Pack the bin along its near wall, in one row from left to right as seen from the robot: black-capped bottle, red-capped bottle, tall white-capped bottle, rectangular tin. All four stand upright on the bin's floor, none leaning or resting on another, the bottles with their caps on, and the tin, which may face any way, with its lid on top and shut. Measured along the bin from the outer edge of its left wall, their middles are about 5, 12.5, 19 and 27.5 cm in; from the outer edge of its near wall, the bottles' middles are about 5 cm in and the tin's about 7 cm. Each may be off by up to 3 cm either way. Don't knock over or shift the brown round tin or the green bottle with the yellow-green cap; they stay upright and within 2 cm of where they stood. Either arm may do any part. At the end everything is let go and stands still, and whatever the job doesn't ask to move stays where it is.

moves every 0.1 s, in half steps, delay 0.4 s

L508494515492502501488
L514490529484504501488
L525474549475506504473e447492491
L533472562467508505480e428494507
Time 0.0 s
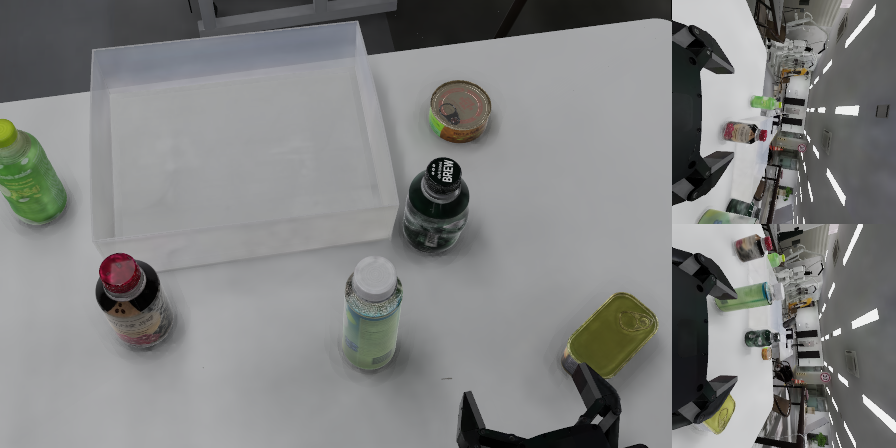C561 R543691320473511596596507526107e563651189 L435692301487497599598487513107e445651177

L546454578465514506484
L547450589460514508494
L539444585466512507500e456516594
L532444580473510506500e460514609
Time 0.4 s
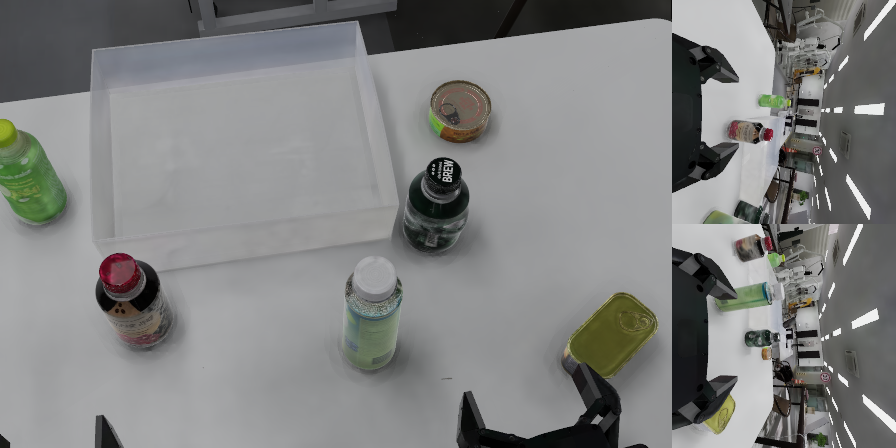C561 R543691320473511596596507526107e563651189 L438692308488515598599491513084e440650177

L523454560483508505500
L515464545491506503500
L509482522
L502486512e490498513
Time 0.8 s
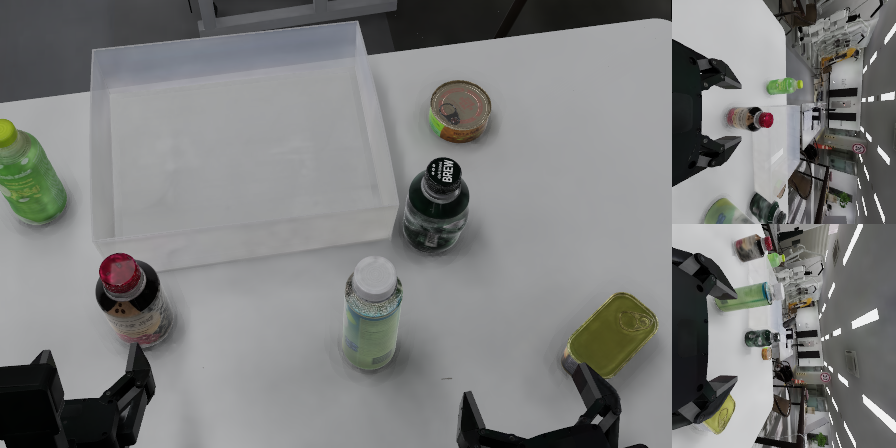C561 R543691320473511596596507526107e563651189 L446687322495544589600498507074e431652188

L501496504e489498504
hold
hold
hold
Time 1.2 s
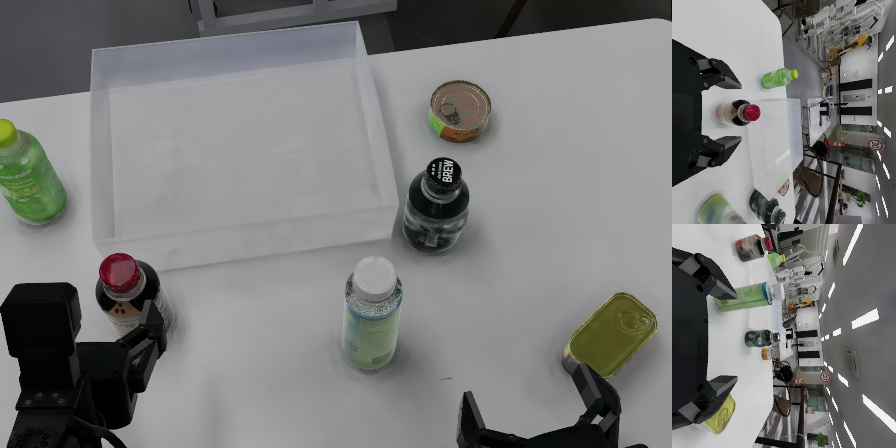C561 R543691320473511596596507526107e563651189 L449682329497550586600500504074e429653200

L499510518500500500494
L496520536500500500494
L497526554502500500490
L498530564502500500493
L500526553500500500493e491494553
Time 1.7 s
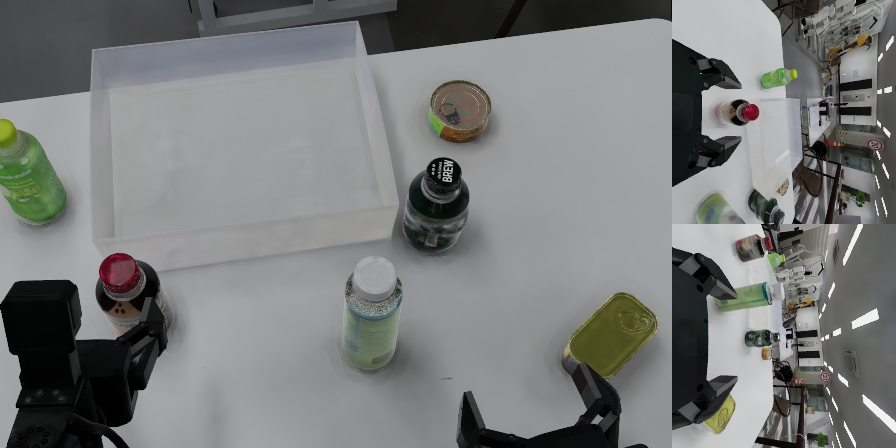C561 R543691320473511596596507526107e563651189 L449683330497550586600500503073e428653201

L500514538e485492542
L497506522500500502460
L501500508500500500460
L502498502500500500460
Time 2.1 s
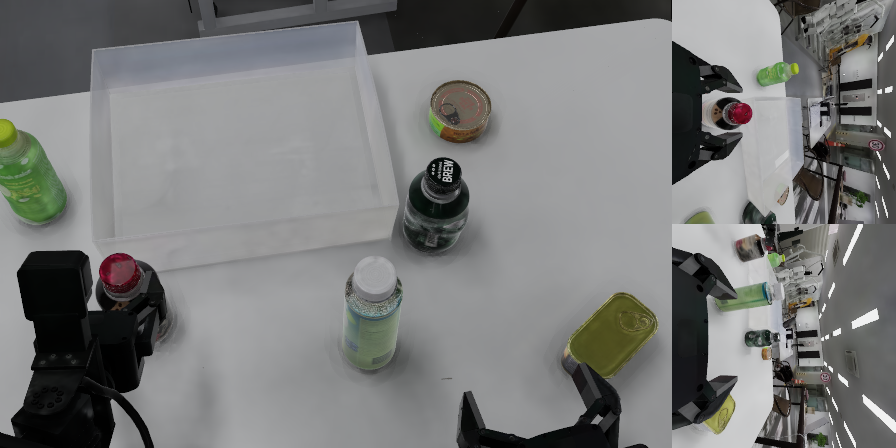C561 R543691320473511596596507526107e563651189 L448689340497550586600500504063e429653209

L502500500500500500463
L502500500500500500463
L502500500500500500463
hold
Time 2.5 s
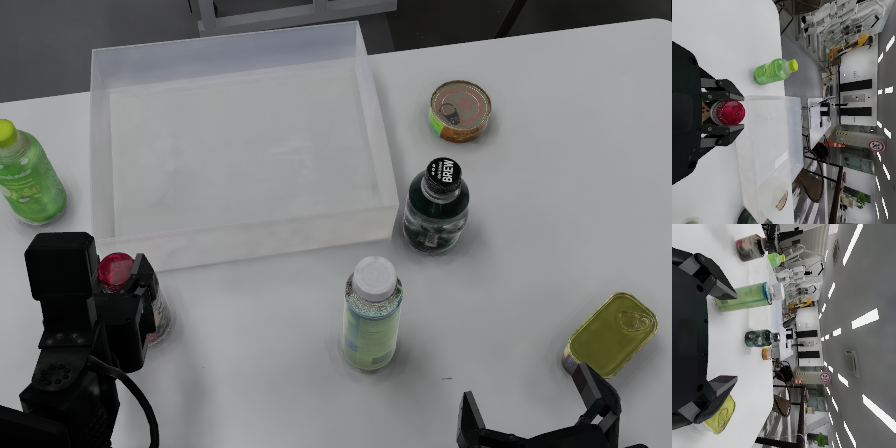C561 R543691320473511596596507526107e563651189 L448690344497550586600500504037e427652214

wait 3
L500480500
L500458500
L499418506
L496390512
L509374532506496499490e492488549
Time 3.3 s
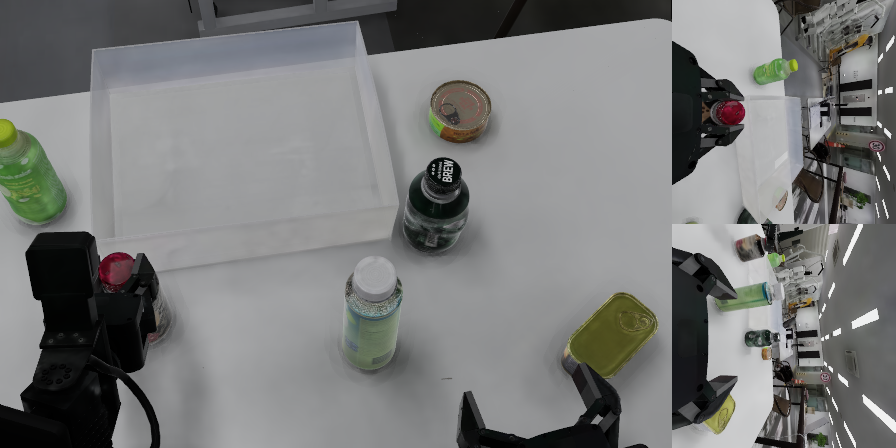C561 R543691320473511596596507526107e563651189 L448690343497551586600500504037e427652214

L521374548506494499490e506484574
L542398578508496501490
L554424602506494499490
L558474607
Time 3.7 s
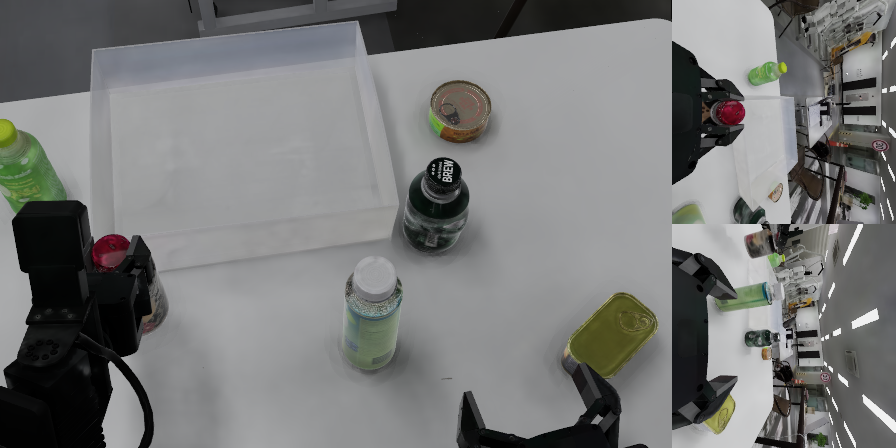C561 R543691320473511596596507526107e563651189 L450677343496553585600500504037e427651218

L551500610504496499490e527454594
L532544576e509466560
L516568549
L505590521
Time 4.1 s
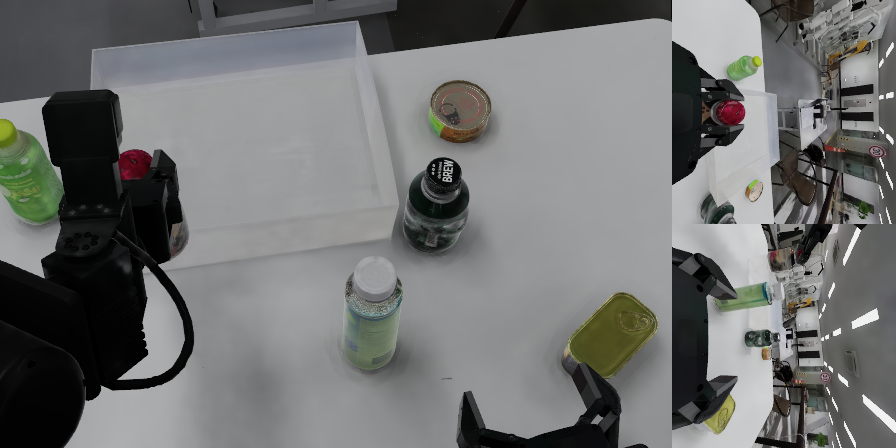C561 R543691320473511596596507526107e563651189 L458662359493551585600500509037e433647235

L504594503
L500574498e493498503
L501560494e489494506
L493528503
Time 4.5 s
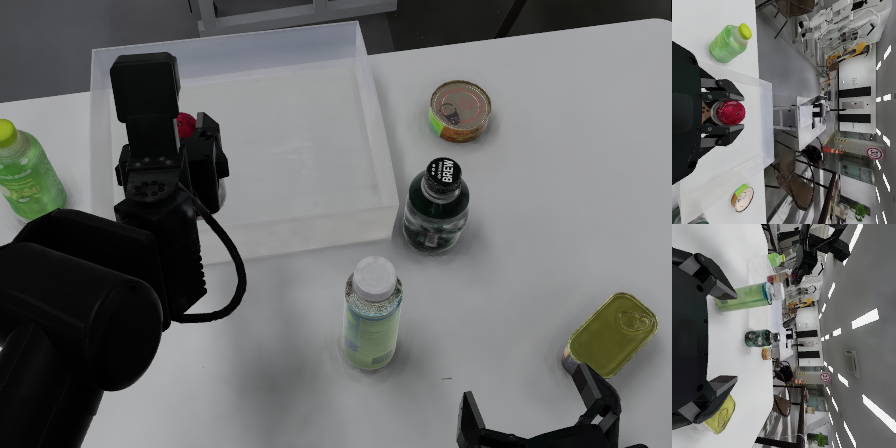C561 R543691320473511596596507526107e563651189 L464673372491550586599500510037e438642246

L495514505
L497502504
Le493496505
hold
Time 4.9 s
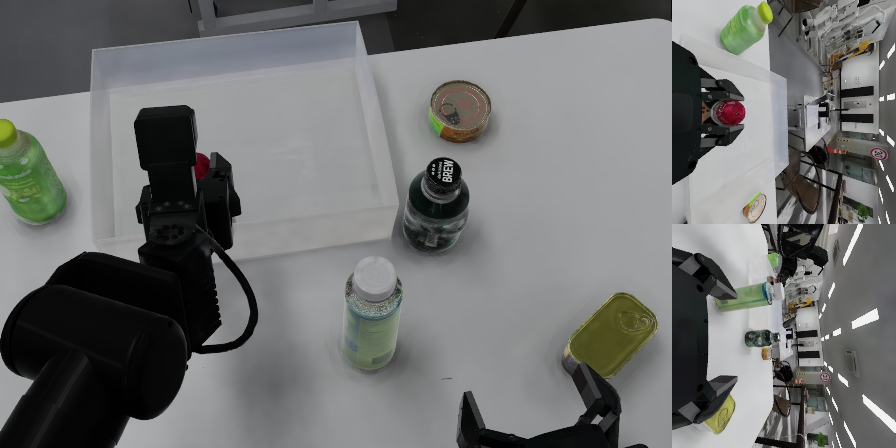C561 R543691320473511596596507526107e563651189 L464688372491551586599500510037e438641246

hold
hold
hold
R486490502494500497488 L498500502500498500517
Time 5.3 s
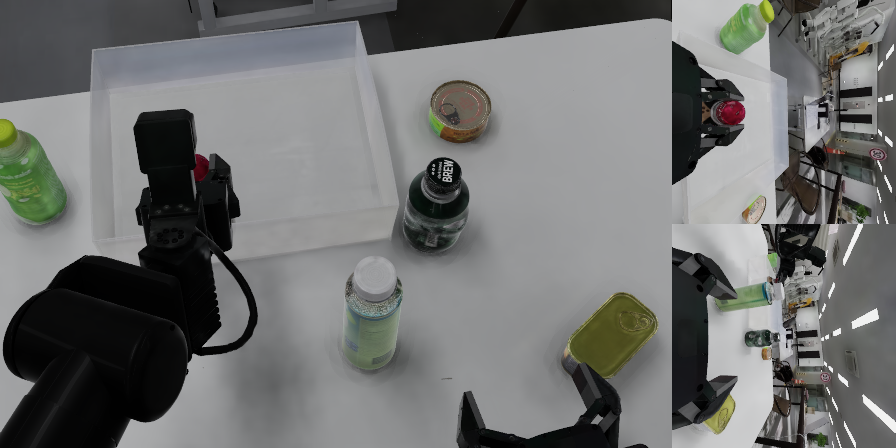C561 R543691320473511596596507526107e563651189 L464689372491550586599500510037e438641247

R471480503489498494488 L498500502500498500517
R447460504483496491473e531492487 L500500500500500500515
R433452503477496490479e535496496
R410436504476492488484 L502488486e472496498
R406430507472492485494 L504476474e459500487
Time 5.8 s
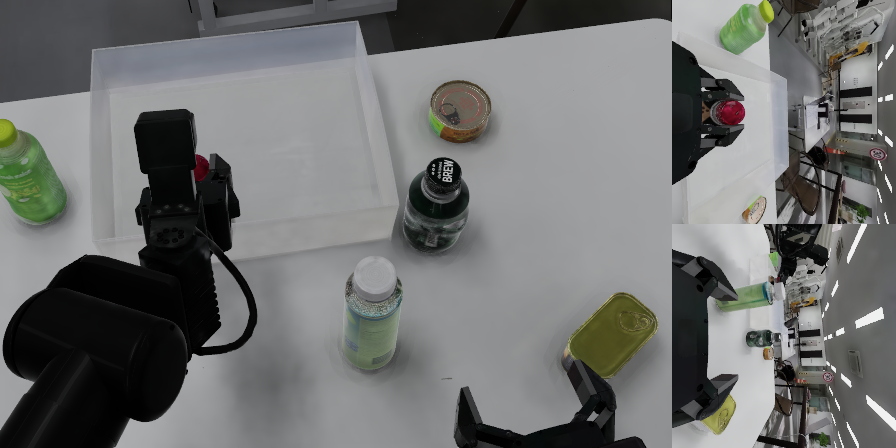C561 R542690320473514595596506526101e563651189 L464689372491550586599500511044e437641247

R417426513477494490500e496522564 L501462458
R430430517483496493500e499522579 L502458439
R451454512489494492500 L481478430500500500511
R464460512496496497500 L458492432500500500511
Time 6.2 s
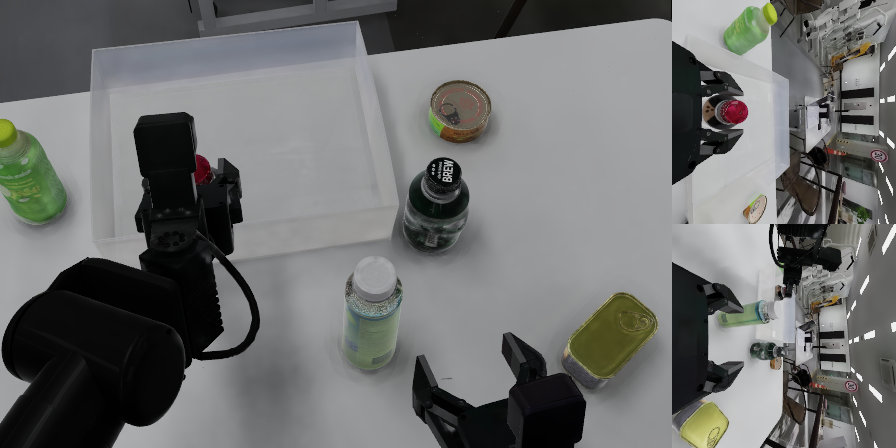C561 R530684321474533591596503527076e566650188 L464689371491551586599499511053e436641247

R481482505 L435506425498500500516
R493490503e527502523 L422508419500500500511
R500498500e541502523 L416510416500498500507
R503498505 L421512414
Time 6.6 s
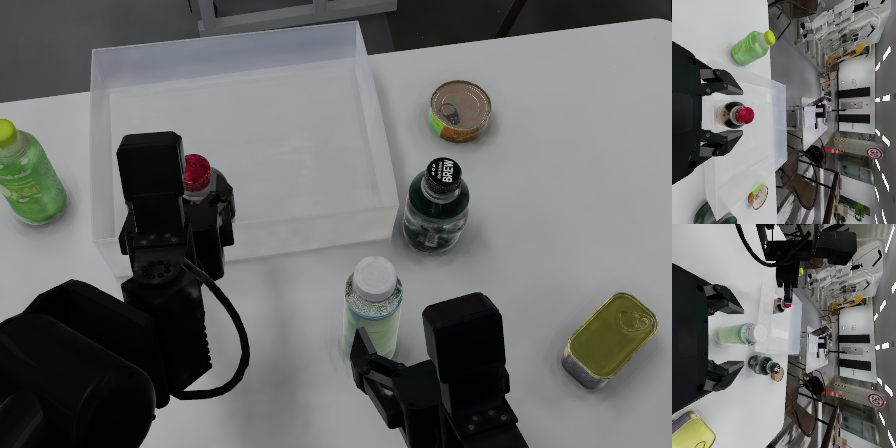C561 R517673322474549583595500530074e564654200 L464681361491549586599500510057e426643239

L433514428
L443520440
Re531498519 L460518457
Re539498522 L473514469
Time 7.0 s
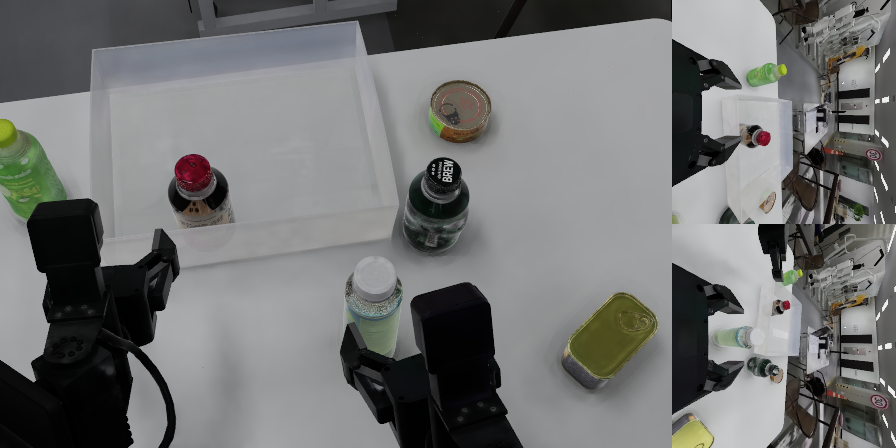C561 R515671323474550582595501530074e567654204 L450681346491549587599499511073e412643224

R506498503 L488506484
R500498500 L497502493
hold
hold
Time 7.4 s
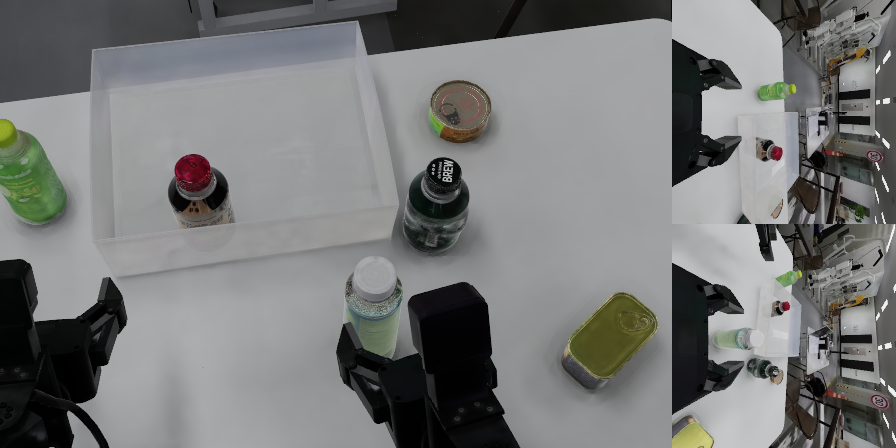C561 R514671323473550582595501530074e570654206 L438684334491550586599500511073e403640212

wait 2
R493510519500500500494
R488520537500500500494
R484528550500500500489
R481532558500500500492e504500563
R482528550500500500493e513498561
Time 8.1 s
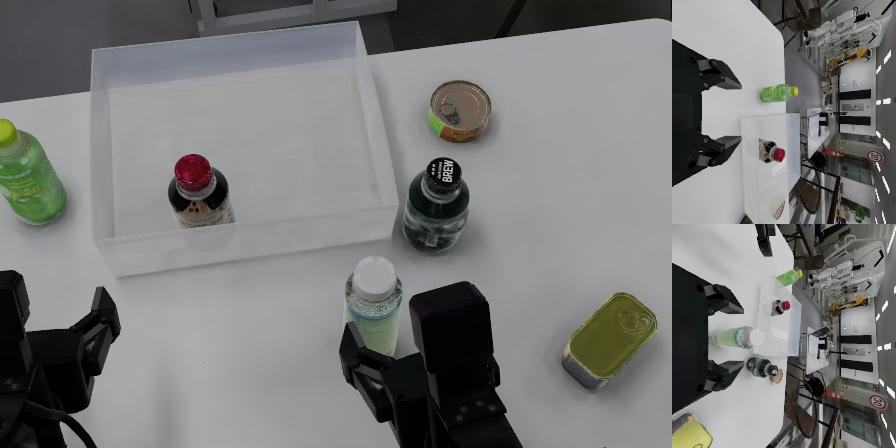C561 R514672323473550582595500530074e572654209 L437684332491550586599500511073e402639210

R492518539
R493508519500498498460
R497502506500498500460
R500500502500500500460
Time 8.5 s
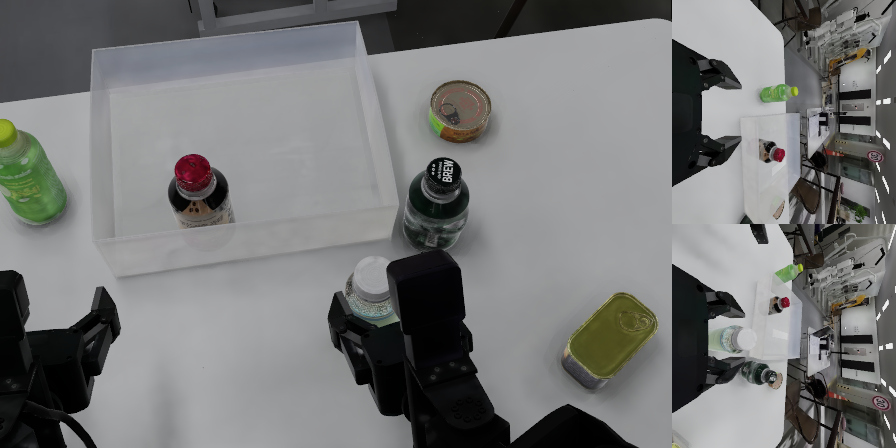C561 R511678333473550582595501530063e571655217 L437684332491550586599500511073e402639210

R502504500500500500461
R502504500500500500461
R502504498498500500461
hold
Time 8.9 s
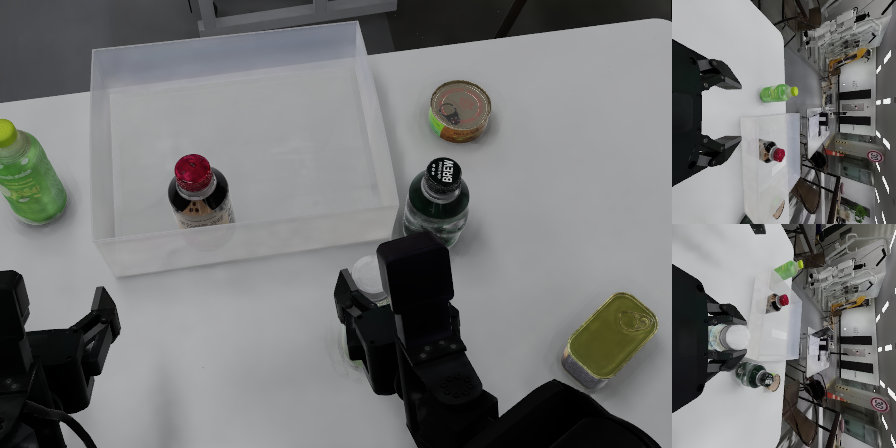C561 R510679336473550582595500531039e572654221 L437684332491550586599500511073e402639210

hold
hold
hold
hold
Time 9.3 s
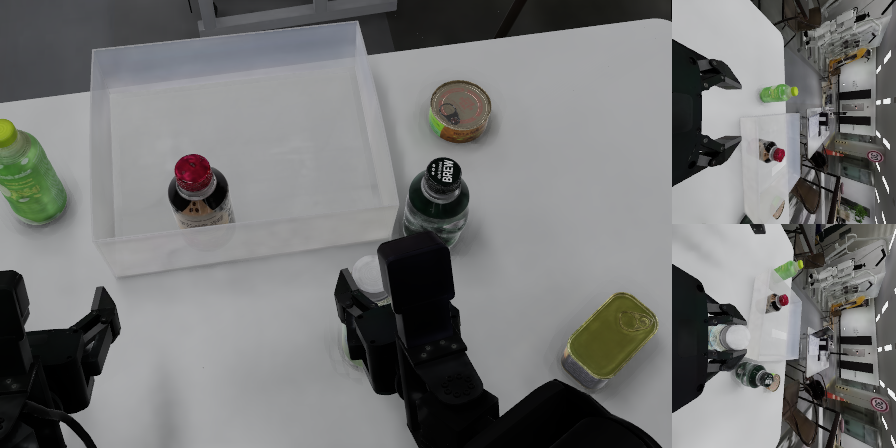C561 R510679337473550582595500531039e572654221 L437684332491550586599499511073e402639210

R500482500
R500460500
R492420515
R486392526e488494559
R469388564506502503490e473484595
R460402595508500499490
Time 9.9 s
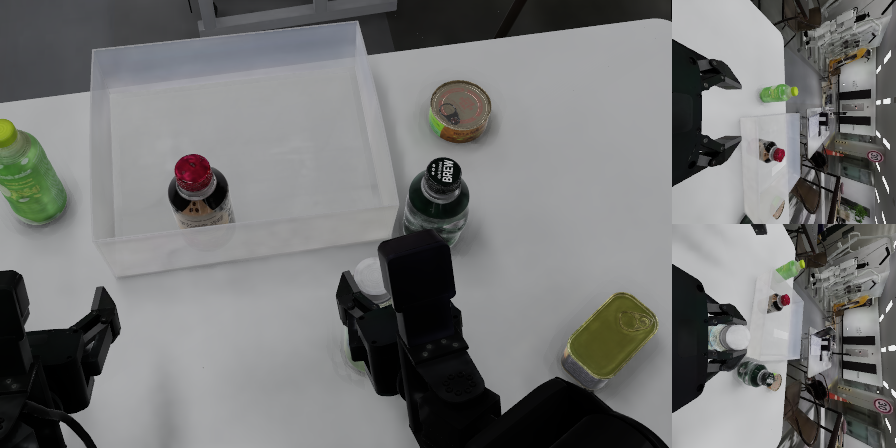C561 R510678336473552581595500531039e571654223 L437684332491550586599499511073e402639210

R442422610
R435436613
R429466614e460440611
R429486616e467432604
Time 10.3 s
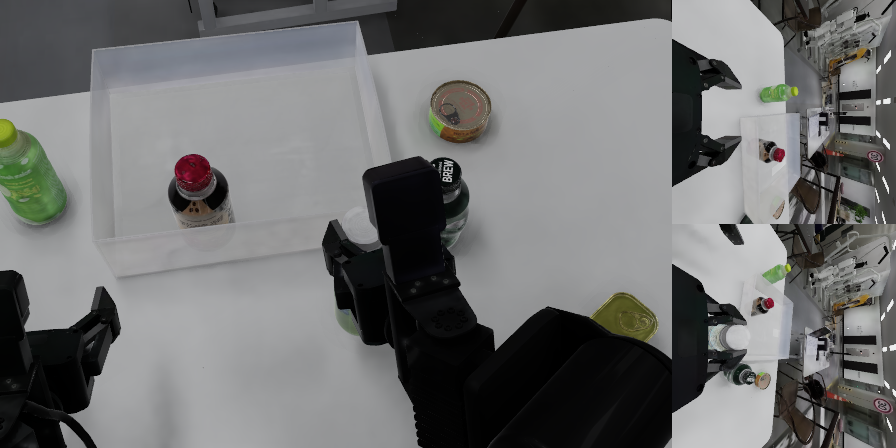C561 R506661343474552581595500531039e567652235 L437684332491550586599499511073e402639210

R437530601
R435554587
R446580546
R462588520
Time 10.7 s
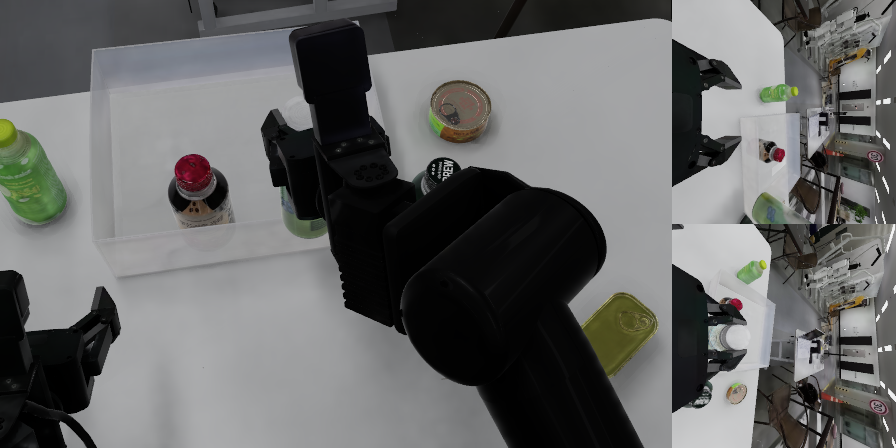C561 R493654366473550582595501531039e556643256 L437684332491550586599499511073e402639210

R475576502
R486554498
R488526498
R492516499
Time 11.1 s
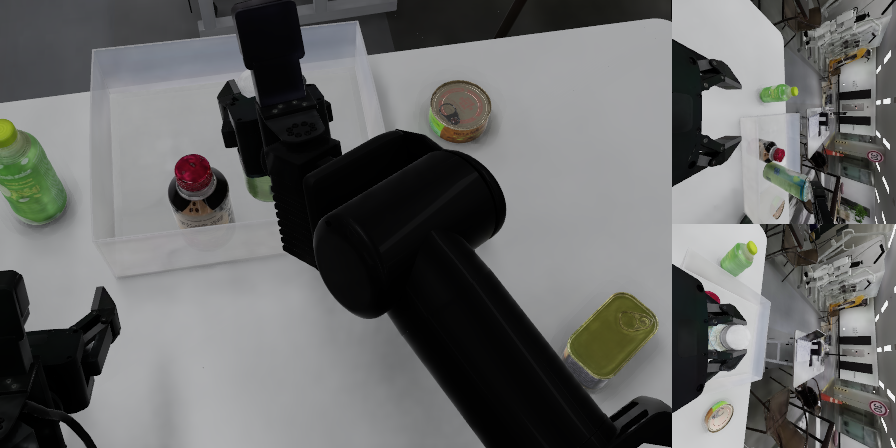C561 R482667380473550582595501531039e548634267 L437684332491550586599499511073e402639210

R495502503
hold
hold
hold
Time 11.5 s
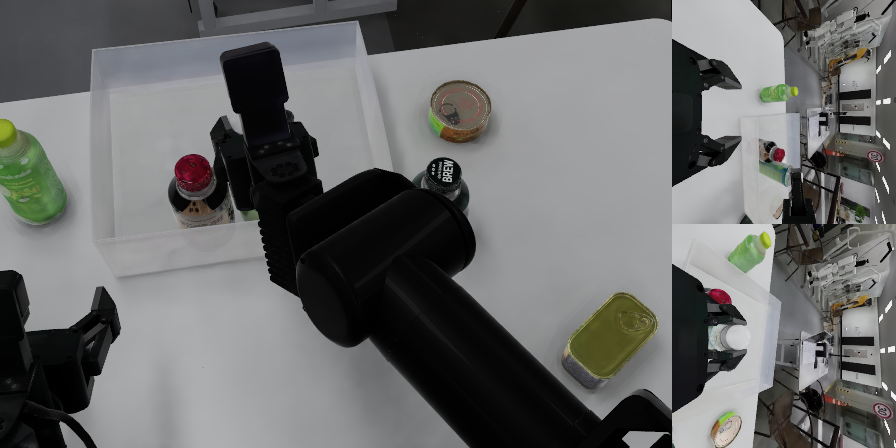C561 R479678379473550582595500531039e547632268 L437684332491550586599499511073e402639210

R498500500500500500516
R498500500500500500516
R498500500500500500514
hold
R504484486e533500507
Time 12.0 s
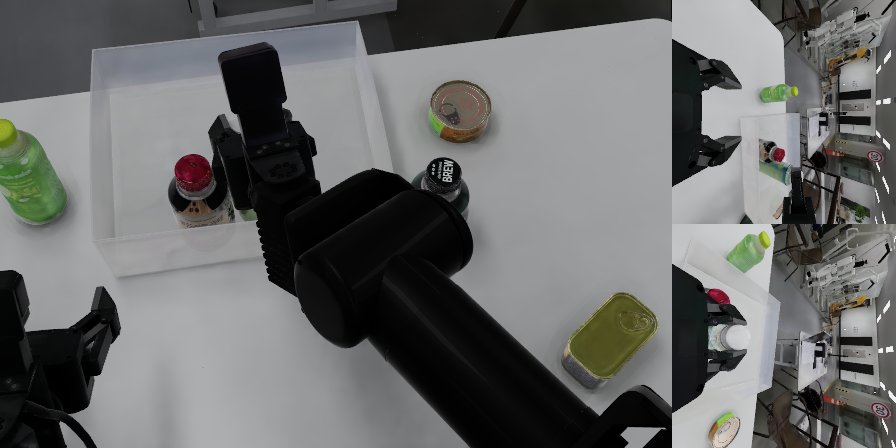C561 R479678380473550582595500531040e547632269 L437684332491550586599499511073e402639210

R508470473e552506504
R521456459504500499500
R524454441500502500500
R546482439498512500512
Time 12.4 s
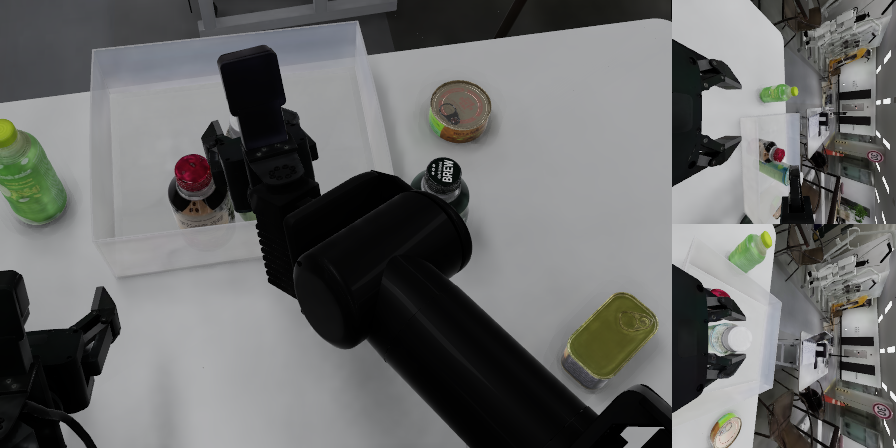C561 R479678378473551582595501531054e548632268 L437684332491550586599499511073e402639210

R567502446498522502512
R586530441494530501520e552534454
R599538441492536501515e549532449
R601542441492538499518
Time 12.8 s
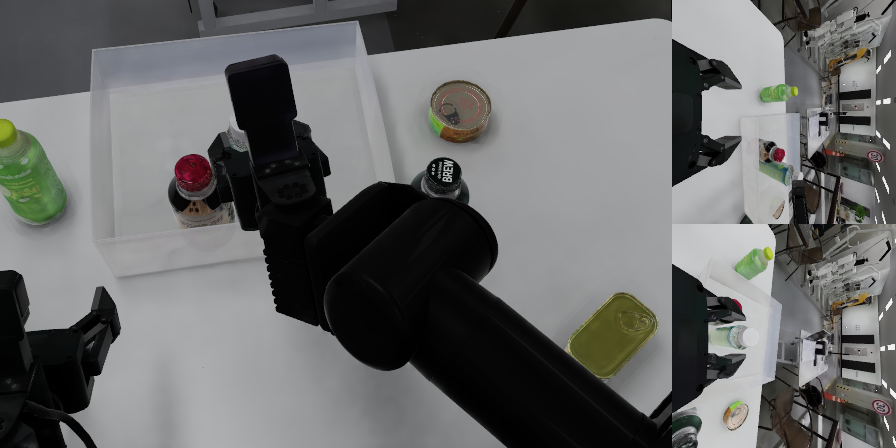C561 R484671369476551583596499528056e560636266 L437684332491550586599499511073e402639210

R601542439492538501512
R601542439491538503511
R603542440491538503506
R603540440491538503500
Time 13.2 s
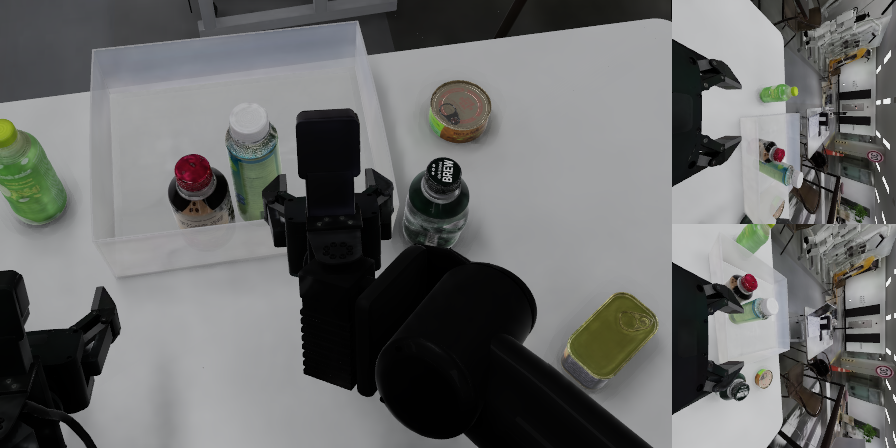C561 R502675358497554584600500504078e569643256 L437684332491550586599499511073e402639210

R605540440493538503500
R603540440493538505500
R605542438493540503500
R603540440493540503500
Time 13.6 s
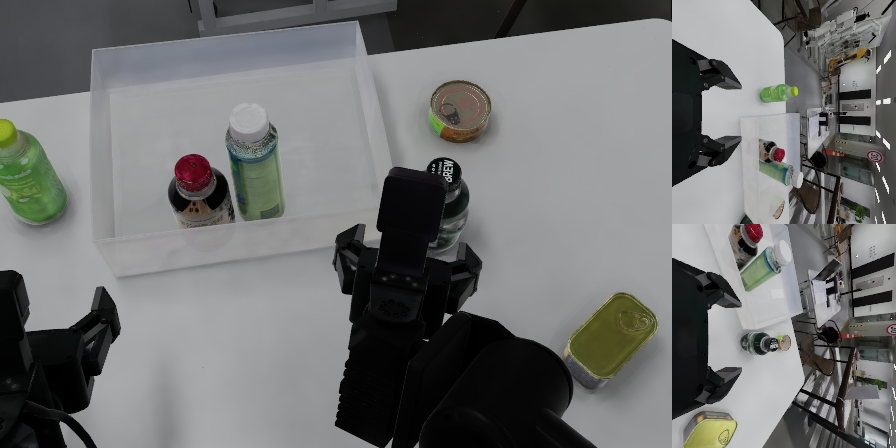C561 R523683346520559578597500476090e575648244 L437684332491550586599499511073e402639210

R601540439493538503500e501512433
R587532449495532503500e495510441
R570528455495528505500
R549518469497520504500
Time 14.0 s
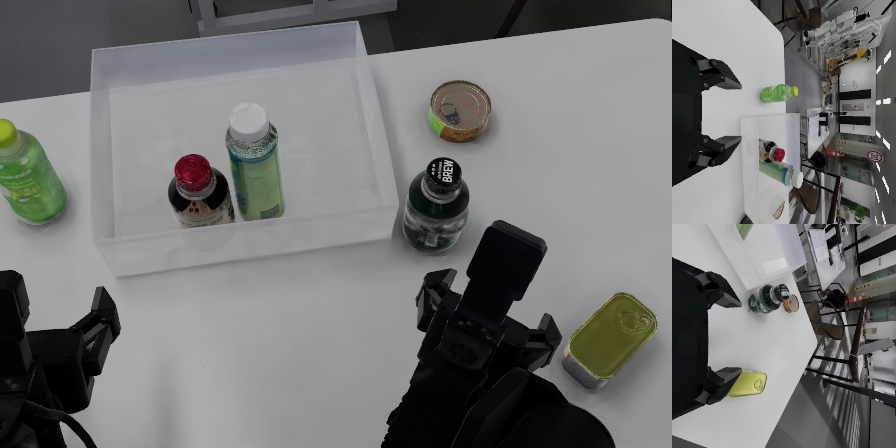C561 R544691334539563567586501449091e579651232 L437684332491550586599499511073e402639210

R536512479498514502500
R518506489498508502500
R507502495e491504491
Re491504491
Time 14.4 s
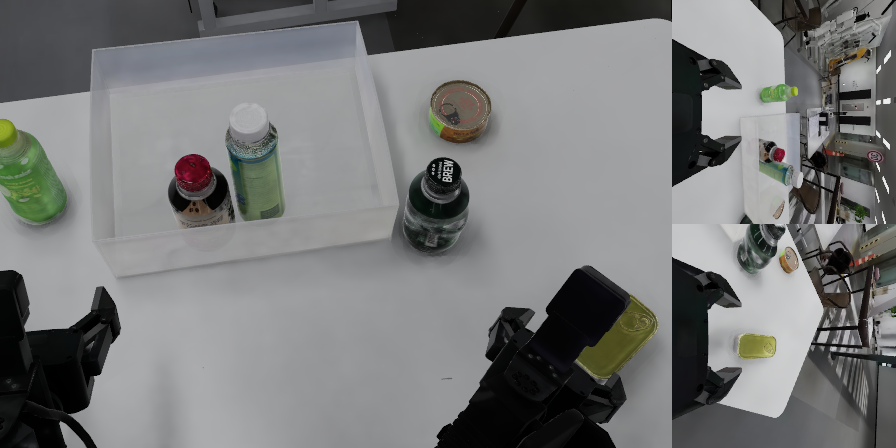C561 R561697325551566555573500432091e579653223 L437684332491550586599499511073e402639210

hold
hold
hold
hold
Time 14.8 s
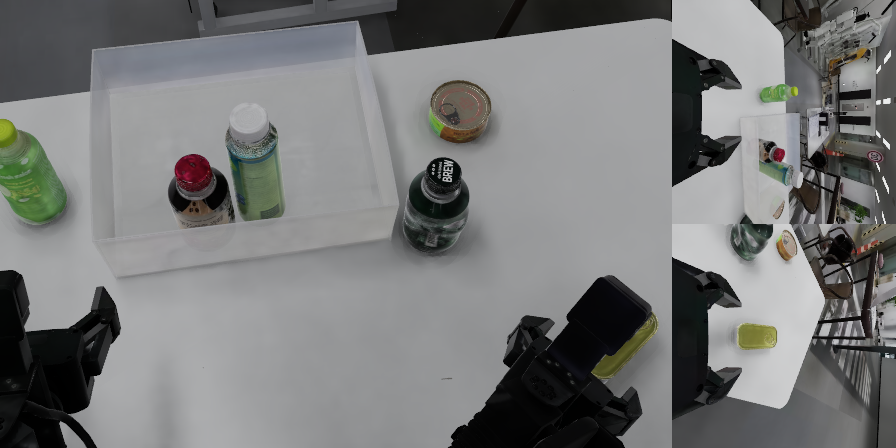C561 R564699323553567552570499429091e579653221 L437684332491550586599499511073e402639210

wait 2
R512512514500500500496
R522526526500502500500
R535538536500504500493
R540542541502504500495
R535534532
R524524524
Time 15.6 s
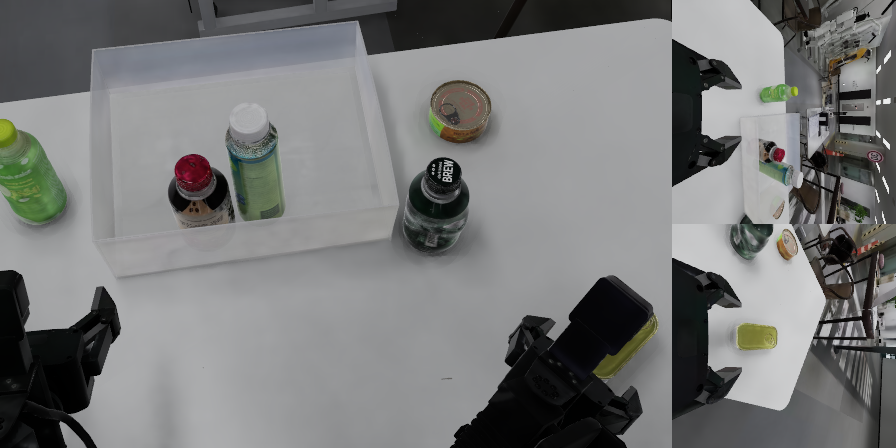C561 R566701324553567552570500429089e578653221 L437684332491550586599499511073e402639210

R512510514500500500460
R505500507500500500460
R501498504500500500460
R502498502500500498460
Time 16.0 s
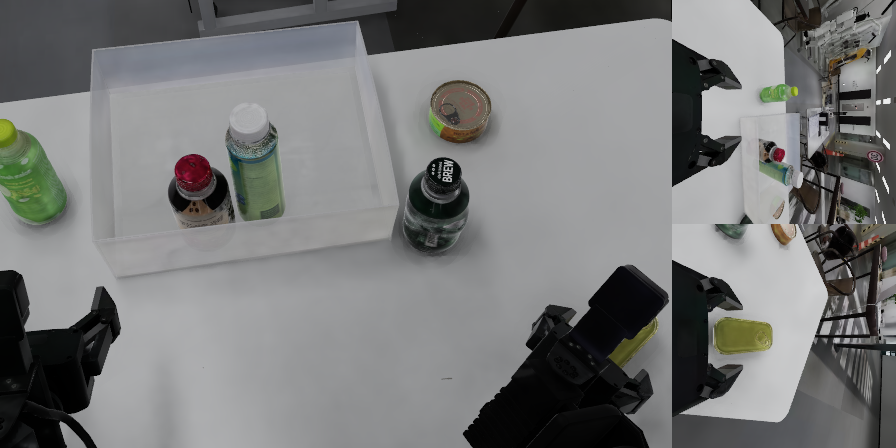C561 R572709330554567551569500428084e577653225 L437684332491550586599499511073e402639210

R502498502500502498460
R502498502500502500460
R501498504
R501498504
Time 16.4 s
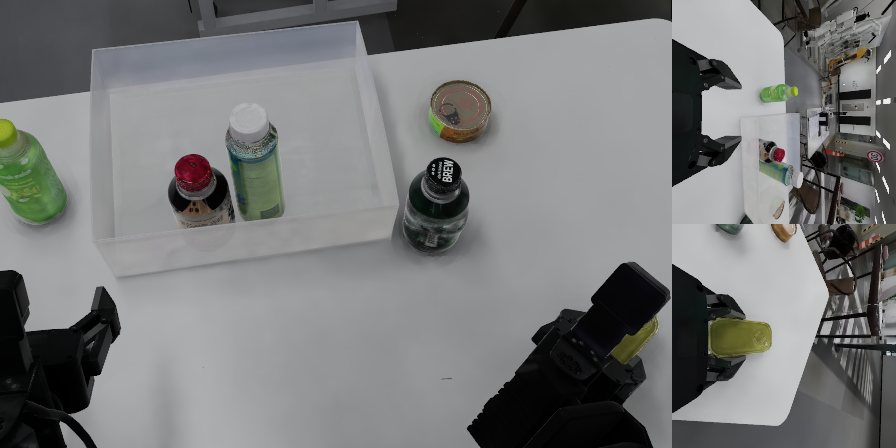C561 R573710331554567551569500428058e577653226 L437684332491550586599499511073e402639210

hold
hold
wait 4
R500478500500496500490
R500456500500492500490
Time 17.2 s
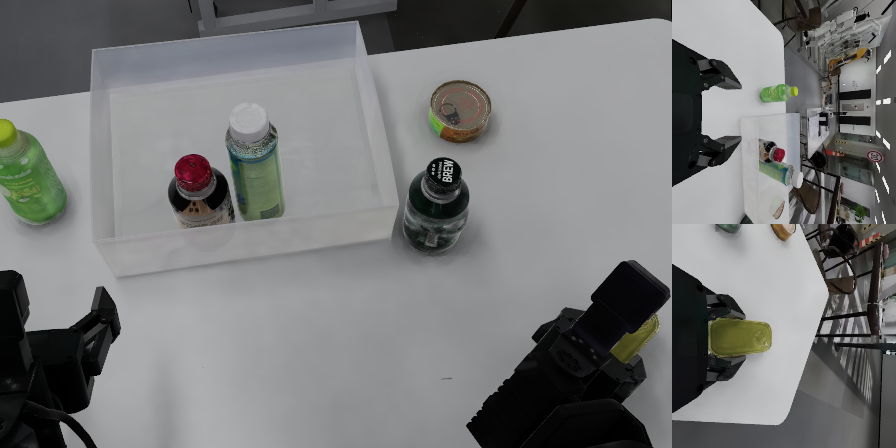C561 R573710332554567551568500427058e577653227 L437684332491550586599499511073e402639210

R495424507502486498490
R484408510502480498490
R452402531502470500490
R428410545502462500490
R410412558504458501490e490492549
R405420562504456499490e479492555
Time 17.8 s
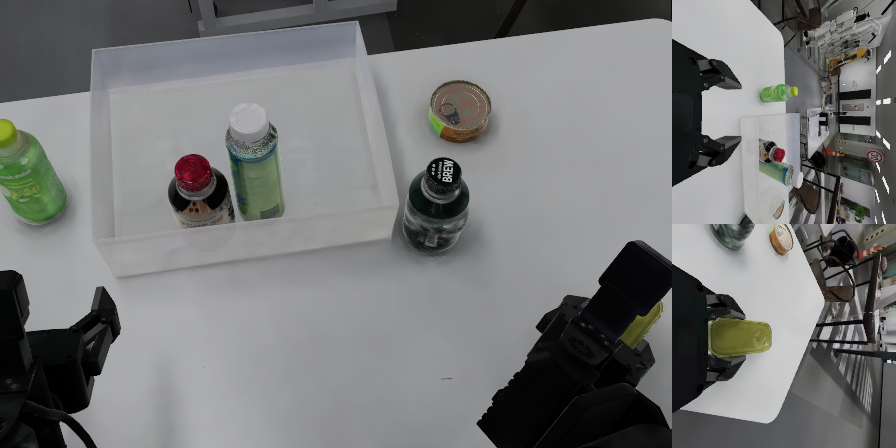C561 R571699332550568554574500433058e582651227 L437684332491550586599499511073e402639210

R398430565504458503490
R398434567502458500490
R394448570502458500490
R391458576504460501490
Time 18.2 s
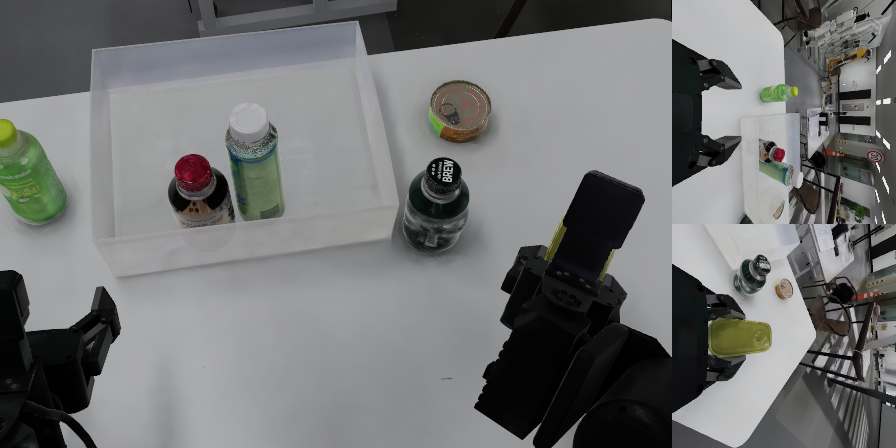C561 R556682341533568566590499457058e585649234 L437684332491550586599499511073e402639210

R391484576502464500490
R393502576502468500490
R401534571500474498490
R408552568500480498490
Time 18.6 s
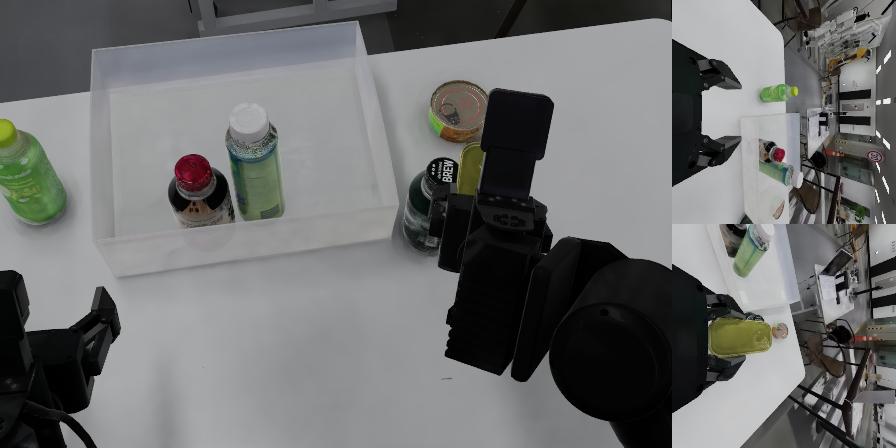C561 R534672354510568573599500487058e580644249 L437684332491550586599499511073e402639210

R422574556500484498490
R432584548500488498490
R455596529500492498490
R467594517
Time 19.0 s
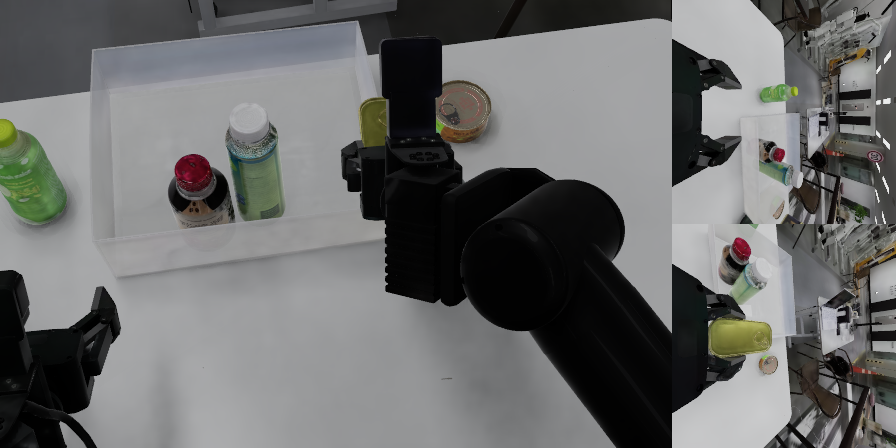C561 R513676370493567574600501509058e569637264 L437684332491550586599499511073e402639210

R487578506
R490556498
R496532501
R498520502
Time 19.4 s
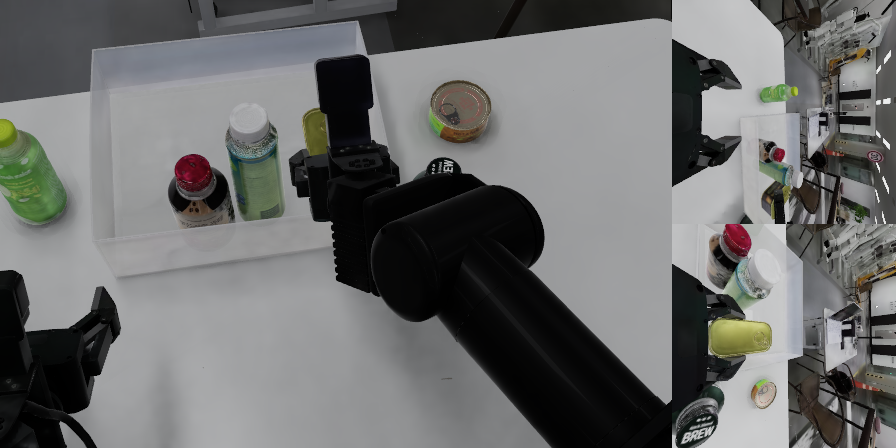C561 R501694378487566574599501517058e555631270 L437684332491550586599499511073e402639210

R499504506
R502500502501494494490
hold
hold
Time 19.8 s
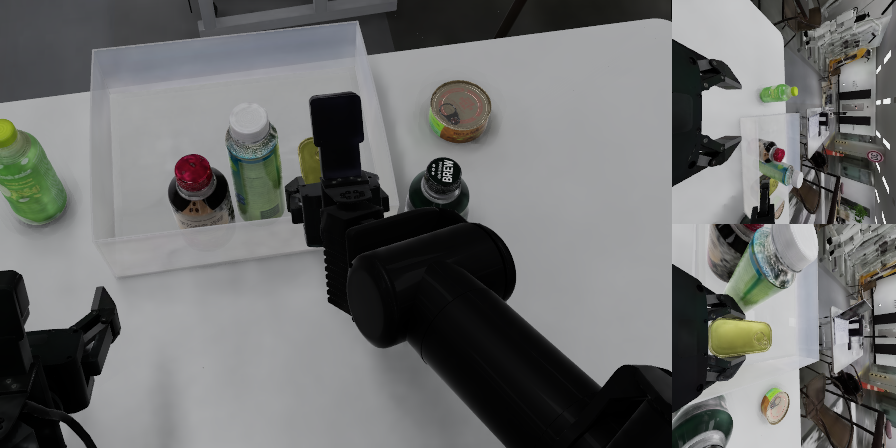C561 R500706378487567573599502515058e545627272 L437684332491550586599499511073e402639210

hold
hold
R500502500500500500514
R500502500500500500512
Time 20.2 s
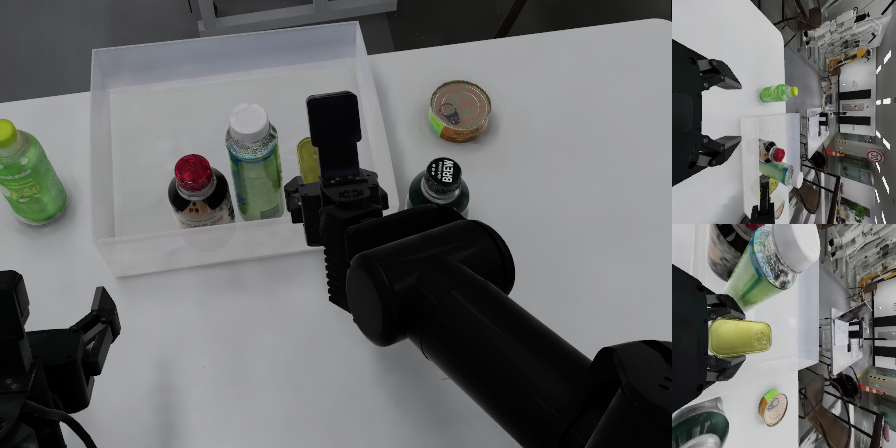C561 R500706379487567573598500518058e545625274 L437684332491550586599499511073e402639210

R500500500500502500510
hold
R498484489
R501466482
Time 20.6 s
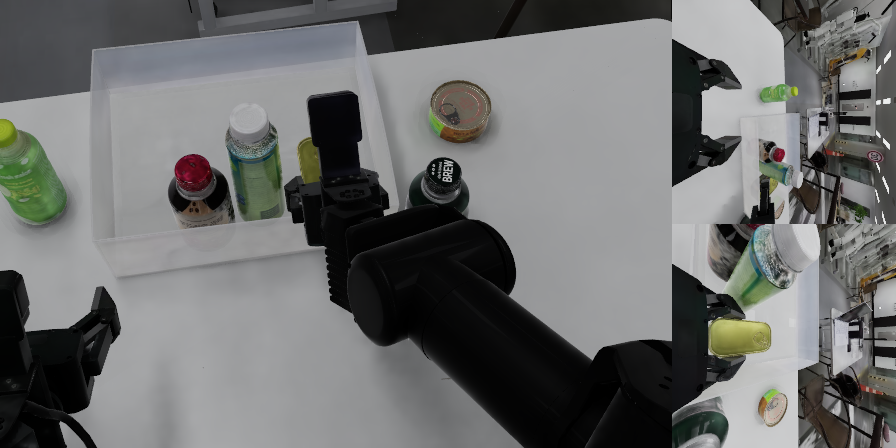C561 R500706379487567573598500518063e545625274 L437684332491550586599499511073e402639210

R511448467
R515434456502498500500
R537432443508498503500
R562442431510498504500e632516460
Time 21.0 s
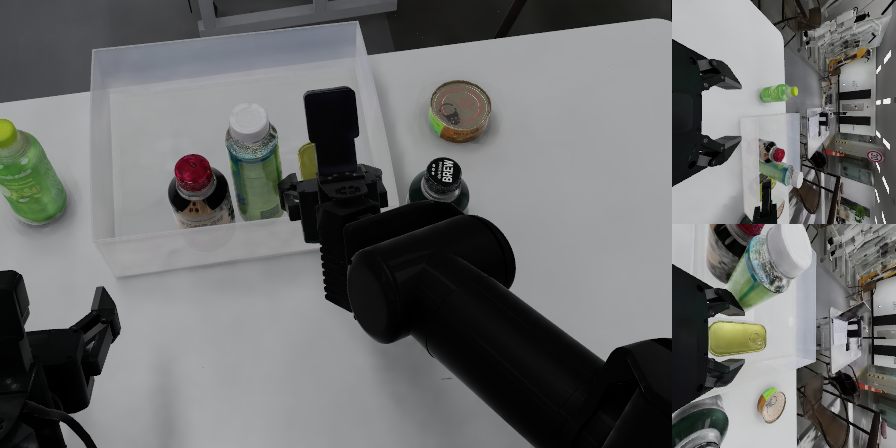C561 R500703378488567573599500517069e550627273 L437684332491550586599499511073e402639210

R592466434514500502505e634510447
R602476444520498503505
R596496455516500503500
R588506468512500502500
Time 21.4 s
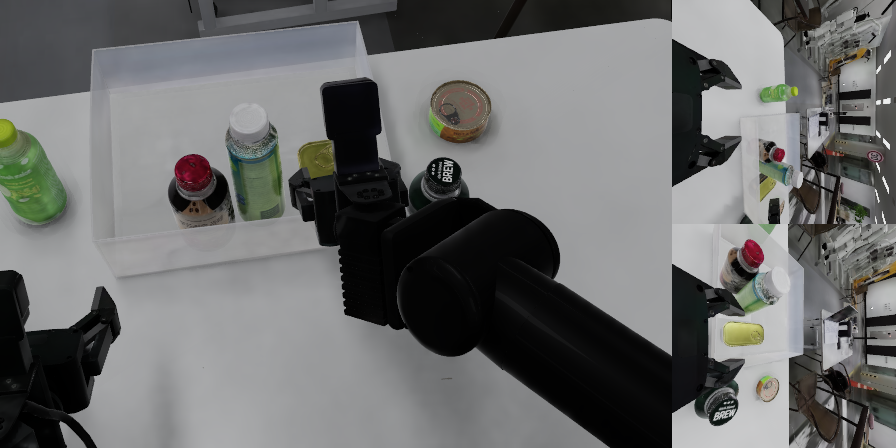C561 R505688369487564576599500517069e572631269 L437684332491550586599499511073e402639210

R562506482508500501500
R546508491504502499500
R517504495
R507504495
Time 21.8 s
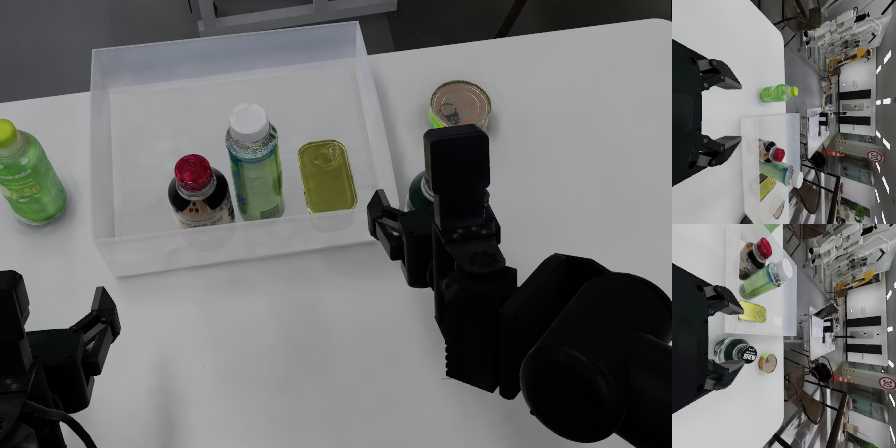C561 R524682360485553584598501518073e595631259 L437684332491550586599499511073e402639210

R501504496
R502504498
R504504499
R504504499
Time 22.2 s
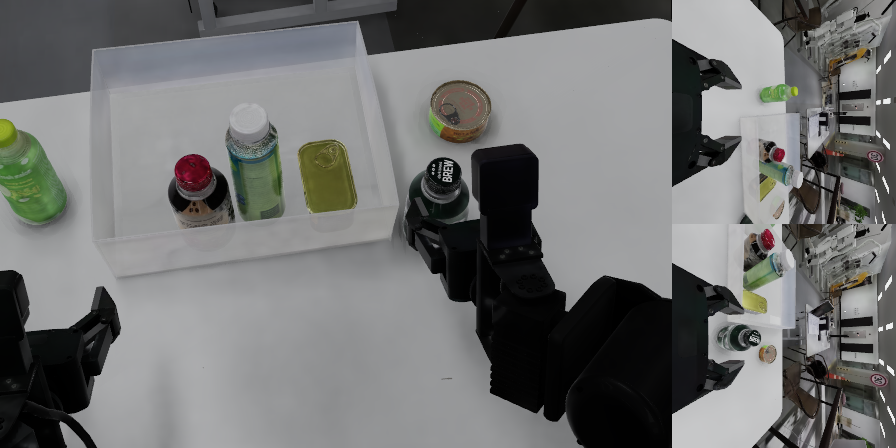C561 R532682359485550585598500517073e601630255 L437684332491550586599499511073e402639210

R504504499
R502504498
R502504498
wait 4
R497510518500500500495
R494520538500500500495
R487526553500500500490
R486530561502500500492
R488524551502500500493
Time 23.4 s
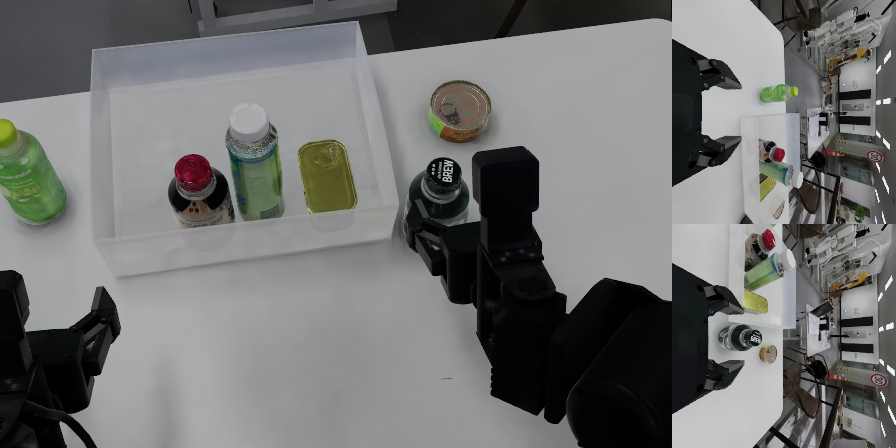C561 R532683359485550585599500517073e600630255 L437684332491550586599499511073e402639210

R490516537
R493506519500500500460
R493498507500500500460
R494498501500498500460
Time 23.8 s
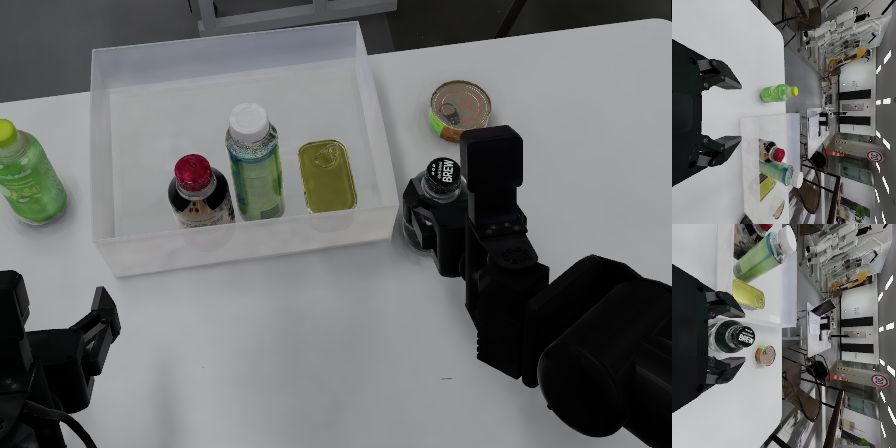C561 R531690369485550585599500517063e592632260 L437684332491550586599499511073e402639210

R494498501500498500460
R496498501500500500460
R498498502500500500460
R496498499
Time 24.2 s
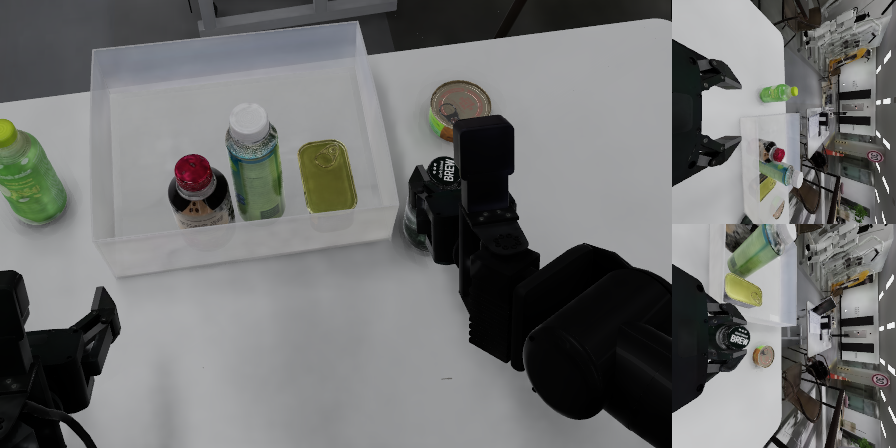C561 R530691372486550585599500517040e588633262 L437684332491550586599499511073e402639210

R496498499
R496498501
R496498501
R496498499
R496496499
R496496501
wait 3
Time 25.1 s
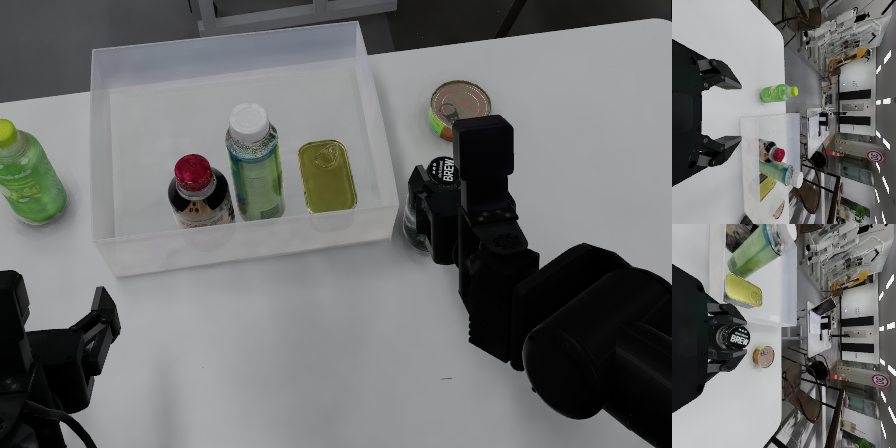C561 R530691372485550585599500517040e588633262 L437684332491550586599499511073e402639210

hold
hold
hold
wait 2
R501482492
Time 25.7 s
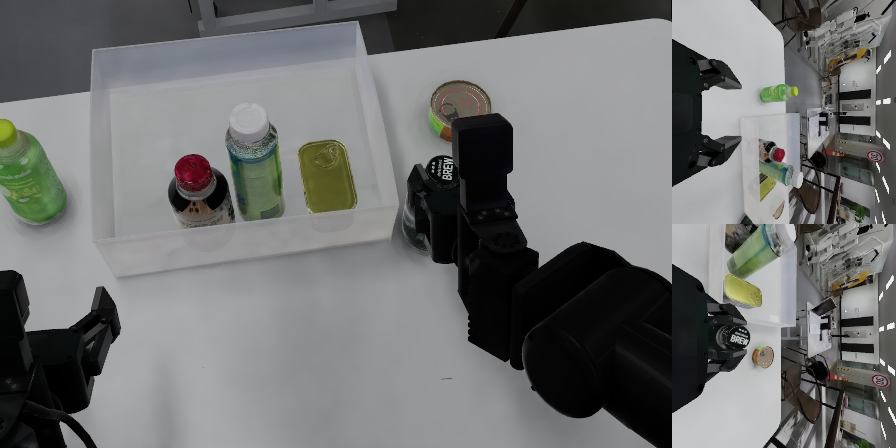C561 R530691373485550585599500517040e589632262 L437684332491550586599499511073e402639210

R502464486
R508460463
R508466440500498500490
R479486420500494500490
R453494415500492500490
R413502425498492502490
R394504442498494500490
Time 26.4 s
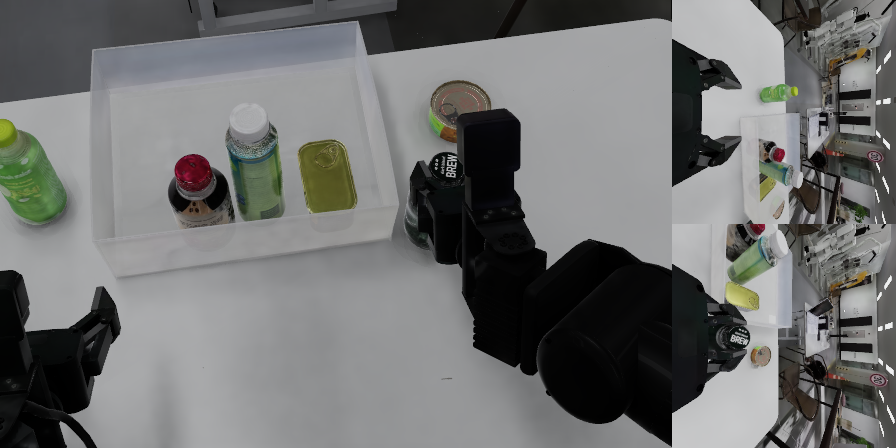C561 R530684367485550585598500517040e593631260 L437684332491550586599499511073e402639210

R373502455500492502490e429540501
R374502467500492502490e416540503
R379504472500496502490
R379502474500496500490
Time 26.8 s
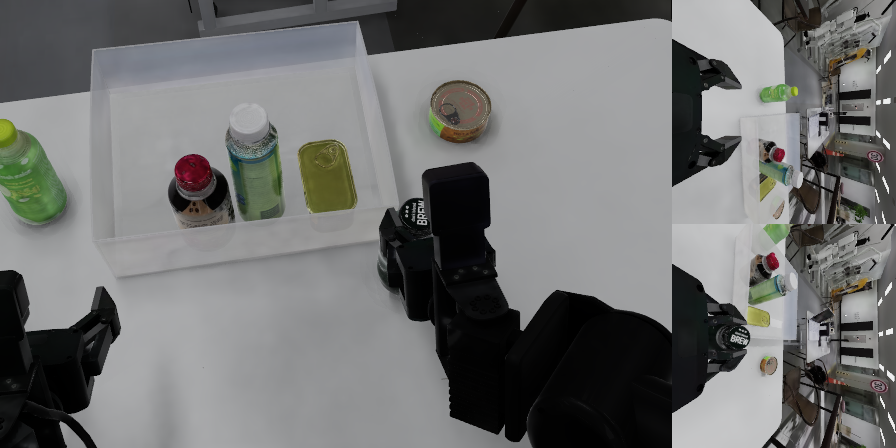C561 R518682353482550585598499521040e595633256 L437684332491550586599499511073e402639210

R388510476
R404516482500496500490
R441530490
R468534497
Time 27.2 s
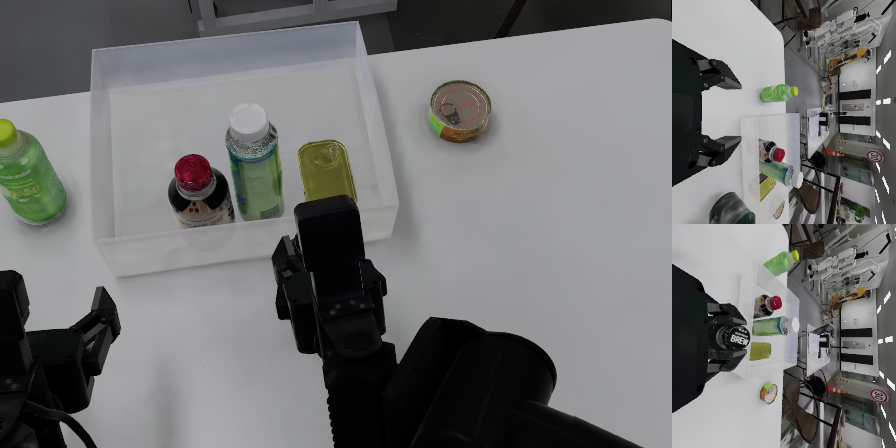C561 R493683346478550584597500525040e579640257 L437684332491550586599499511073e402639210

R492532501
R497524495
R501514496
R498506498
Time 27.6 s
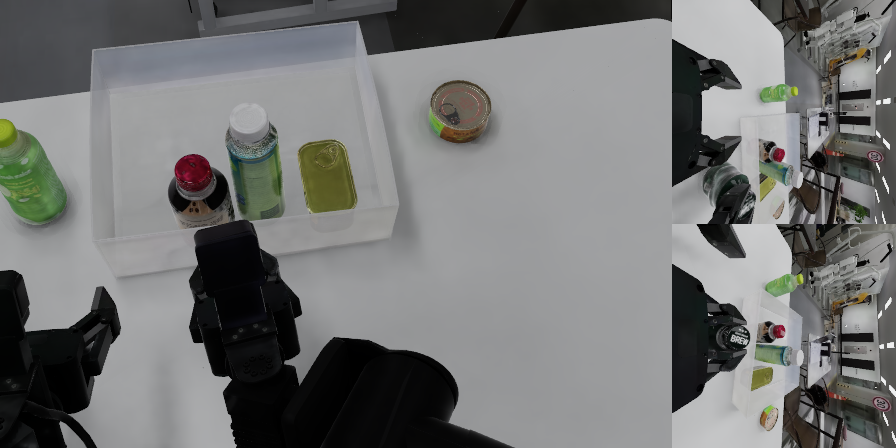C561 R476687343476550583596500528040e565642258 L437684332491550586599499511073e402639210

hold
hold
hold
hold
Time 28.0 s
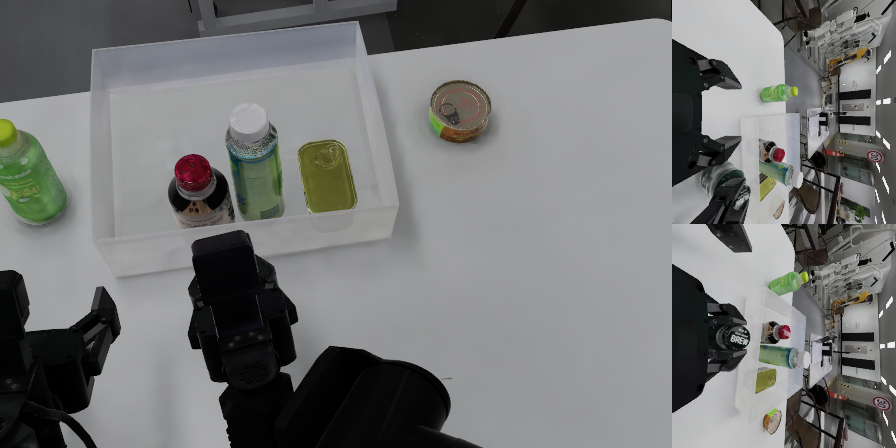C561 R476691343477550583596499527040e562643257 L437684332491550586599499511073e402639210

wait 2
R500500498500500502516
R500500498500500502516
R502500500500500500514
hold
R508488485
R513474470
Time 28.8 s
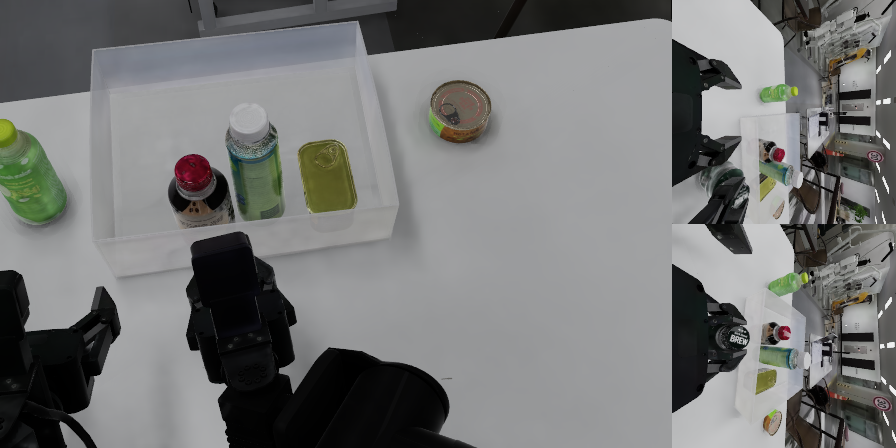C561 R475691343476550583596500527046e562643257 L437684332491550586599499511073e402639210

R521466455e549498498 L518500499500506500500
R529460446e558496493 L537498498500510500500
R553470470500498498512 L565496496500518500500
R574488494500498500512 L585494498500524500500
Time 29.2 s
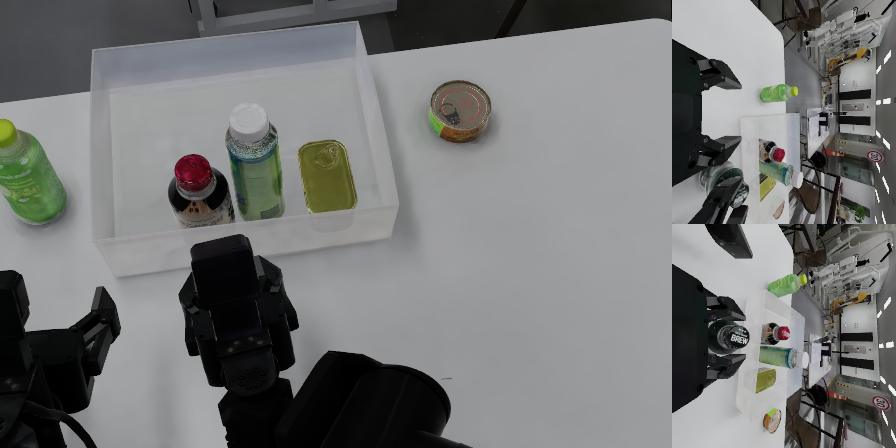C561 R476689341476550583596500527054e565643257 L437684332491550586599499511073e402639210

R609502516500502498515 L602492496500528500500
R622506522500502500509 L612490496502530500500
R629508527500502500505 L600490496502526500500
R631508527 L584492495500522500500
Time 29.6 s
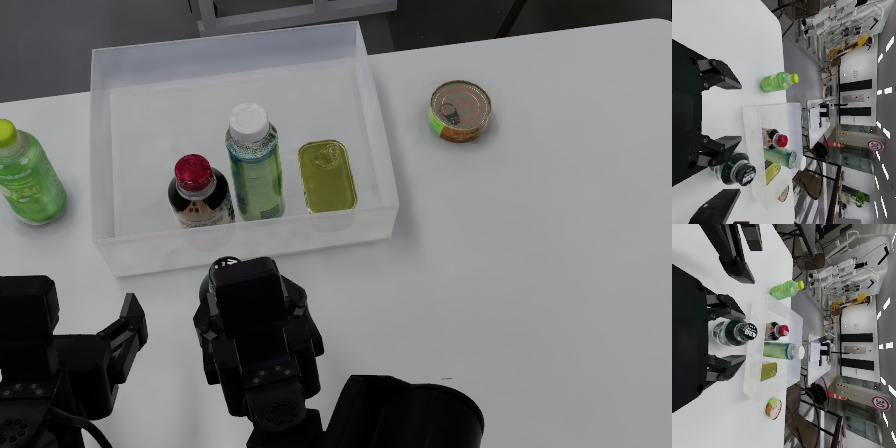C561 R483682333475550583596500528061e576642255 L446684331499550586600500501073e403640211

R614506524e570474467 L557492499500516500500
R598506520e556478468 L538492500502510500500
R569506511 L518494503
R551504508 L508498501
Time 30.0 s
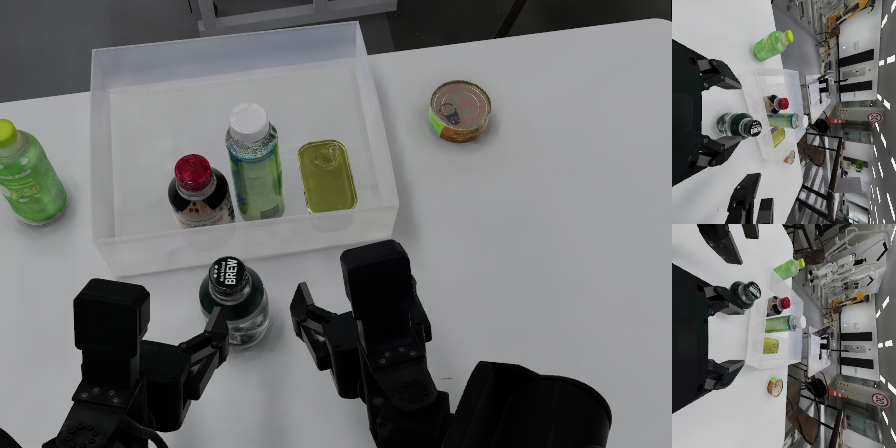C561 R507683338475550583596501528072e594637252 L467684330516551585598500482073e406641216

R524500504
R510502502
hold
hold
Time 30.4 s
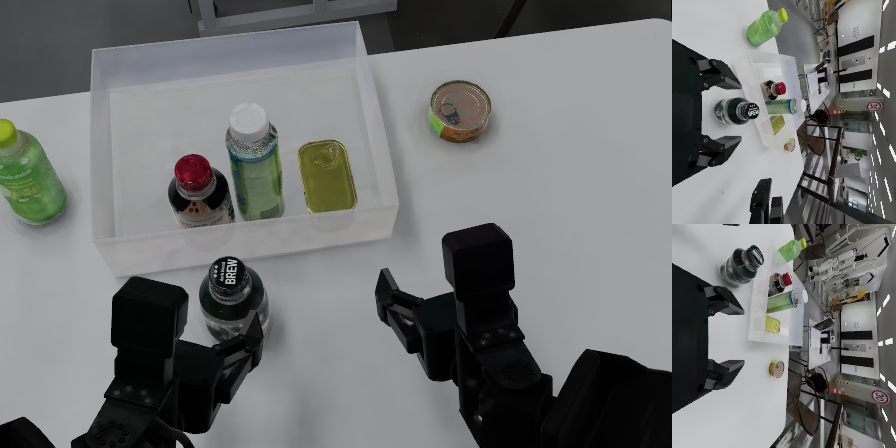C561 R524684341476550583596501528072e604633247 L473683329521550584597500476073e407642218

hold
L503510519500500500495
L504522535500500500495
L508528552500500498490
L511532558500500500492
L510524550500498500493
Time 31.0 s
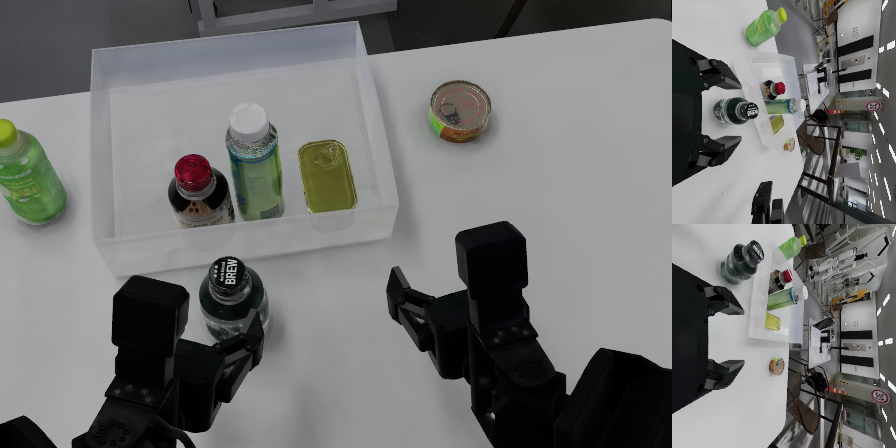C561 R526684342476550583596500527072e606632247 L474683330521550584597500476073e408642219

L510514536
L505506519500500500460
L503500507500500500460
L500498502500500500460
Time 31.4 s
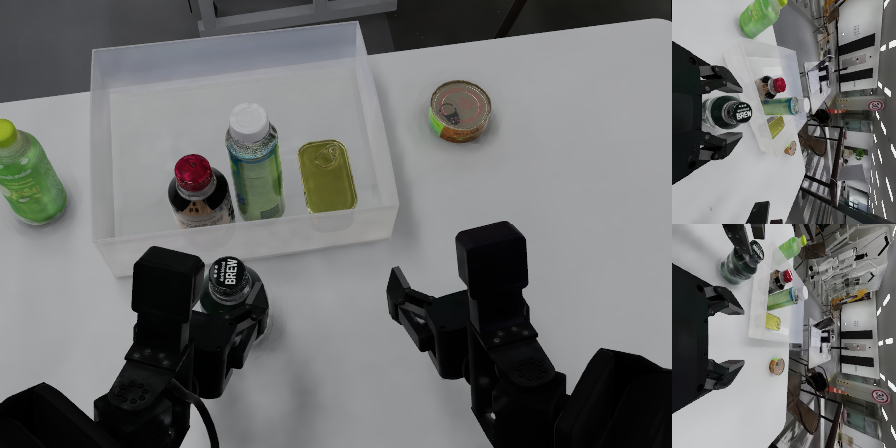C561 R526684342476550583596500527072e606632247 L475690340521550584597500476062e413644225

L500500500500500500463
L500500500500500500463
L500500500500500500463
hold
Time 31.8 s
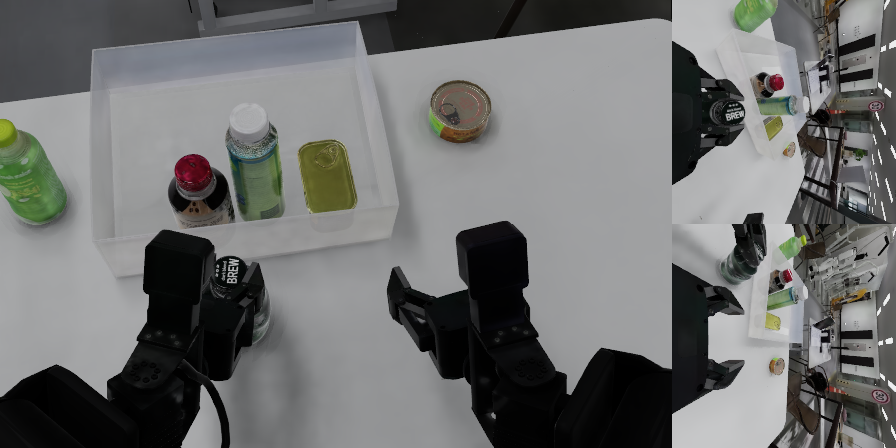C561 R526684342476550583596500527072e606632247 L476691343521550584597500476037e416644228

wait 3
L498478500
L498456500
L487418508
L476396512502502500490
L440392531504504501490
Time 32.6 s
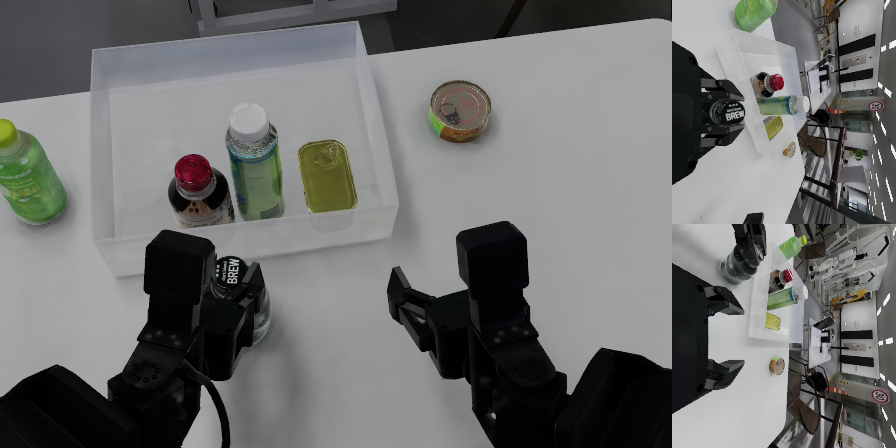C561 R526684342476550583596500527072e606632247 L476691343521551584597500476037e416644228

L412400545506504499490
L399422571504502501490
L406440590504504503490
L418466604
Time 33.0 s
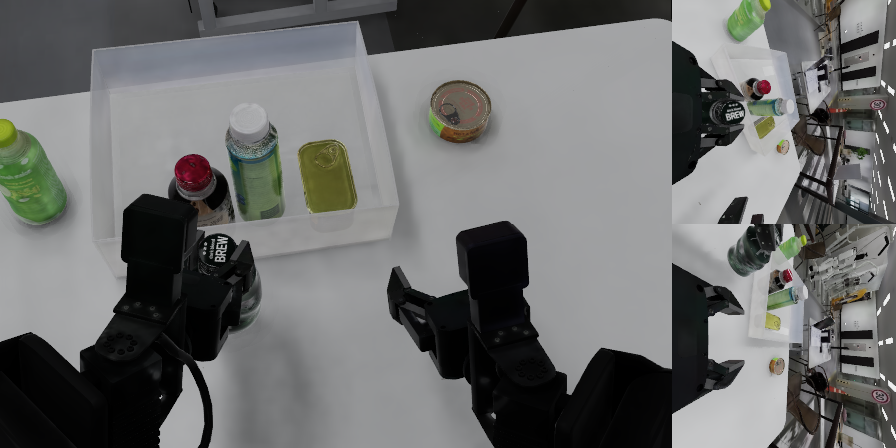C561 R526684342476550583596500527072e606632247 L474676343523552582597499474037e411640230

L428486608502500502490
L458534582
L472566562
L494598527
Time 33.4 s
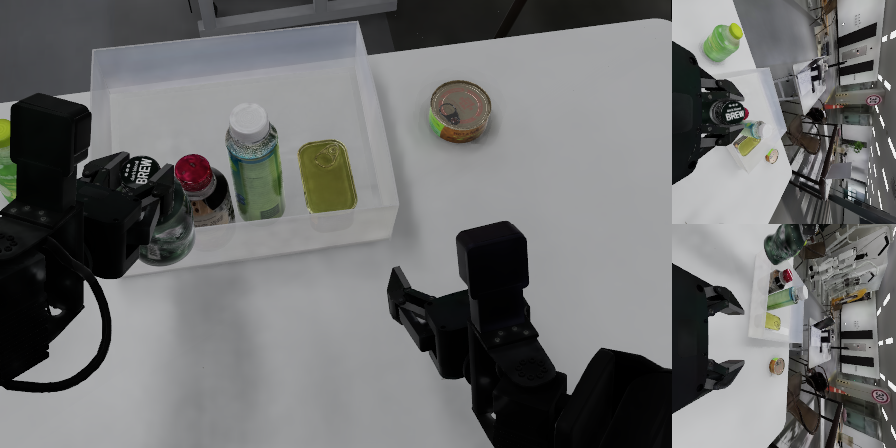C561 R526684342476550583596500527072e606632247 L456664358526550582595499470037e404631237

L503604509
L506588499
L505572493
L505542497
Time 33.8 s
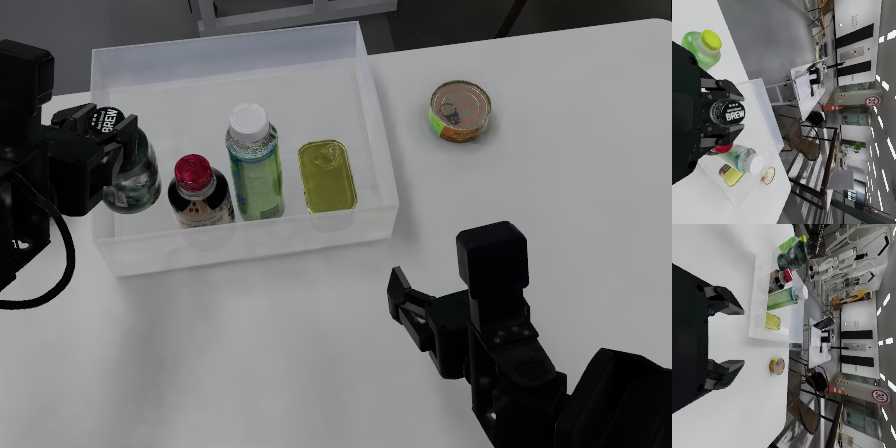C561 R526684342476550583596500527072e606632247 L447672373526550583595500470037e409629246

L505530497
L502514498
L502506498
hold
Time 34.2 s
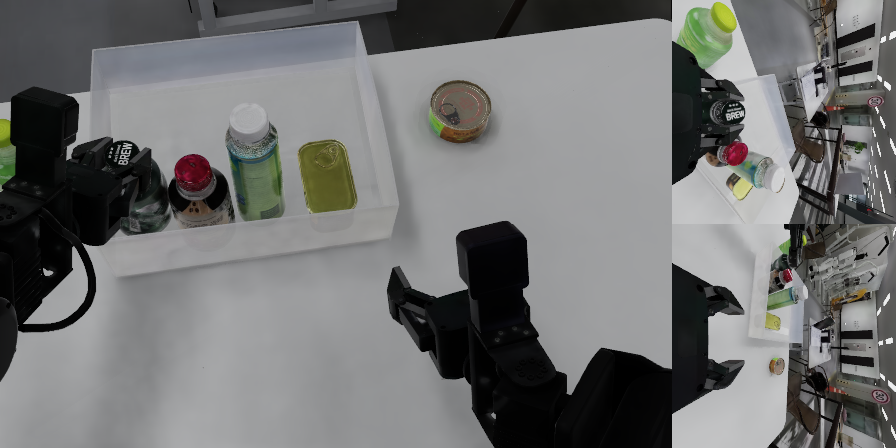C561 R526684342476550583596500527072e606632247 L447687374526550583595500470037e416632248

hold
hold
hold
L500502498500502498517
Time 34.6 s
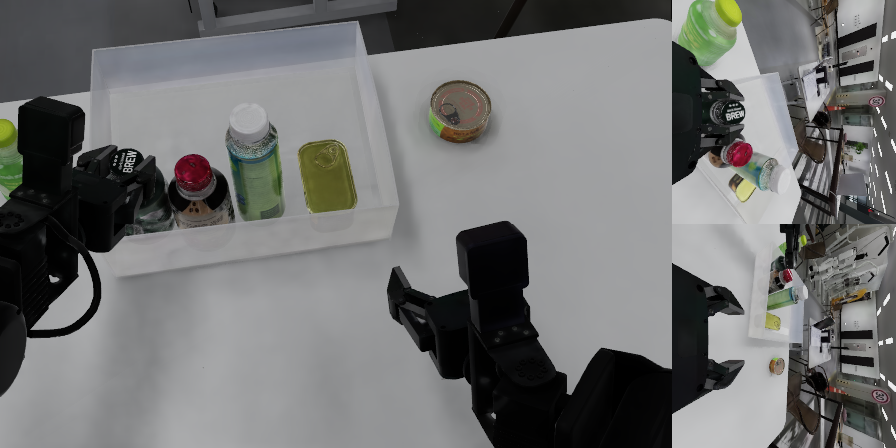C561 R526684342476550583596500527072e606632247 L448690374526550582595500470037e417632248

L500502498500502498517
L498502500500500500514
hold
L494490485
L490478472
L479464452
L476454437
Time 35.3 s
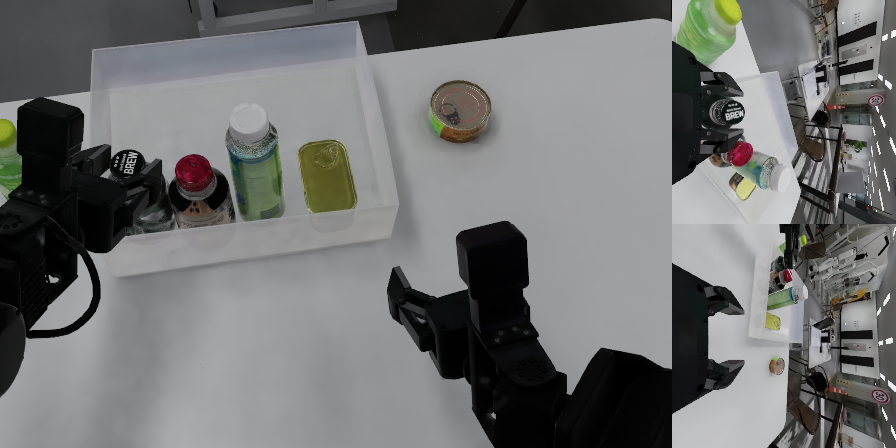C561 R526684342476550583596500527072e606632247 L448690374527550582595499469052e417632248

L468450420500500502527
L466450407500500502527
L467458414500500500518
L474466425
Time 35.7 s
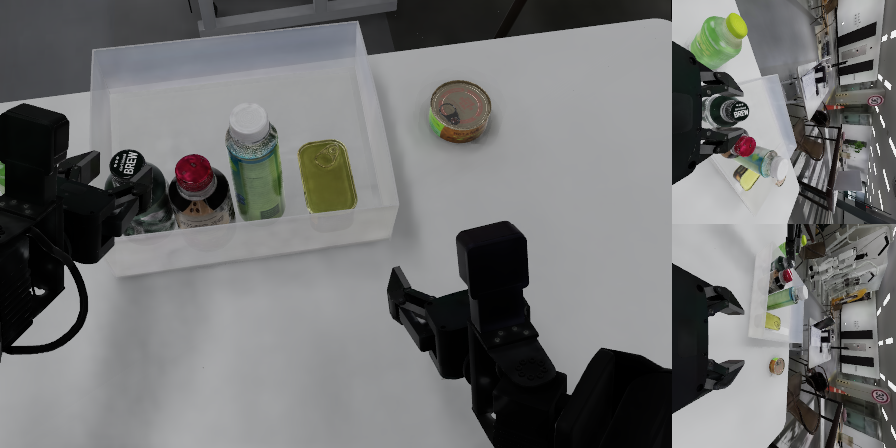C561 R526684342476550583596500527072e606632247 L446684367527550582595499469052e409632241

L480480446
L485488465
L493494483
L495498493
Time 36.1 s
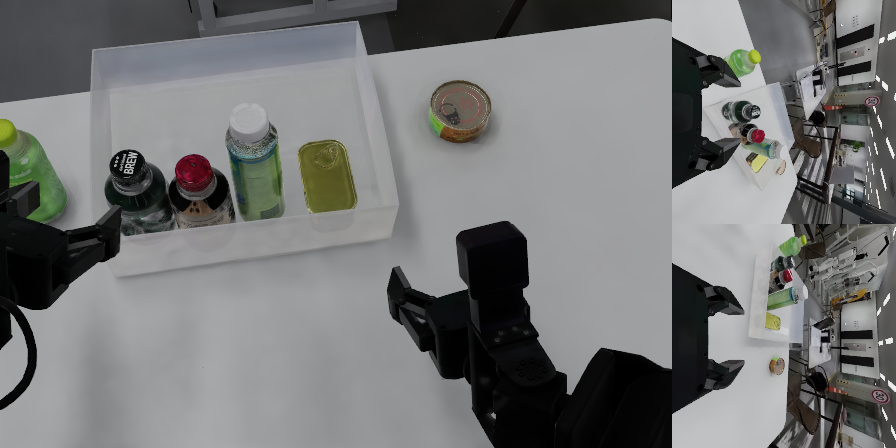C561 R526684342476550583596500527072e606632247 L441673351527549583595499469079e396629228

hold
hold
hold
hold
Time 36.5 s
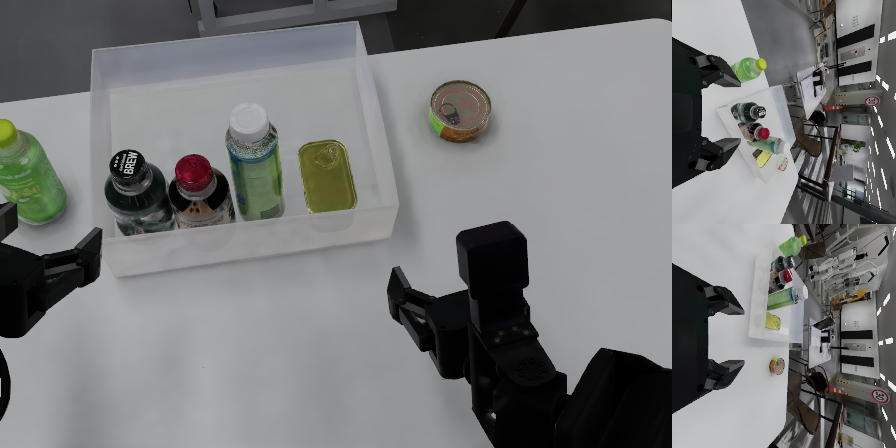C561 R526684342476550583596500527072e606632247 L439671345527550582595499469079e391627222

hold
hold
hold
hold
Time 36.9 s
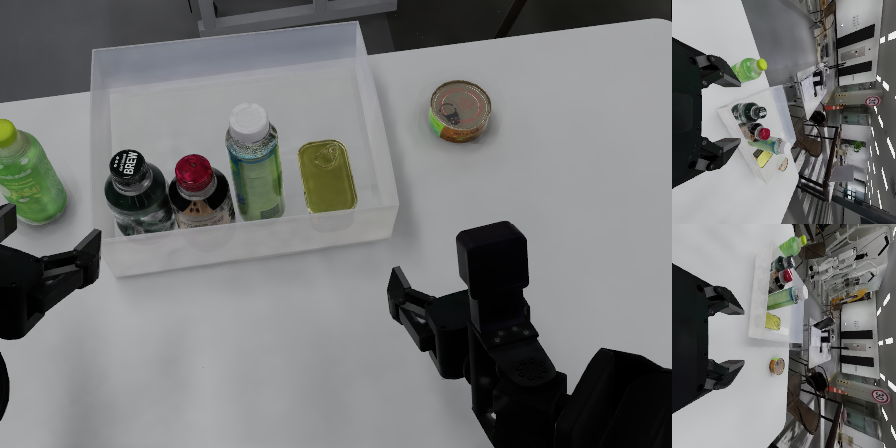C561 R526684342476550583596500527072e606632247 L438671345527550582595500469079e391626222

hold
hold
hold
hold
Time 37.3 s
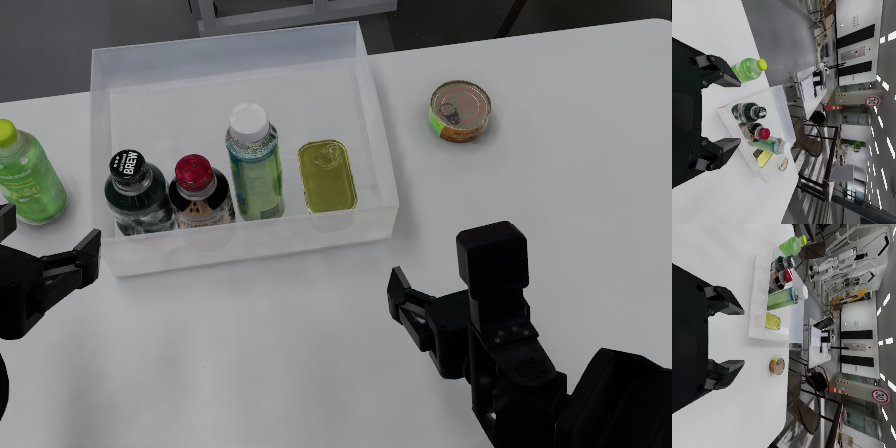C561 R526684342476550583596500527072e606632247 L438671345527550582595499469079e391626222

hold
hold
hold
hold
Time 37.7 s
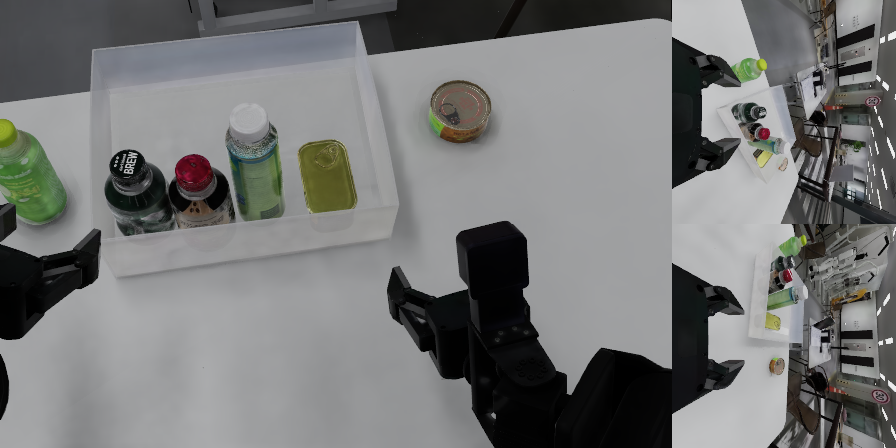C561 R526684342476550583596500527072e606632247 L438671345527550582595499469079e391626222

done
